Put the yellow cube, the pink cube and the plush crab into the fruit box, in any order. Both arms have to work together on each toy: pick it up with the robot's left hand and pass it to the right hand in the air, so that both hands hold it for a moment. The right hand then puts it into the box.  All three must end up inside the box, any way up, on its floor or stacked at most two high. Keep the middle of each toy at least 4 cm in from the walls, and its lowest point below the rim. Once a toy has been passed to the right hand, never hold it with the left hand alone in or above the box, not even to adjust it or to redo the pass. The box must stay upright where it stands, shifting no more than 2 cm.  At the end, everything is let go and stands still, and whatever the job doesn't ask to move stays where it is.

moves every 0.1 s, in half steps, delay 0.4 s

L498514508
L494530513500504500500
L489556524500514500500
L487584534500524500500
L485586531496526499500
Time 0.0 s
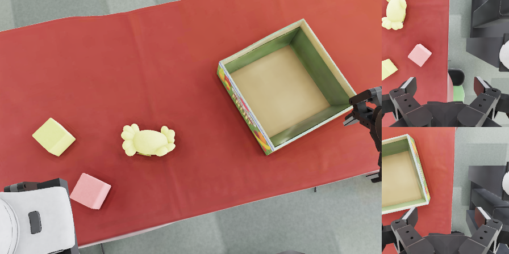C574 R566637280499600498527498404085e598552167 L446637246501600497527497404085e477552134

L485594533496532499500
L482596537496538499500
L485584533496534501500
L485588533496536501500
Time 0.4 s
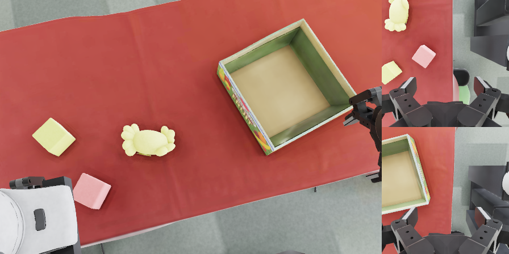C574 R566637280499600498527498404085e598552167 L445643250500600500520500402085e476550138

L484592535496540501500
L485582531498536501500
L483590533498538501500
L482594535498540501500
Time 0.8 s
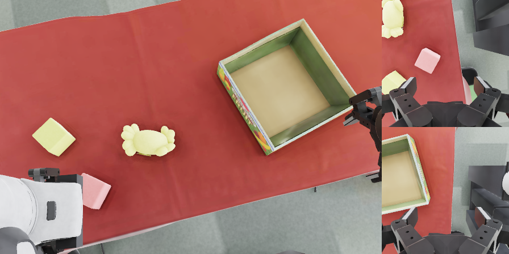C574 R566637280499600498527498404085e598552167 L443654254500600500505500400085e472547147

L483584531498536501500
L483590531496536501500
L483586531496536501500
L485582533498536501500
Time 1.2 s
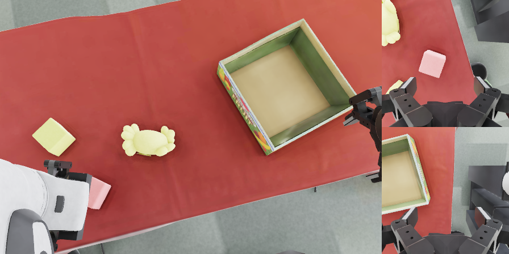C574 R566637280499600498527498404085e598552167 L441664259500600501487501401085e469544158

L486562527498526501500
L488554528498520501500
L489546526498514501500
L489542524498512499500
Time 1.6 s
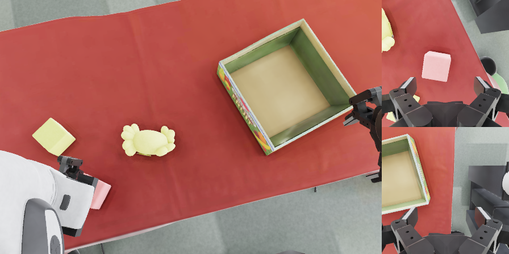C574 R566637280499600498527498404085e598552167 L439675263500600501471501404085e465544170

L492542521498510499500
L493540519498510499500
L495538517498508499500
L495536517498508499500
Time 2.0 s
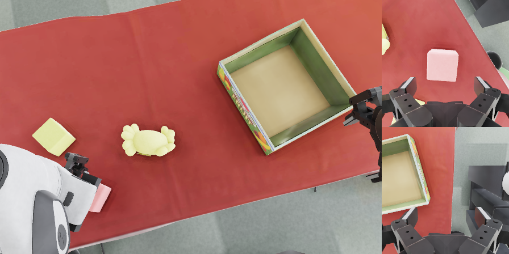C574 R566637280499600498527498404085e598552167 L438681266500600501464501407085e463544178

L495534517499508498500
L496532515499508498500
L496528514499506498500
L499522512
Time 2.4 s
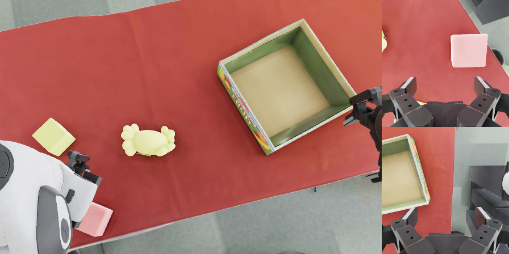C574 R566637280499600498527498404085e598552167 L437684267499600501461501408085e463545182

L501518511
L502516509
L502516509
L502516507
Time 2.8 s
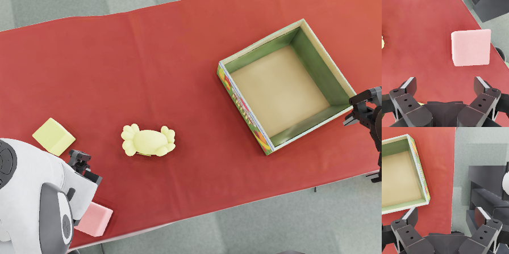C574 R566637280499600498527498404085e598552167 L437686268499600501459500409085e462546185

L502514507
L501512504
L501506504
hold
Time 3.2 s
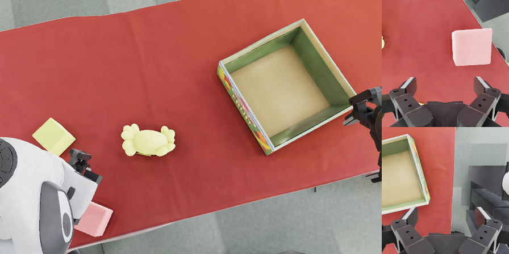C574 R566637280499600498527498404085e598552167 L437687268500600501458500409085e462546186

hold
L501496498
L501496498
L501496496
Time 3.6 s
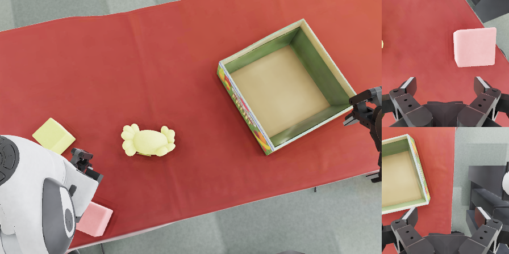C574 R566637280499600498527498404085e598552167 L437689269500600500458500409085e462546188

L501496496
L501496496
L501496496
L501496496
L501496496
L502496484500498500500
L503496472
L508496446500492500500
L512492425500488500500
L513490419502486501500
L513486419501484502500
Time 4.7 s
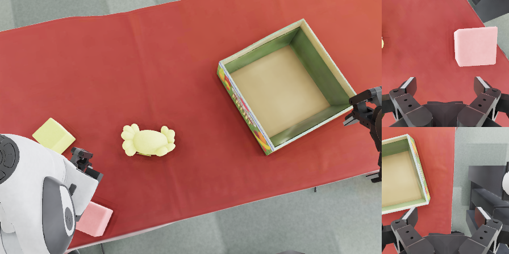C574 R566637280499600498527498404085e598552167 L437689269500600500458500409085e462546188

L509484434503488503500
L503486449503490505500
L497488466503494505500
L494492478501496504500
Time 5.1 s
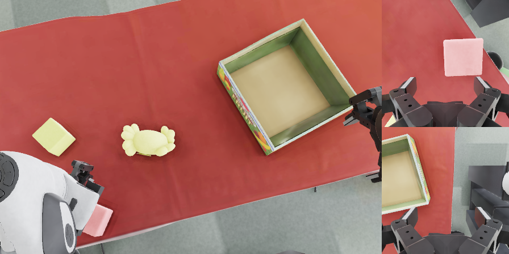C574 R566637280499600498527498404085e598552167 L439690260502600499462499408085e462545183

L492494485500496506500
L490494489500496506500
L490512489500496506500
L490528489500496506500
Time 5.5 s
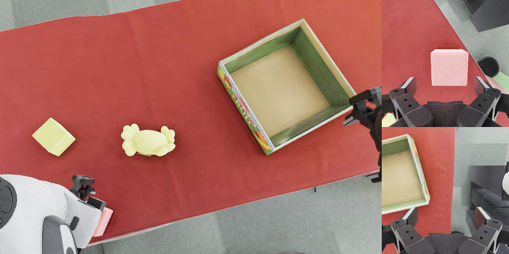C574 R566637280499600498527498404085e598552167 L440689255503600500464501407085e463544177

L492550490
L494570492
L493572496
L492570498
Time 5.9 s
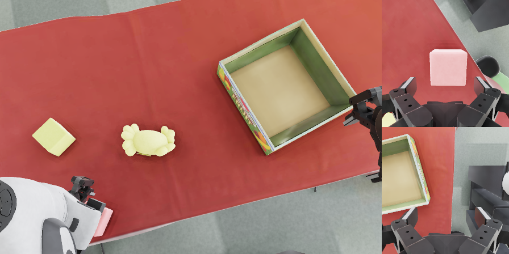C574 R566637280499600498527498404085e598552167 L440689255502600501465501406085e463544178

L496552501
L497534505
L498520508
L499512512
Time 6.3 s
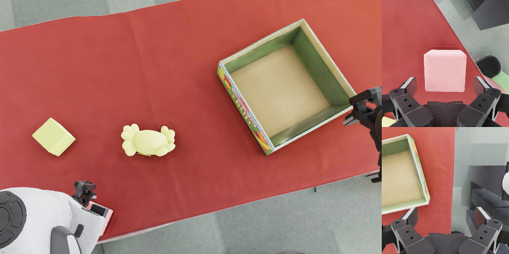C574 R566637280499600498527498404085e598552167 L440696253500600502465502406085e462545182

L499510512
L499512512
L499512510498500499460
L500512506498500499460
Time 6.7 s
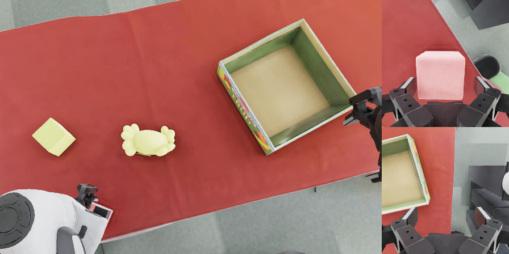C574 R566637280499600498527498404085e598552167 L439699252500600501465501406085e461546187

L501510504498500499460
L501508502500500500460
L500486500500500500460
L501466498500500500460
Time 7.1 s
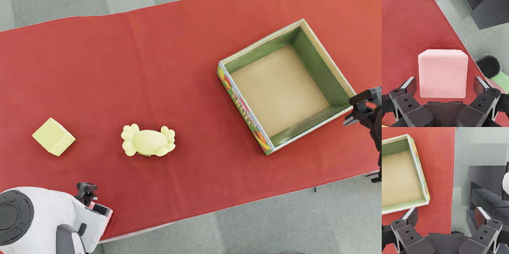C574 R566637280499600498527498404085e598552167 L439699253500600500466500406071e461546188

R493504504 L505436503501498498460
R485508508 L512408507499498496460
R480510511 L518394509
R463522521496500507500 L536394522499490489490
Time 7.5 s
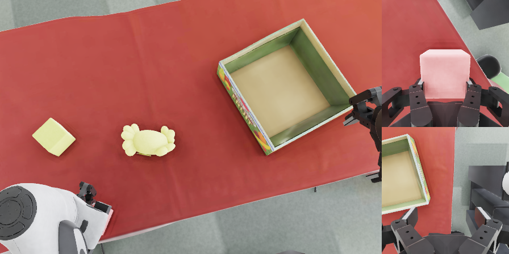C574 R566637280499600498527498404085e598552167 L439700254500600500466500406050e461547189

R445532529494500513500 L552404530496482482490
R439538533492500514500 L558424532495480480490
R430544539489500520500 L567444543494480476490
R426546544487500525500 L572460548493478473490
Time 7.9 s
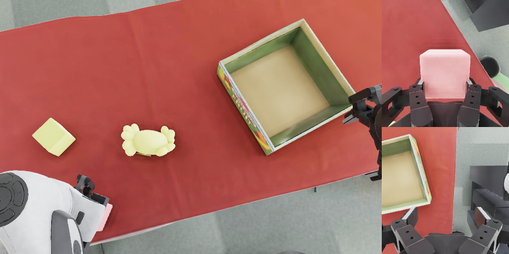C574 R565637281499600499527500404085e598551169 L440691258503600498467499406050e462545184

R431542542487498525500 L565470544492480475490
R432542546488498528500 L563478550493478473490
R429542547488498530500 L564484554491478473490
R435538543488498528500 L559488551492480475490
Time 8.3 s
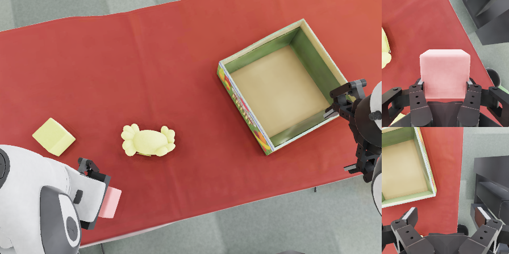C574 R556642285490599498526500403085e597549175 L449682265515599498477501403050e464545180

R432540544488496528500 L562486556493480473490
R429542547488496530500 L565484559493478471490
R434540545490496528500 L558482553495480474490
R431544548490498528500 L559480557495480472490
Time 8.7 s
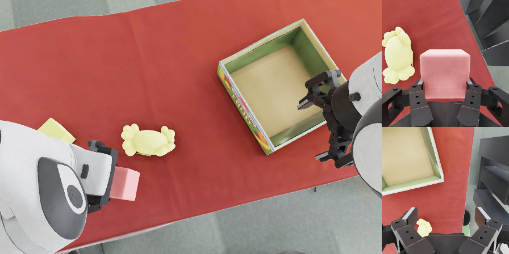C574 R547647291476597494526500403085e596546187 L459680273528596498488502401050e464546185

R429546549490498528500 L563478560498480470490
R434542546491498525500 L558478555497482472490
R433544548491498527500 L561476558499482473490
R430546552492498529500 L565476561501482471490
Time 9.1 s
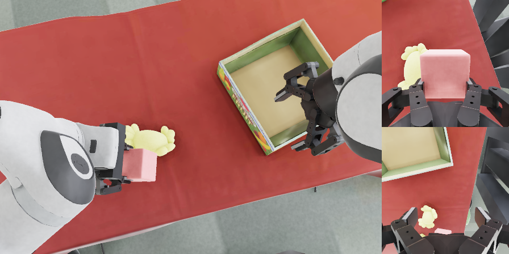C574 R538651296461592489526500403085e593544198 L468680282541591501500501400050e464547192

R438544547493498525500 L558474555501484473490
R437546549491498525500 L560474555503484474490
R436546547491498525500 L558472555505484474490
R437540543491496525500 L556472554507486475490
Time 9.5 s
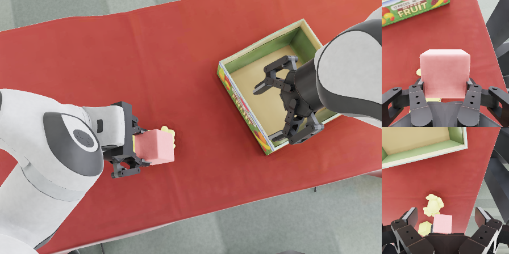C574 R529655301448584486526500403085e588544209 L477679291553584507512500401050e465550198

R451534535493496519500 L540474538505492481490
R459530530494496513500 L532476534506496487490
R464524526497498510500 L528476528505500491490
R467518522498498508500 L528474528506500493490
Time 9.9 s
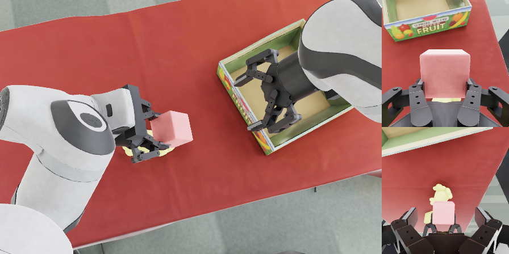C574 R520660307438577484525500403085e583546219 L486678300562577514523499403050e465552203

R469516516498498508500 L526472526506502493490
R472516513498496506500 L522474520505502495490
R474518512498496506500 L518476519503502495490
R476518512498498506500 L514476516
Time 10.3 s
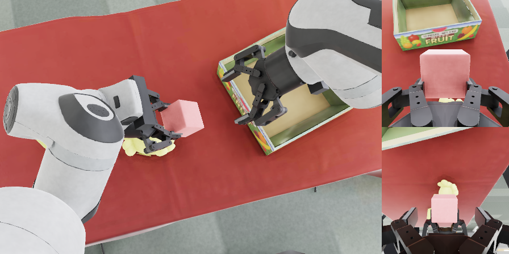C574 R516664310435574483525500403085e579548226 L491677304566574517526499404050e466553206

R476518512498498506500 L514476516503500497490
R476518512498498506500 L516476517
R479516509498496506500 L513476512
R481514507 L508476508
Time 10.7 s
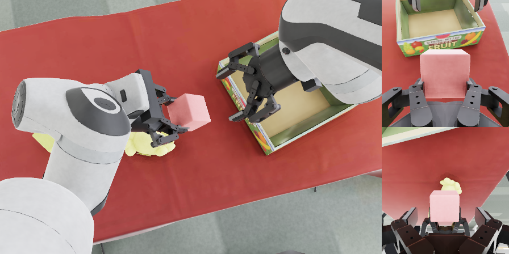C574 R514664312434573482526500403085e577549228 L494677307567572518527499404050e466554208

R484512504 L505476505
R486512505 L501476504
R487510503 L499478502
R487510503 L501482498
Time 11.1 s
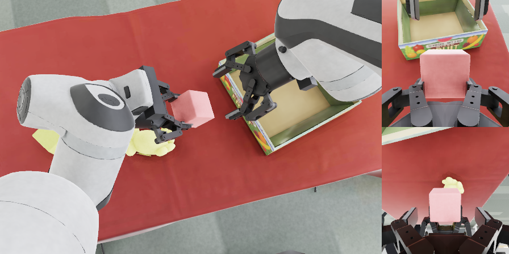C574 R512665313433572482526500403085e576550230 L496677309568572518527499404050e466554209

R489510501 L500484494
R493508502 L498488491
R496506501 L498488491
L499492489
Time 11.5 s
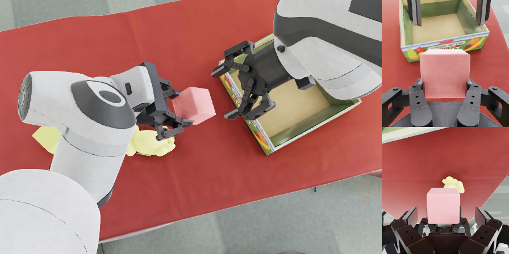C574 R511665313432571482527500404085e576550231 L496675310568571519527500404050e467554209

L499496489
R501496498 L499502489
R502496499 L499504489
R502496499 L498504493
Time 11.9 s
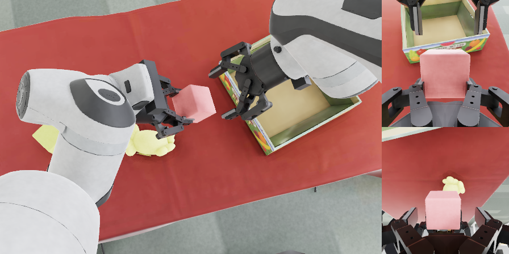C574 R510667313432571481527500404085e575551232 L496673311568571519527500404050e467554208

R502496499 L499502498
R502496499
R502496499
R502496499
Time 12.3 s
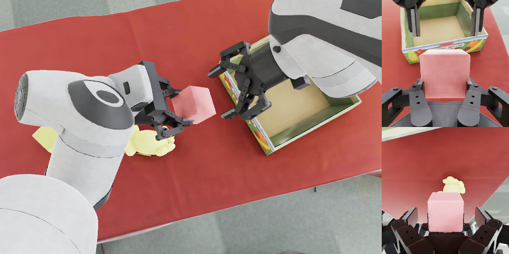C574 R510667313432571481527500404085e575551233 L496674309568571519527499404050e467554207

R502496499
R487512494
R472528490
R459546485
R451564483
R464560486
R481548493
R496530501
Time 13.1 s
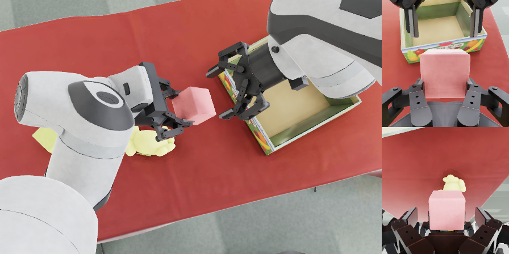C574 R507667313431569481527500404085e574551233 L496673309568571519527499404050e467554207

R502516507
R502512509
R500510506
R499510504501502498460
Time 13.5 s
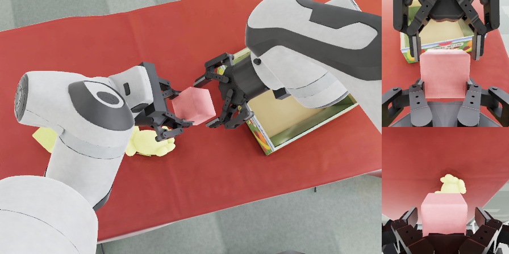C574 R503673310431570479528499404085e571553235 L496674309568571518527500404050e467554207

R499508502501500498460
R498506499501500498460
R498504499500500500460
R498502499500500500460
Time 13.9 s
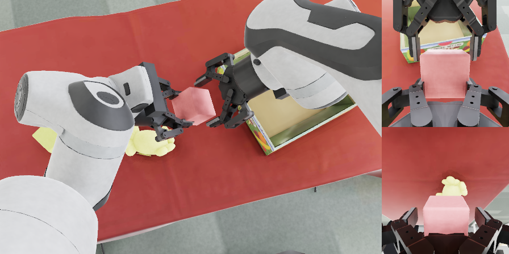C574 R503674311432570481527500404085e571553235 L496674309568571518527500404050e467554207

R499502498498500499460
R499502498498500499460
R499502498498500499460
hold
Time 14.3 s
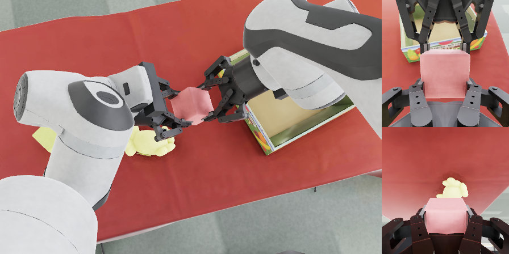C574 R503674311432571481527500404050e570553236 L495674309567572518527500404050e467554207

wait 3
L502500501501500498535
L502500501501500498535
R514502502 L485492496501500498535
R531502508 L467486491501498498529
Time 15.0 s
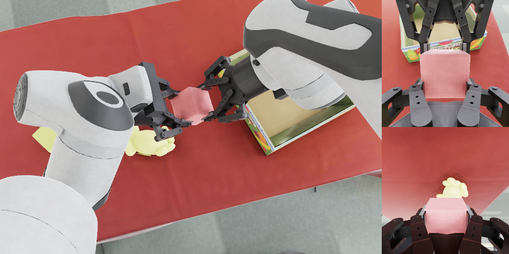C574 R503674311432571481527500404050e570553236 L495674309567572518527500404050e467554207

R556494523501500496490 L436488485499496502518
R579486538503498495490 L409490478498494506506
R593480546504496493490 L392492471497492510500
R600476552506492485490 L391500467493488517500
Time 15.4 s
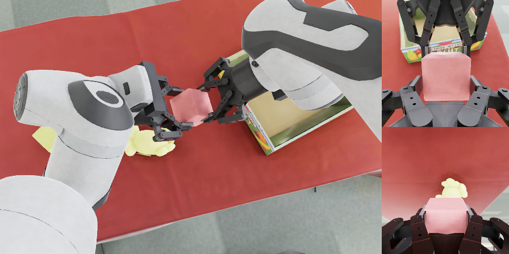C574 R503676311432571480527499404050e570554236 L495673309568571518526500404079e466553207

R601474556508490479490 L396508462490484522500
R593474556509490473490 L406514463489482526500
R588474557508490471490 L410518466488480530500
R588474559508490469490 L410522466487478532500
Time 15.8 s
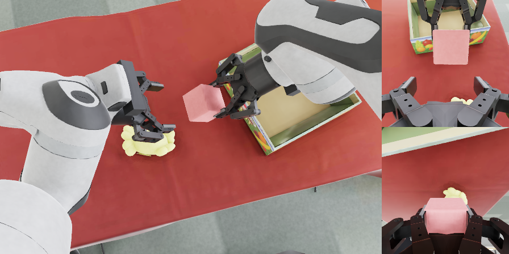C574 R513677316435574481527500404050e572554238 L482672309565573521531500405085e464553206

R588476559508492469490 L411522468488478530500
R591478562510492470490 L409522467488478530500
R595480563510492470490 L407524467488478530500
R593480562510492470490 L409522467486480529500
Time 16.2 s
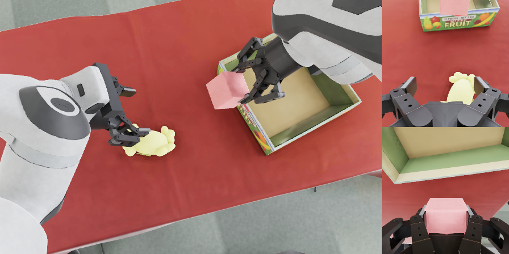C574 R525675324447583482533500405050e573554238 L469674307553582522540499408085e463552203

R595480563511492468490 L409522467486480529500
R596480565511492468490 L411522470484478529500
R595478565513492468490 L414524473484478529500
R596482565513494468490 L414526473484478529500
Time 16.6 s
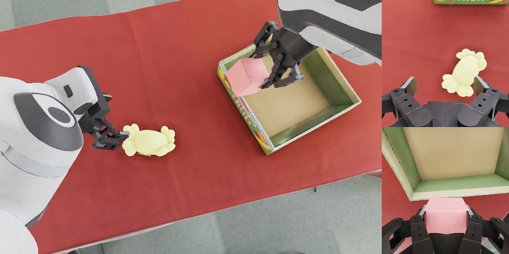C574 R537673332461591485537501407050e574554240 L456678305539590521550499413085e462551202

R598484568515494467490 L411530476482480528500
R596488565515494467490 L414534479483480526500
R589510561515494469490 L410538482481480526500
R581530555514494471490 L408540488481480526500
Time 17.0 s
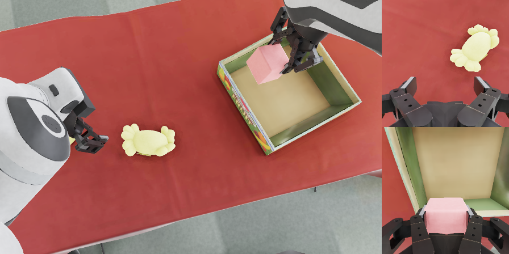C574 R548672340475596489542500409050e574556242 L443679302525595517560498420085e462551202

R572542548514494473490 L411538493481482526500
R557532536510496478490 L434534499485488519500
R541528525507498483490 L444530500488492513500
R530520518505500489490 L451528499491494510500
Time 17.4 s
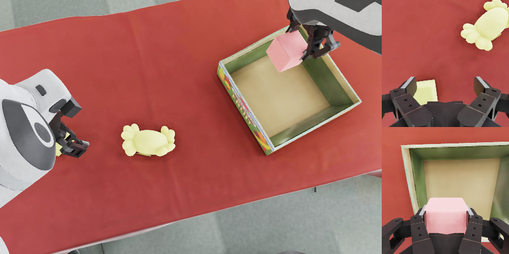C574 R559674348489599495546500411050e573558245 L431682298512599510568499427085e461552204

R525512513505502491490 L452524495491496510500
R522508512504500493490 L454522494492498508500
R520504510504500493490 L460520495492498508500
R518502509505500495490 L464520495492498506500
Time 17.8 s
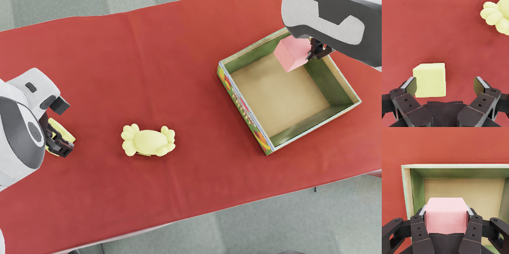C574 R563683351496600497548499412050e571561249 L423684298505600505573500432085e460554207

R518500509505500495490 L466520495492498506500
R516500509505500495490 L466520495492500506500
R517500507 L466520495492500506500
R517498505 L468518496494500507500
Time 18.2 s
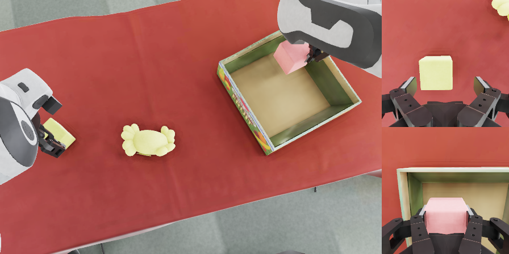C574 R564686351498600498548499412050e569563251 L418685297503600503575500433085e460555209

R515492504 L474516495495500505500
R515488504 L478514496495500505500
R515484504 L483514495495500505500
R515482504 L483514495495500505500
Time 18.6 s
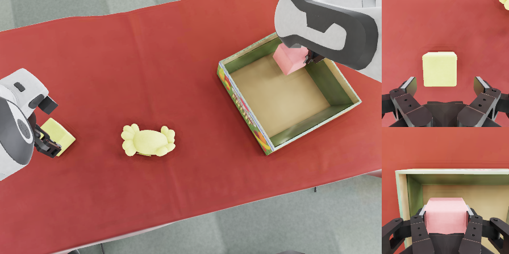C574 R564689352499600499548499412050e569564252 L415686297502600502575500434085e459556210

R515482504 L485514496495502503500
R516482502 L485514496
R515484500 L486512496
R511484497 L488510499
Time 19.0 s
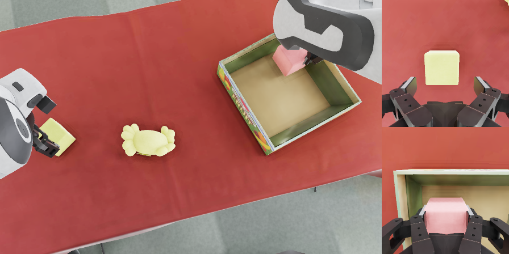C574 R564690352499600499548499412050e569564252 L415686297502600502575500434085e459556211

R505488495 L494504500
R502492492 L498500499
R500498492
R499502489 L502496499
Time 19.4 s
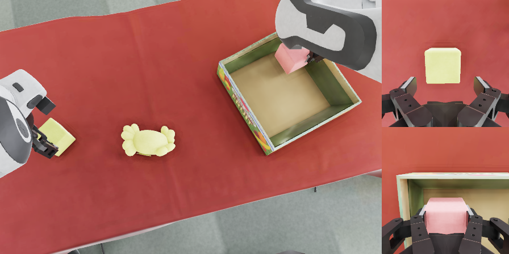C574 R566688353500600500548500412050e569564252 L413688296500600500575500434085e459557212

R498504491 L502496499
R498502493 L502496499
R497500497 L502496499
L502496499
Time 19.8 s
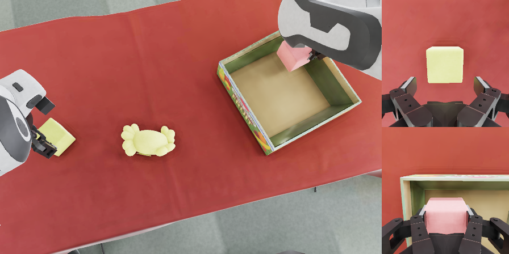C574 R566687353500600501548501412050e569563251 L413689297500600500575500434085e459557213

L502496499
L502496499
L502496499
L502496499
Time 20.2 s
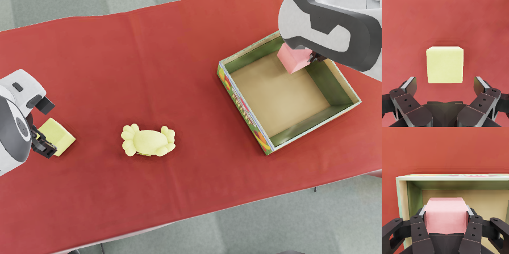C574 R566687352500600500548500412050e569563251 L413689297500600500575500434085e459557213

L502496499
L502496499
L502496499
R502514501 L502514499
R502528501 L502530499
R502548501 L502554501
R501566504 L501574502500498500500
R504568509 L498578506
R503564513 L500574508
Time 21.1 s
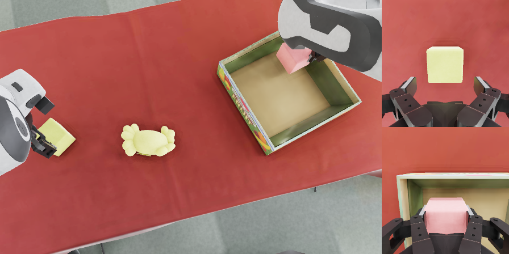C574 R566688352500600500548500412050e569563251 L413688297500600500575499434085e459558213

R504548516 L499556510
R504530518 L499538512
R501518519 L498526514506496500500
R499512518503502505490 L498520516506496500500
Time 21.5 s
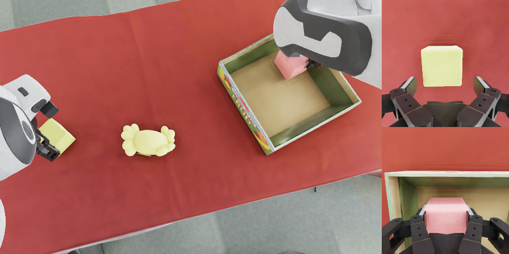C574 R566694350501600499549498413050e568565253 L413695295500600498574498433085e458559215

R499510518503502505490 L499518512
R499510518503502505490 L500516508
R499512518503502505521 L500510506500500500460
R500512516501500502521 L498504506500500500460
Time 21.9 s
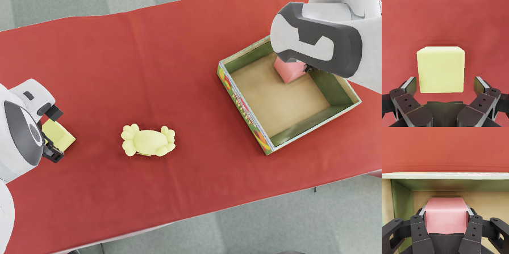C574 R566696350502600498549498413050e568566254 L413698296500600499575499434085e458561218

R499510512502498501521 L499500504500500500460
R500508508500498500516 L499498502500500500460
R499488504 L500476500500500500460
R498468501 L501458498500500500460
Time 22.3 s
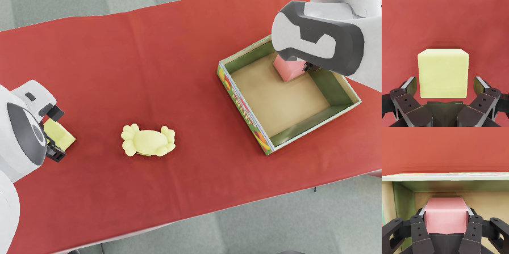C574 R566697351500600500547500412055e568567255 L413700297500600500575500434070e458562219

R490430491 L521418499503504497460
R481398478497500503500 L540380496504506493460
R466394458491502510500 L568380493509512488490
R453400442488506515500 L589396491514518485490
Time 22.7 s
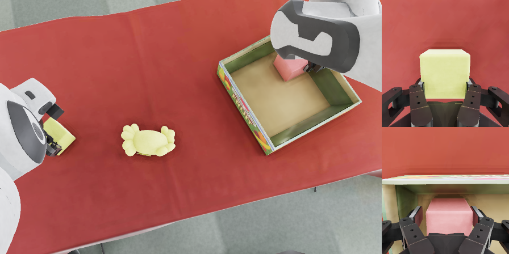C574 R566698353500600501547500412071e568567255 L413700298500600500575501434049e458562218

R444418431487508519500 L606424485517522482490
R456448439490508514500 L585458475510516484490
R454468434488510515514 L586476473511518482490
R451478427485512519514 L586482480513518481490
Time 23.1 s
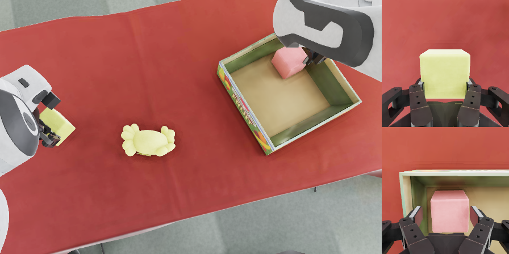C574 R562687353495600499548501412071e570564252 L418686303504600506573501431049e459558213

R443478419483512524514 L597480485516520479490
R439472418483512526500 L603478488518522478490
R442466416485512527500 L603474488518522478490
R442462414484510529500 L601472488518522478490
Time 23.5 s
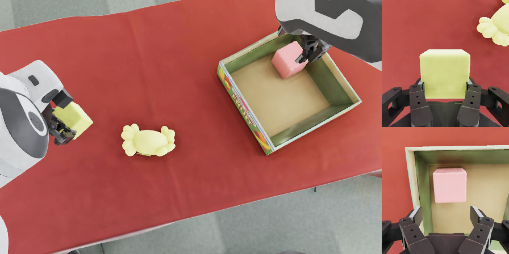C574 R554681348486599495545502411082e571560248 L431682303514598512566500425049e460554207

R444462415484508529500 L599472485516522477490
R445462413484508529500 L599472485515522475490
R444464415486508529500 L602472484515522475490
R444466415486508529500 L602470484514524473490
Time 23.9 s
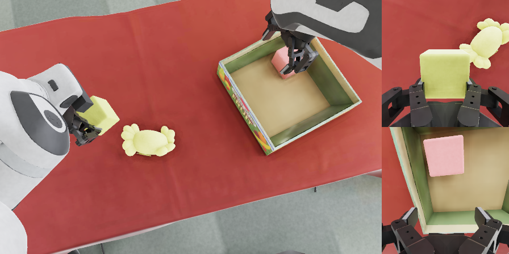C574 R543679342472595489539501408085e572559246 L446681306528594519557500418049e462553206

R445466413486508529500 L602470484512524472490
R447466413486508527500 L601470486512524472490
R447466413486506527500 L600468490510524472490
R447466413488506528500 L599470495510524472490
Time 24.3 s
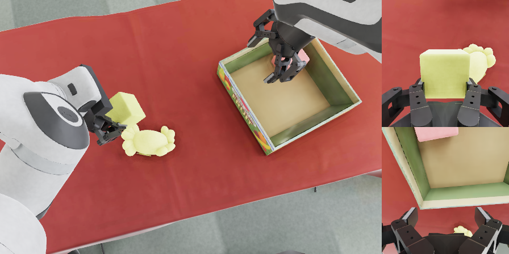C574 R532675335456589485535501406085e573557243 L461680308541588523548501412049e463553205

R452468417489506526500 L592472498509522473490
R468474425490504520500 L569478498506516479490
R475476431492502514500 L558486499504512485490
R480476437494502509500 L548492500501510490490
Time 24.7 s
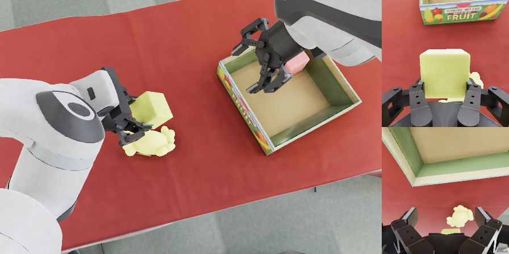C574 R522672328443580483530501405085e574555241 L476677308556580522537500407049e464553206

R483478440494502507500 L546496500500508492490
R484478442495500505500 L542496499500506492490
R490482445495500505500 L536496497500506494490
R493484448 L530498496500506494490
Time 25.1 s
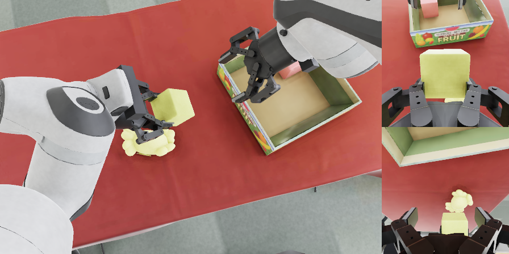C574 R515670322435574482528501404085e575554239 L486674309564574522531501405049e464553206

R494486451 L526496497497506495490
R496486451497500503500 L526496497497506495490
R494486453 L528498497499504496490
R496486453 L526498495499504496490
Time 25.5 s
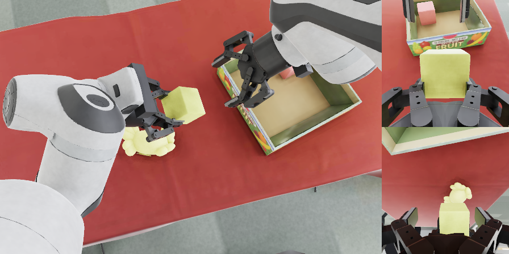C574 R512669320433572482527501404085e575553237 L491674310566572521529501404049e465553207

R501488457 L520500493
R505490458 L515500492
R506490460 L510500492
R508492463 L510500492
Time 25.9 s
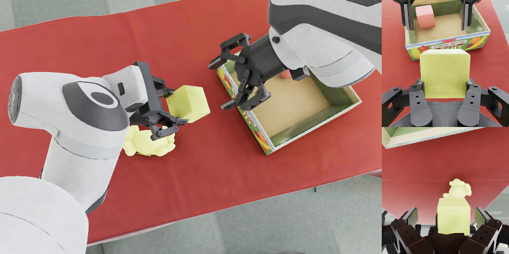C574 R510668318432571482527501404085e575553236 L494674310567571521528501404049e465554207

R508492463 L510500492
R508492463 L510500492
R507492465 L508500494
R505494472 L505500495
R503498482 L503500497
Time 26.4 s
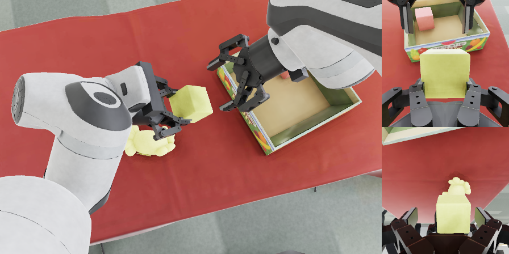C574 R510667318432571481527501404085e575552235 L495674310568571521528501404049e465554207

R502502494
R501506504
R502508509 L496500499
R502506509 L496500499
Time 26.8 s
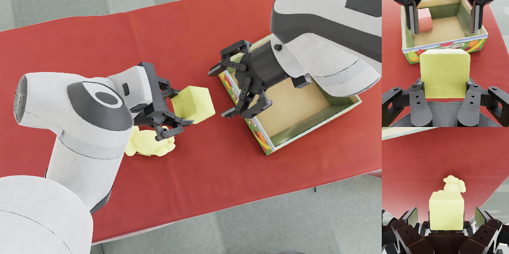C574 R510666313432570481528501404085e576551232 L496673310568570519527500404049e465554207

R500506508
R498506506
R497506505
R497506505
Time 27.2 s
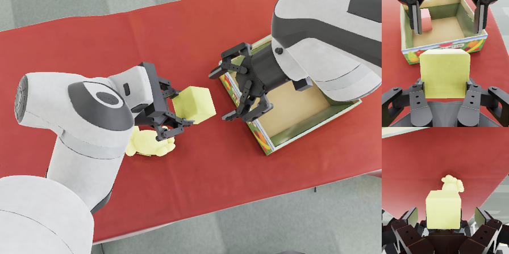C574 R511666312432571481527501404085e577550231 L496673309568570519527500404049e465554207

R497506505
R496504507
R498500508
R498498508
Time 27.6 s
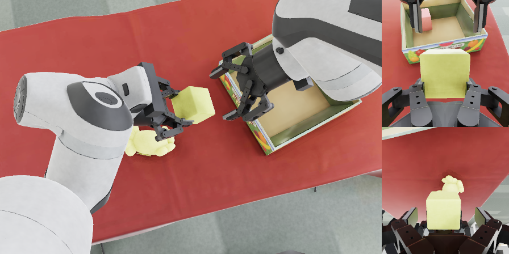C574 R511666312432571481527501404085e577550231 L496673309568570519527500404049e465554207

R498498506
hold
hold
hold
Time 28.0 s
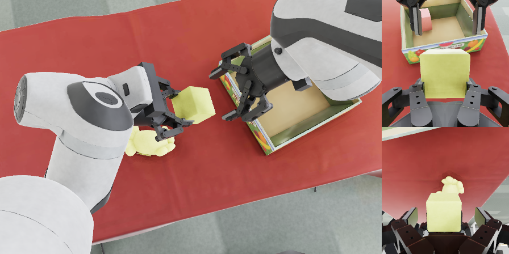C574 R511667313432571481527500404085e576551232 L496673309568570519527500404049e465554207

hold
hold
hold
hold
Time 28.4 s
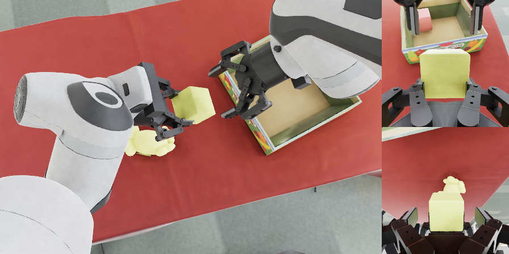C574 R510667314432571481527500404085e575551233 L496673309568570519527500404049e465554207

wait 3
R486514492
R470530490
R454546486
R443556487
R454544494
R468528502
R483510510505502503500
R492500514505504505500
R493496512505504505500
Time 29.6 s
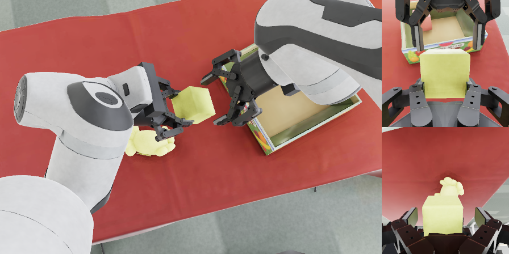C574 R505673310433571479528498404085e573552235 L496674309568570519527500404049e465554207

R495496511505504505500
R495498509505502503460
R498500506504500501460
R499502502502500501460
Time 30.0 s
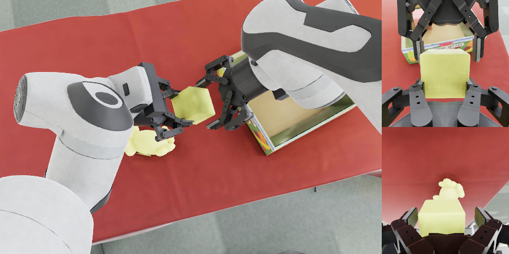C574 R503675310433571479527497404085e572553236 L496674309568571519527500404049e465554207

R498502499502500501460
R499502498500500500460
R501502498500500500460 L504498499
R502502499500500500460 L506498500
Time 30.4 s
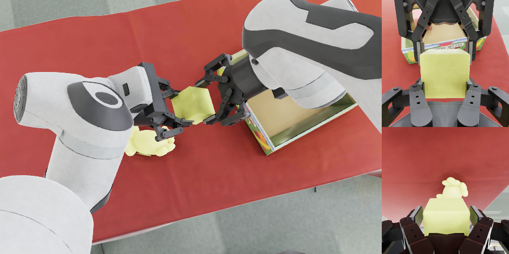C574 R503674311432571481527500404055e572553236 L496674309568571519527500404049e465554207

R502502499500500500460 L506498500
L506498500
L504498499
L504498499
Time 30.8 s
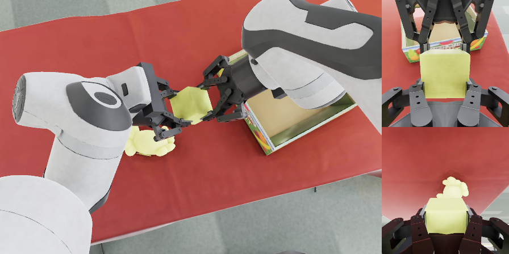C574 R502674311432571481527500404049e572553237 L495674309568571519527500404049e465554207

L504498499
L504498499498500499536
L504498499498500499536
R520502503 L493494496498500499536
R539500508 L479490492500500500530
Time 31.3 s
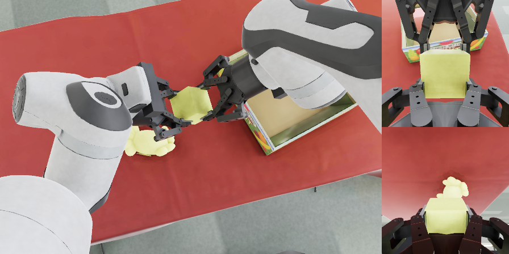C574 R502674311432571481527500404049e572553237 L495674309568571519527500404049e465554207

R560490522502498494490 L456494488501502504519
R580480532503496488490 L437496481500502508507
R588472536502492484490 L423498477499504510500
R584458543504488476490 L424504474498506516500
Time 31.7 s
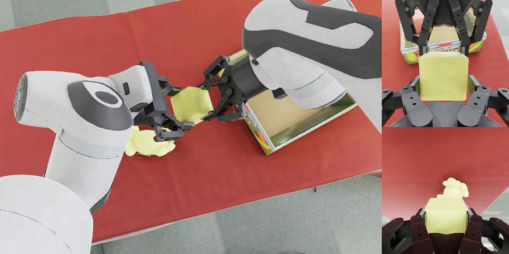C574 R504675312432571482526500404049e572553237 L496673309569570518527499404078e465554207

R578444548506488469490 L431510473498510522500
R564440546504490468490 L443514474498510524500
R560436545507490467490 L451518474497510526500
R564438546507490465490 L450524476498510531500
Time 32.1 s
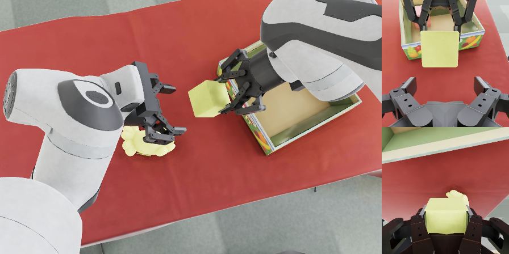C574 R516676318437576483528502404049e574553237 L490673308567573516525499403085e464553207

R563446542505492464490 L451524481499510529500
R567448545507492465490 L453528481500510531500
R570448548508492463490 L454530479500510531500
R567452545508492463490 L456530480500510531500
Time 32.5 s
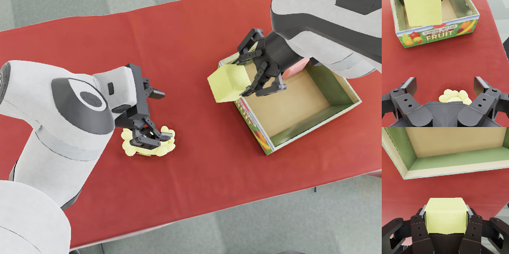C574 R525670326451586485534503406049e576553237 L484675305559580510519498402085e464553206

R565480544508492461490 L456534478500512531500
R563512544511492457490 L452538477501514533500
R551526534510494463490 L457534482502510530500
R532554527512496464490 L457534482502510530500
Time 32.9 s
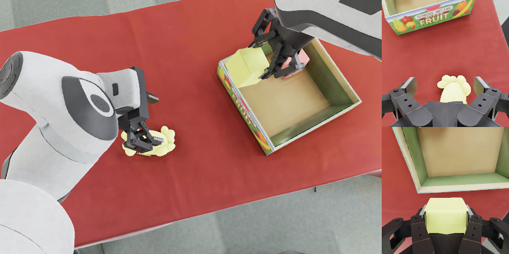C574 R535665334466593488540503408049e576552237 L480679303549587505513498401085e465553206

R520570520512496464490 L459534483502510530500
R513574514514496464490 L459534485503510528500
R509556505510498472490 L466528489503508521500
R510546501508500479490 L466526489502508517500
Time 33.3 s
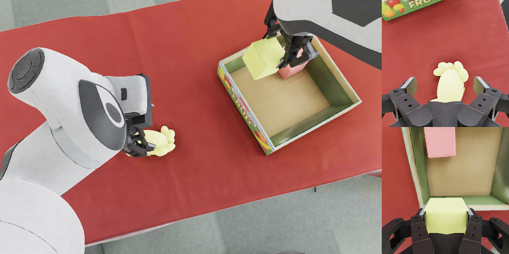C574 R542667339481598493545502411049e575553238 L476682300537593501508498400085e466553206

R516532502506502485490 L466526489502506515500
R520524503506502487490 L465528491503506513500
R520520503506504487490 L467528491503504513500
R516518502505504489490 L471528494503504511500
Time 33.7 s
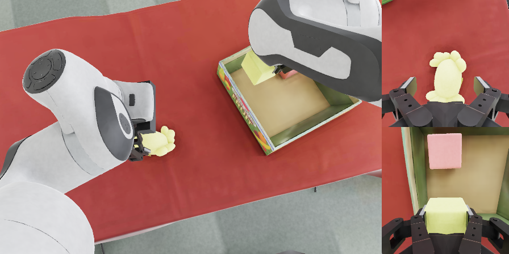C574 R542679340493600497548500412049e571556242 L474685299528596499503498400085e467553206

R512514501503504488490 L472526495503504511500
R512512501503502490490 L474526497503504511500
R512510501503502490490 L474526497503504511500
R512510503505502491490 L474526497503504511500
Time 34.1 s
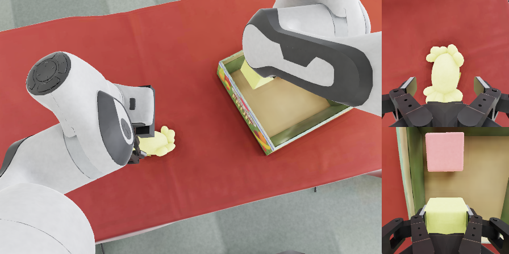C574 R542684340495600498549501413049e570558244 L471687297524597499501498400085e467553206

R510508503505502491490 L476526498504502509500
R510502503505502491490 L478522498502502507500
R510496501503502490490 L480520499502502507500
R510492501503502490490 L479518501502502507500
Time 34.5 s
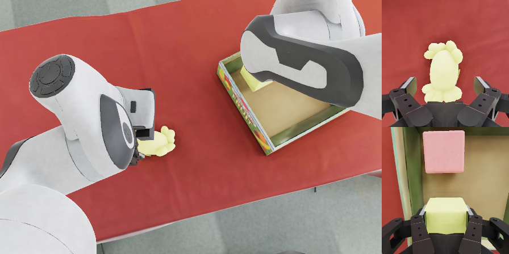C574 R543687340496600498549500413049e569559245 L470688297522598499500498400085e467553206

R510490501503504490490 L479518501502502507500
R510490501502504492490 L481518501502502507500
R506490500502504494490 L484516500
R504490499 L490512499
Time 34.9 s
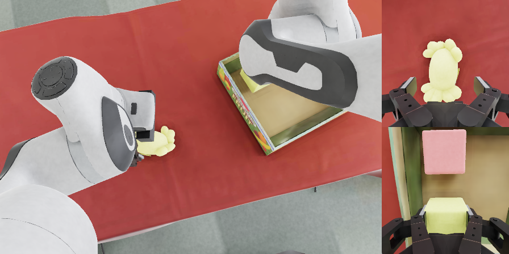C574 R543689340497600499549500413049e568560246 L470688296521598499500499400085e467553206

R504490499 L496506501
R502492499
R501492498
R501494498
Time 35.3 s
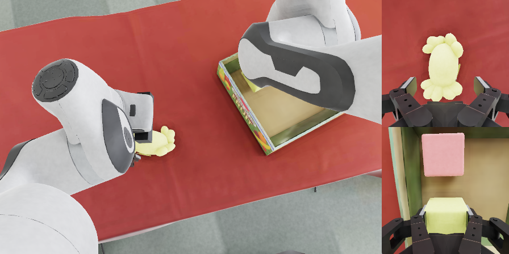C574 R544689340500600499548500412049e568560246 L468690296518598499500499400085e467554207

R501496496
R501498496
R501500496
R501500496
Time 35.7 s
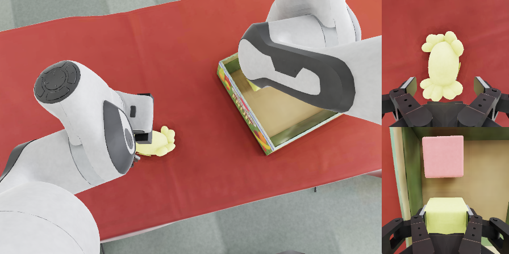C574 R544688341500600500548500412049e568559245 L468691297518598499499499400085e467554208

hold
hold
hold
hold
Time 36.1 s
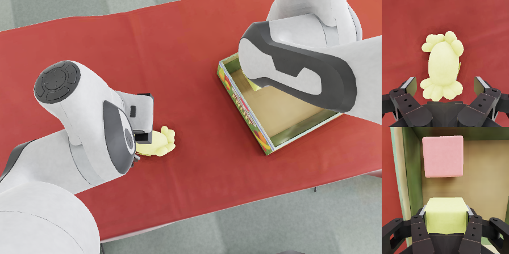C574 R544687340500600500548500412049e568559245 L468691297518598499499499400085e467554208

R500514500 L504514501
R500528500 L506532502
R500548500 L512556501
R499566504 L518580503
R496568507 L520582501
R495564511 L520574501
R493548512 L518550503
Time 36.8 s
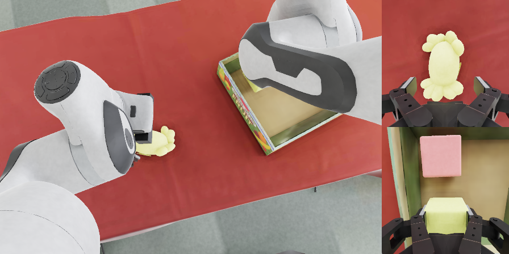C574 R544688339500600499547499412049e568560246 L467692297517598500499500400085e467555209

R492532514 L514528508
R491520516 L514512510503498495500
R491514516 L513506512503498495500
R492512514 L514506510503498495500
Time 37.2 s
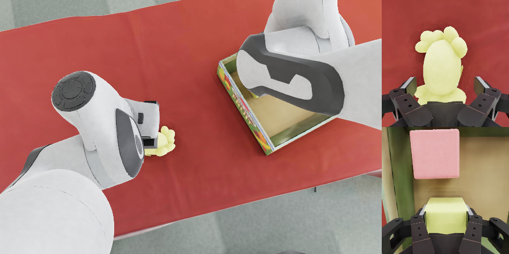C574 R545696338502600498548498412049e566561248 L469702296515599498498499400085e468558214

R494512513 L514508508502498494500
R495510511501498502521 L511508505
R495506509500498500521 L507508504
R497502505500498500521 L501508502501500498460
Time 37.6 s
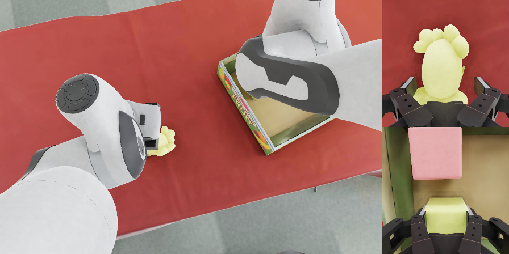C574 R545697339501600499547499412049e566563249 L469702296515599499499499400085e468558215

R497500503500498500517 L499506502501500498460
R498478499500498500505 L499504502500500500460
R501458496 L498502501500500500460
R493432488497502503500 L498484501500500500460
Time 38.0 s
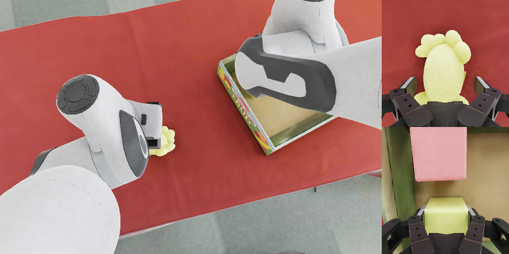C574 R544698340500600500547500412066e566563250 L470703297517599500499500400084e468559216

R488408474494504507500 L498470499500500500460
R485392465494506509500 L499458498500500500460
R467388444489510520500 L524424502500494492460
R452390425483516531500 L550390507498486483490
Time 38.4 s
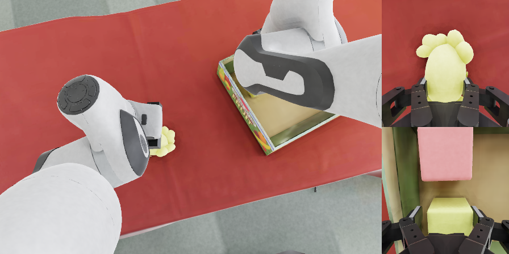C574 R543696342500600500548501412071e566563249 L470703297517598500499500400044e468559216

R448412416482516535514 L572384511498480477490
R457430412483516533514 L583392514498478475490
R466446412484514529514 L586412513498476475490
R479464424487510519500 L565440503497480481490
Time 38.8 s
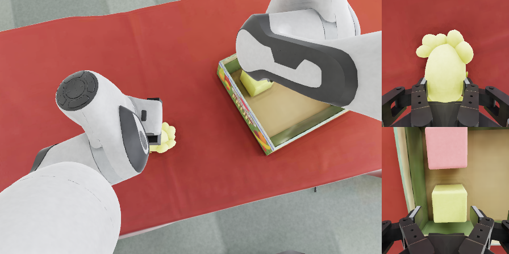C574 R537682339490599496544501410071e569558244 L473699300520598501500501400044e468558214

R478466426489510520500 L563452504497480481490
R475462425488510522500 L566454507497480479490
R473460424489512524500 L570450510498478477490
R480460428490510520500 L562452508497482481490
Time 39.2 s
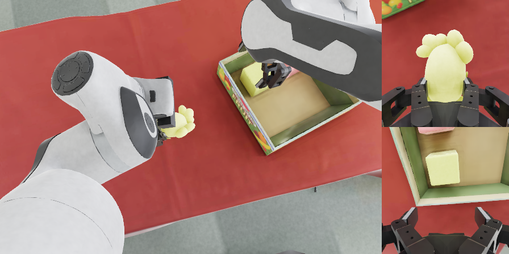C574 R529674331473596491537501407085e573554238 L485686305532595506510503401044e469555210

R485462432492508514500 L552454506496484484490
R488466435493506511500 L543458503497488487490
R490470437494504509500 L537460500497488489490
R493476442494504507500 L532464496496490491490
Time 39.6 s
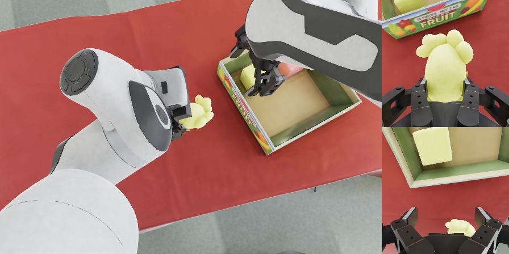C574 R523669326461592488531501405085e575552234 L496682308541591510518503402044e470555209

R498480446494504507500 L526468495496492493490
R501482451495504505500 L520470493495492495490
R502484453497502505500 L519470493497494495490
R502484453 L519472493497494495490
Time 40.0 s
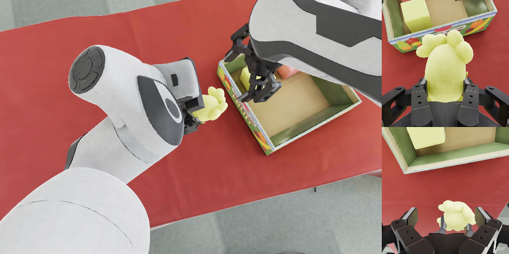C574 R519666321456589488529501404085e576550231 L502679311545588512523502403044e471555209

R502484453497502503500 L519472493497494495490
R502484455 L519472493497494495490
R505488458 L513476491497494497490
R508490463 L507478489496494499490
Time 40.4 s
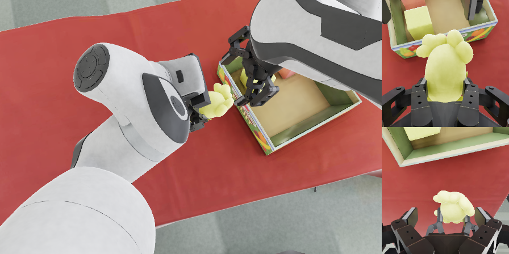C574 R517664319453588488528501404085e577549229 L505678312547587513524502403044e471555209

R511494466 L503480488496494499490
R511494466 L503480488496496499490
R511494466 L503480488
R511494466 L503480488
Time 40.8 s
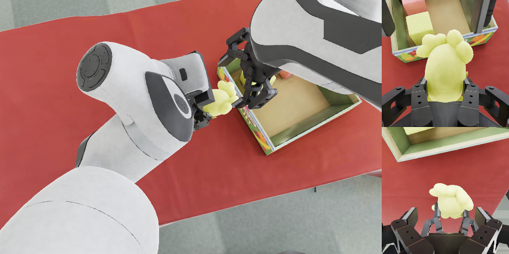C574 R516663318452587488527501404085e577549228 L507677312548587514525502403044e471555209

R510494470 L502482486
R508494477 L502484486
R504496486 L499490487
R501498496 L497498487
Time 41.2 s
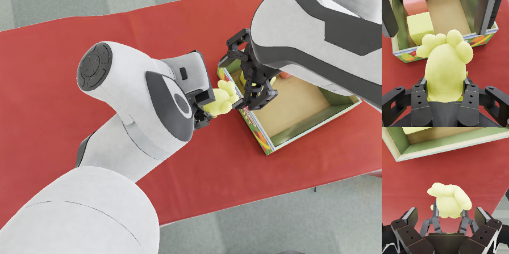C574 R516663316452587487527501404085e578548226 L507676313548586514526501404044e471554209

L495504488
R497504505 L496508493
R497504505 L497506497
R497504505 L496504501
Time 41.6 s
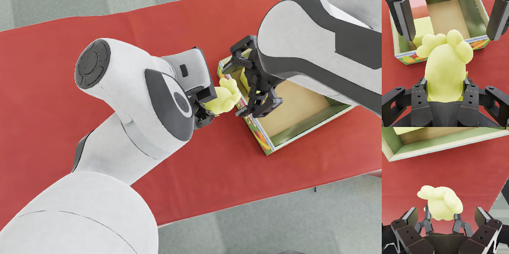C574 R518662313452587487527501404085e579547224 L507673312549586514527500404044e471554207

R498504506 L497502503
R498504508 L497502503
R500504508 L497502503
R500504508 L497502503
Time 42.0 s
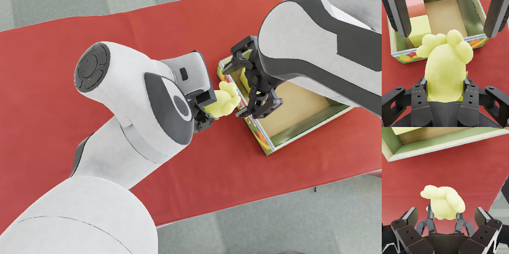C574 R517661313452587487527500404085e579547223 L507674311549586513527499404044e471553206

R500504508 L497500503
R500504508 L499500504
R498504508
R498502506
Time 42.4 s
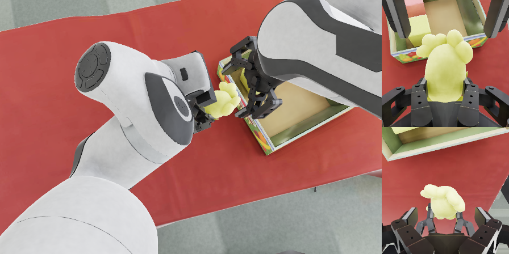C574 R517662313452587487527500404085e579547223 L507674310549586513526499404044e471553206

hold
hold
hold
hold
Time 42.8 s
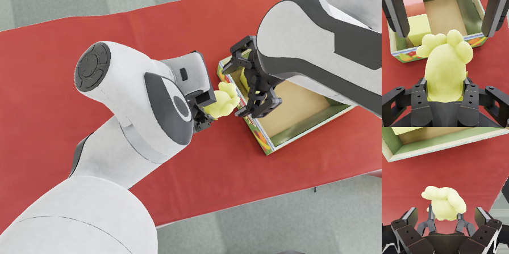C574 R517662313452587487526500404085e579547224 L507674310548587513526500404044e471553206

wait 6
R491516494
R480534490
R470552488
R462568488
R467556491
R477540494
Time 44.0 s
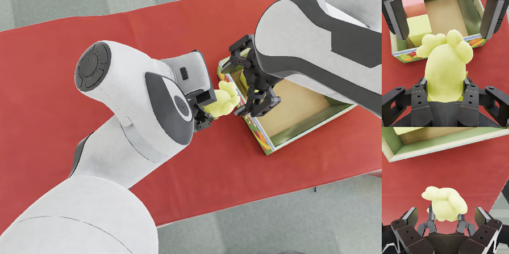C574 R517663313453587486527500404085e578548225 L507674311548587513527500404044e471553206

R488520499500502506500
R493504502502502507500
R495500503502502507500
R495500503502502507500
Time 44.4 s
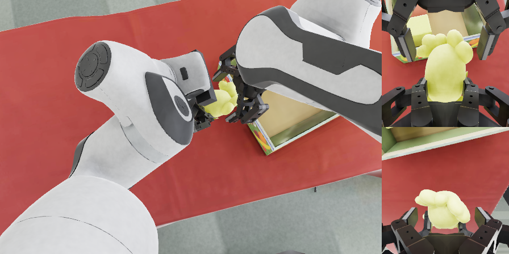C574 R513671312455588485528498404085e575549228 L507674311548587513527500404044e471553206

R497500503503502505500
hold
R501504498501500502460
R501504496500500500460
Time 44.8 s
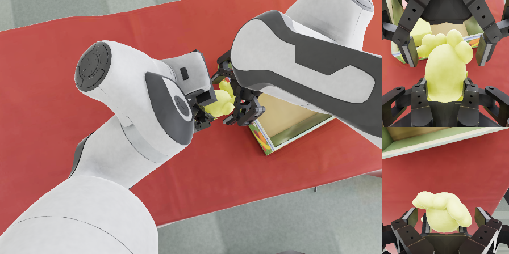C574 R512671312453587485527498404085e575549229 L507674311548587513527500404044e471553206

R503504495500500500460
R501502496500500500460
R502500501500502500460 L505500497
R502500501500500500460 L507498498
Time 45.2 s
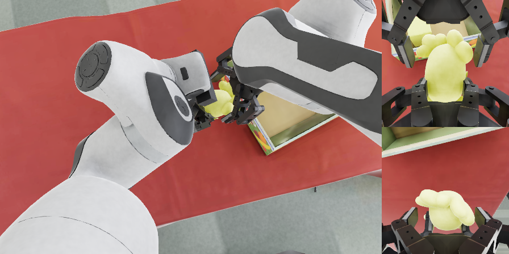C574 R512671312452587486527500404070e575549229 L507674311548587513527500404044e471553207

R502500501500500500460 L505498497
R502500501500500500460 L505498497
L505498497
L505498497
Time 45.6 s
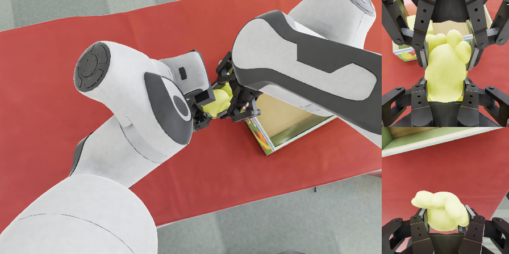C574 R512671312452587486527500404050e575549229 L506675311548587514527500404044e471553207

L505498497
L505498497
L503496497500502500540
L503496497500500500540
L495482495500500500540
L485468494500500500535
R514498504 L465444493502498501524
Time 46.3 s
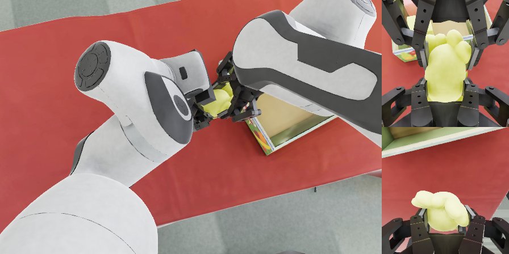C574 R512671312452587486527500404050e575549229 L506675311548587513527500404044e471554207

R529498508 L445424489502496501513
R537498510 L437422487501494502500
R558492514 L432424484499494502500
R575486514498496499490 L436430483499492502500
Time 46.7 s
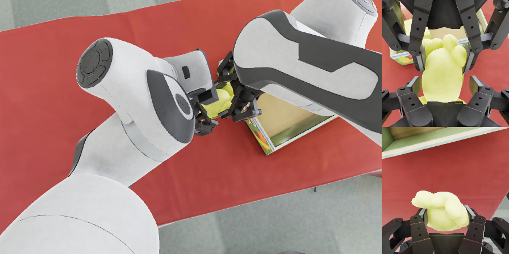C574 R512671312452587487527500404050e575549229 L508672311549586512524499403084e471553205

R590480514499494498490 L439436480499492502500
R573478507497494497490 L451456483499492502500
R573470507497490497490 L455466484499492502500
R573462507499488496490 L459472483499492504500
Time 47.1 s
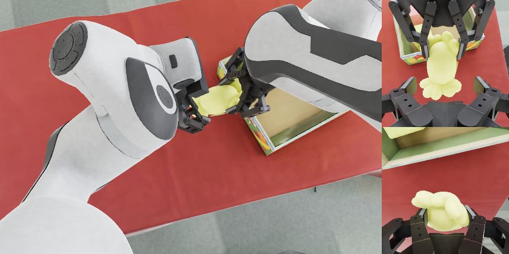C574 R519672315451586488526501403050e577549229 L502660310550586512524500403085e470550199

R582458512499486496490 L457472482499492504500
R567460512499488496490 L460476485499492502500
R573460513499488496490 L462478486499494502500
R576460516497488495490 L464482486499494502500
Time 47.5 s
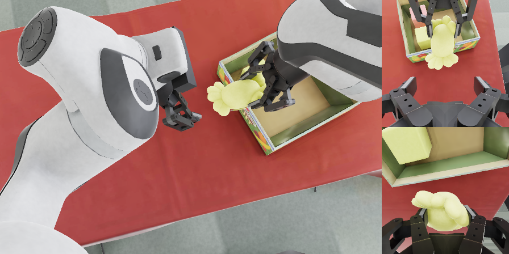C574 R530670317452587487528501404050e579549229 L498653309550586512524500403085e469548194

R587458517497486495490 L466484489499494502500
R571464515497488495490 L470488490499492502500
R576472516497488495490 L473494493499492502500
R581480515498486493490 L475498493499492502500
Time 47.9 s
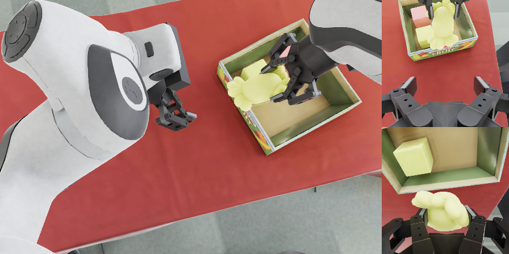C574 R541666320453587486532502405050e582548228 L496650308549586512524500403085e468547192

R590488518498486493490 L477500494499492502500
R573492515498488493490 L477500494499492502500
R554524514495488495490 L477500494499492502500
R534558511496486493490 L479500492499494502500
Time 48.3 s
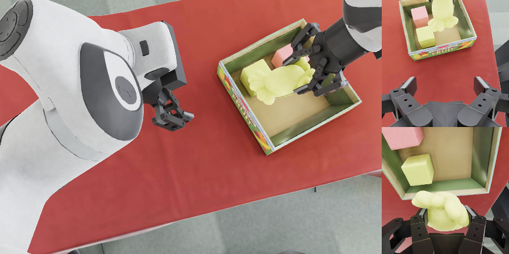C574 R552663323454587484536502407050e585548228 L495648308549586512524500403085e468547191

R527586509494484492490 L484500491
R520578511496488493490 L491500494
R515584512496490493490
R510584515498492493490
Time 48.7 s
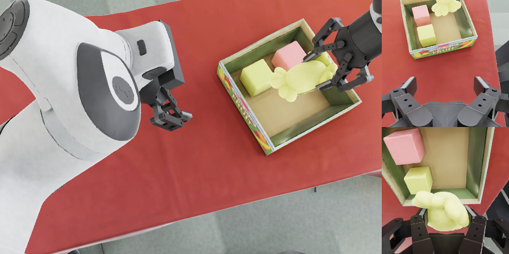C574 R561663324455588483540503408049e586549231 L493648308549586513526499403085e468547190

R506588516499492496490 L503502503
R500570516499492498490 L503502505
R496576515 L503502505
R495580517 L503502505
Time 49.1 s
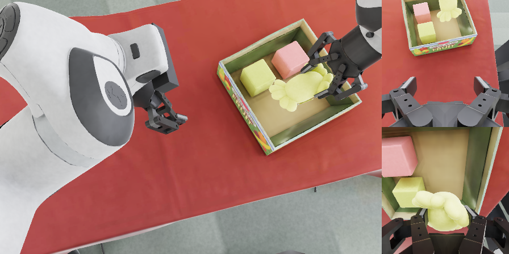C574 R563676323458589480545501411049e584552237 L492648306549586513527499404085e468546189

R497568518 L503502503
R497562518 L503502503
R497552518 L503502503
R497532520 L503502503
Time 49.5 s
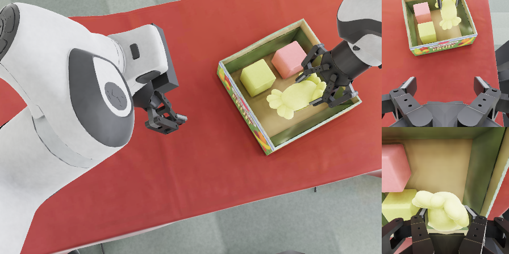C574 R564688323460589478548500412049e582556244 L492648307548587513527500404085e468546189

R495516519 L503502503
R495504517 L501502502
R495498517 L501502502
R495498517502502501526
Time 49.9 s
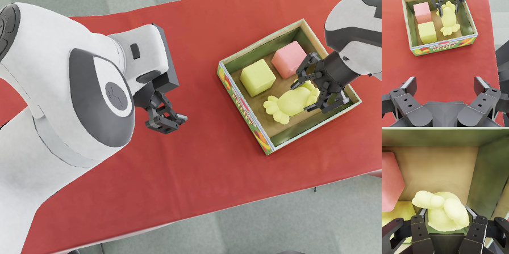C574 R564697323461589478548499412049e581559249 L492648307548587513527500404085e468546189

R496500514500500500526 L501502502
R498502508500500500526 L499502502
R499504504498500499520
R500504500498500499509 L499502502
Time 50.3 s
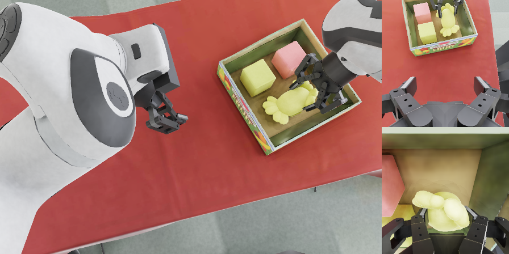C574 R564697324460589478548500412048e581560250 L492648307548587513527500404085e468546189

L499502502
L499502502
R499498498 L499502502
R499496498 L499502502
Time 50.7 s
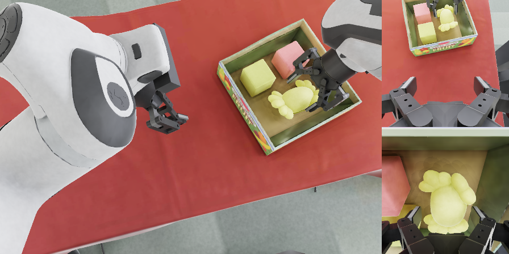C574 R564697326460589479548500412074e581561251 L492648307548587513527500404085e468546189

R499496498
R501496498
R501496498
R512474503
R521452508
R532430513
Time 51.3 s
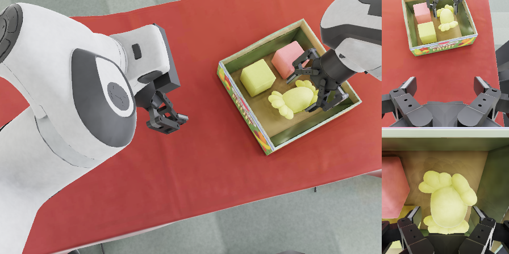C574 R563698325460589478548500412074e581561251 L492648307548587513527500404085e468546189

R540418515
R541418511
R536428505
R529446500
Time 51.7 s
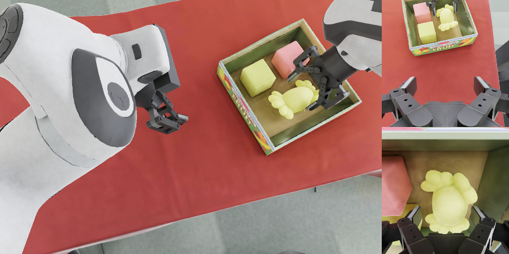C574 R564694327459588478548500412074e582560250 L492648307548587513527500404085e468546189

R524458496
R520468495
R520472495498500493500
R520474495
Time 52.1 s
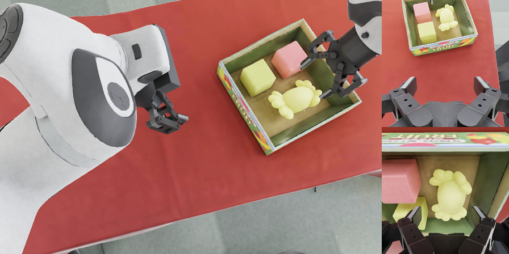C574 R569683330458588479547502412074e584558247 L492648307548587513527500404085e468546189

R520474495
R520474495
R518474494
R517478492
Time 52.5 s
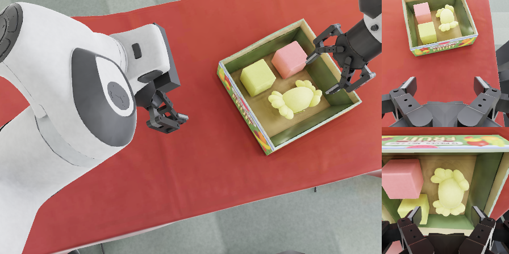C574 R570680331458588479547501412074e585557246 L492648307548587513527500404085e468546189

R515484492
R513488489
R511490489
R511492489
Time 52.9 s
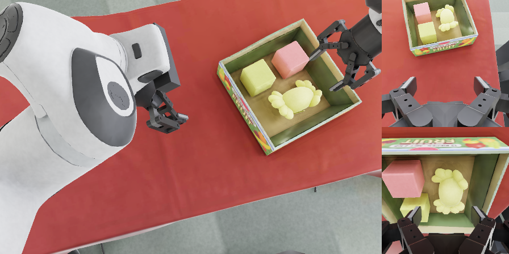C574 R571677332458588479547501412074e585556245 L492648307548587513527500404085e468546189

R511492489
R508492492
R504494493
R500496494
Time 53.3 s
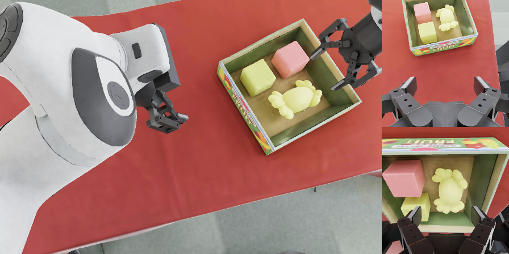C574 R572677331459589479547501412074e585556245 L492648307548587513527500404085e468546189

R498500493
R498504493
R498506493
R497504495
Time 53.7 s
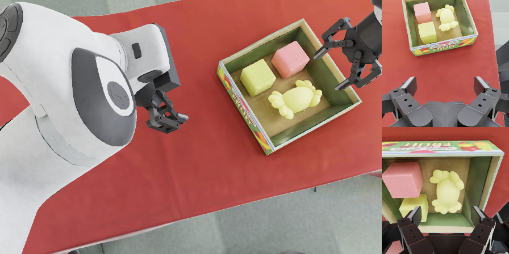C574 R573675331460589478547500412074e586555244 L492648307548587513527500404085e468546189

hold
hold
hold
hold
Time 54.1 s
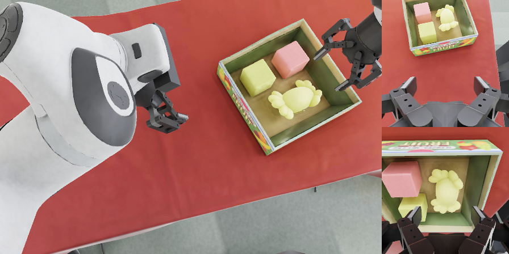C574 R573676330460589477547499412074e586555244 L492648307548587513527500404085e468546189

hold
hold
hold
hold
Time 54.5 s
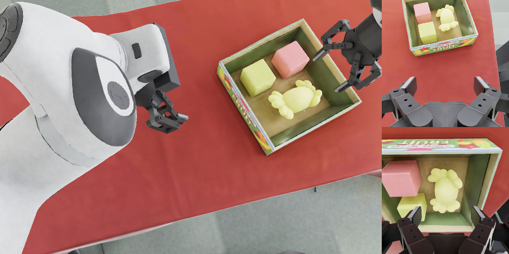C574 R573676330461589478548499412074e585555243 L492648307548587513527500404085e468546189

hold
hold
hold
hold
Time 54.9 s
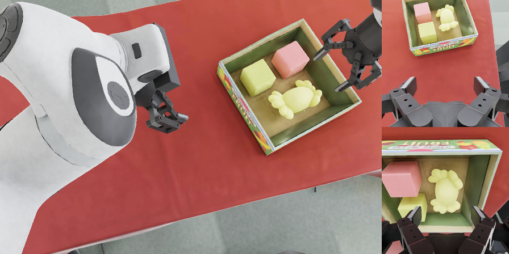C574 R573676330461589478547499412074e585555243 L492648307548587513527500404085e468546189

hold
hold
hold
hold
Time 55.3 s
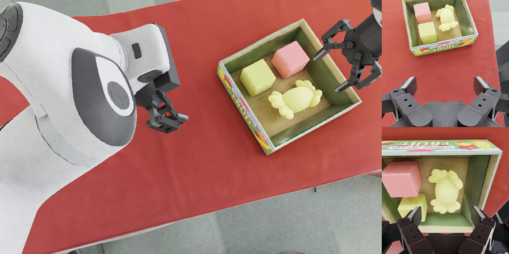C574 R573676330461589478547499412074e585555243 L492648307548587513527500404085e468546189

hold
hold
hold
hold
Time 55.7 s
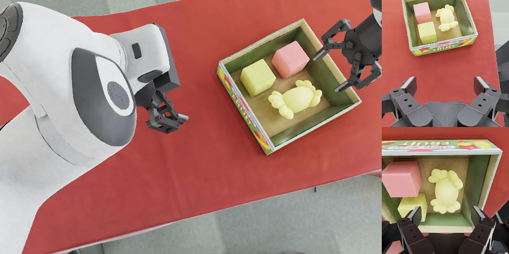C574 R573676330461589478547499412074e585555243 L492648307548587513527500404085e468546189

done
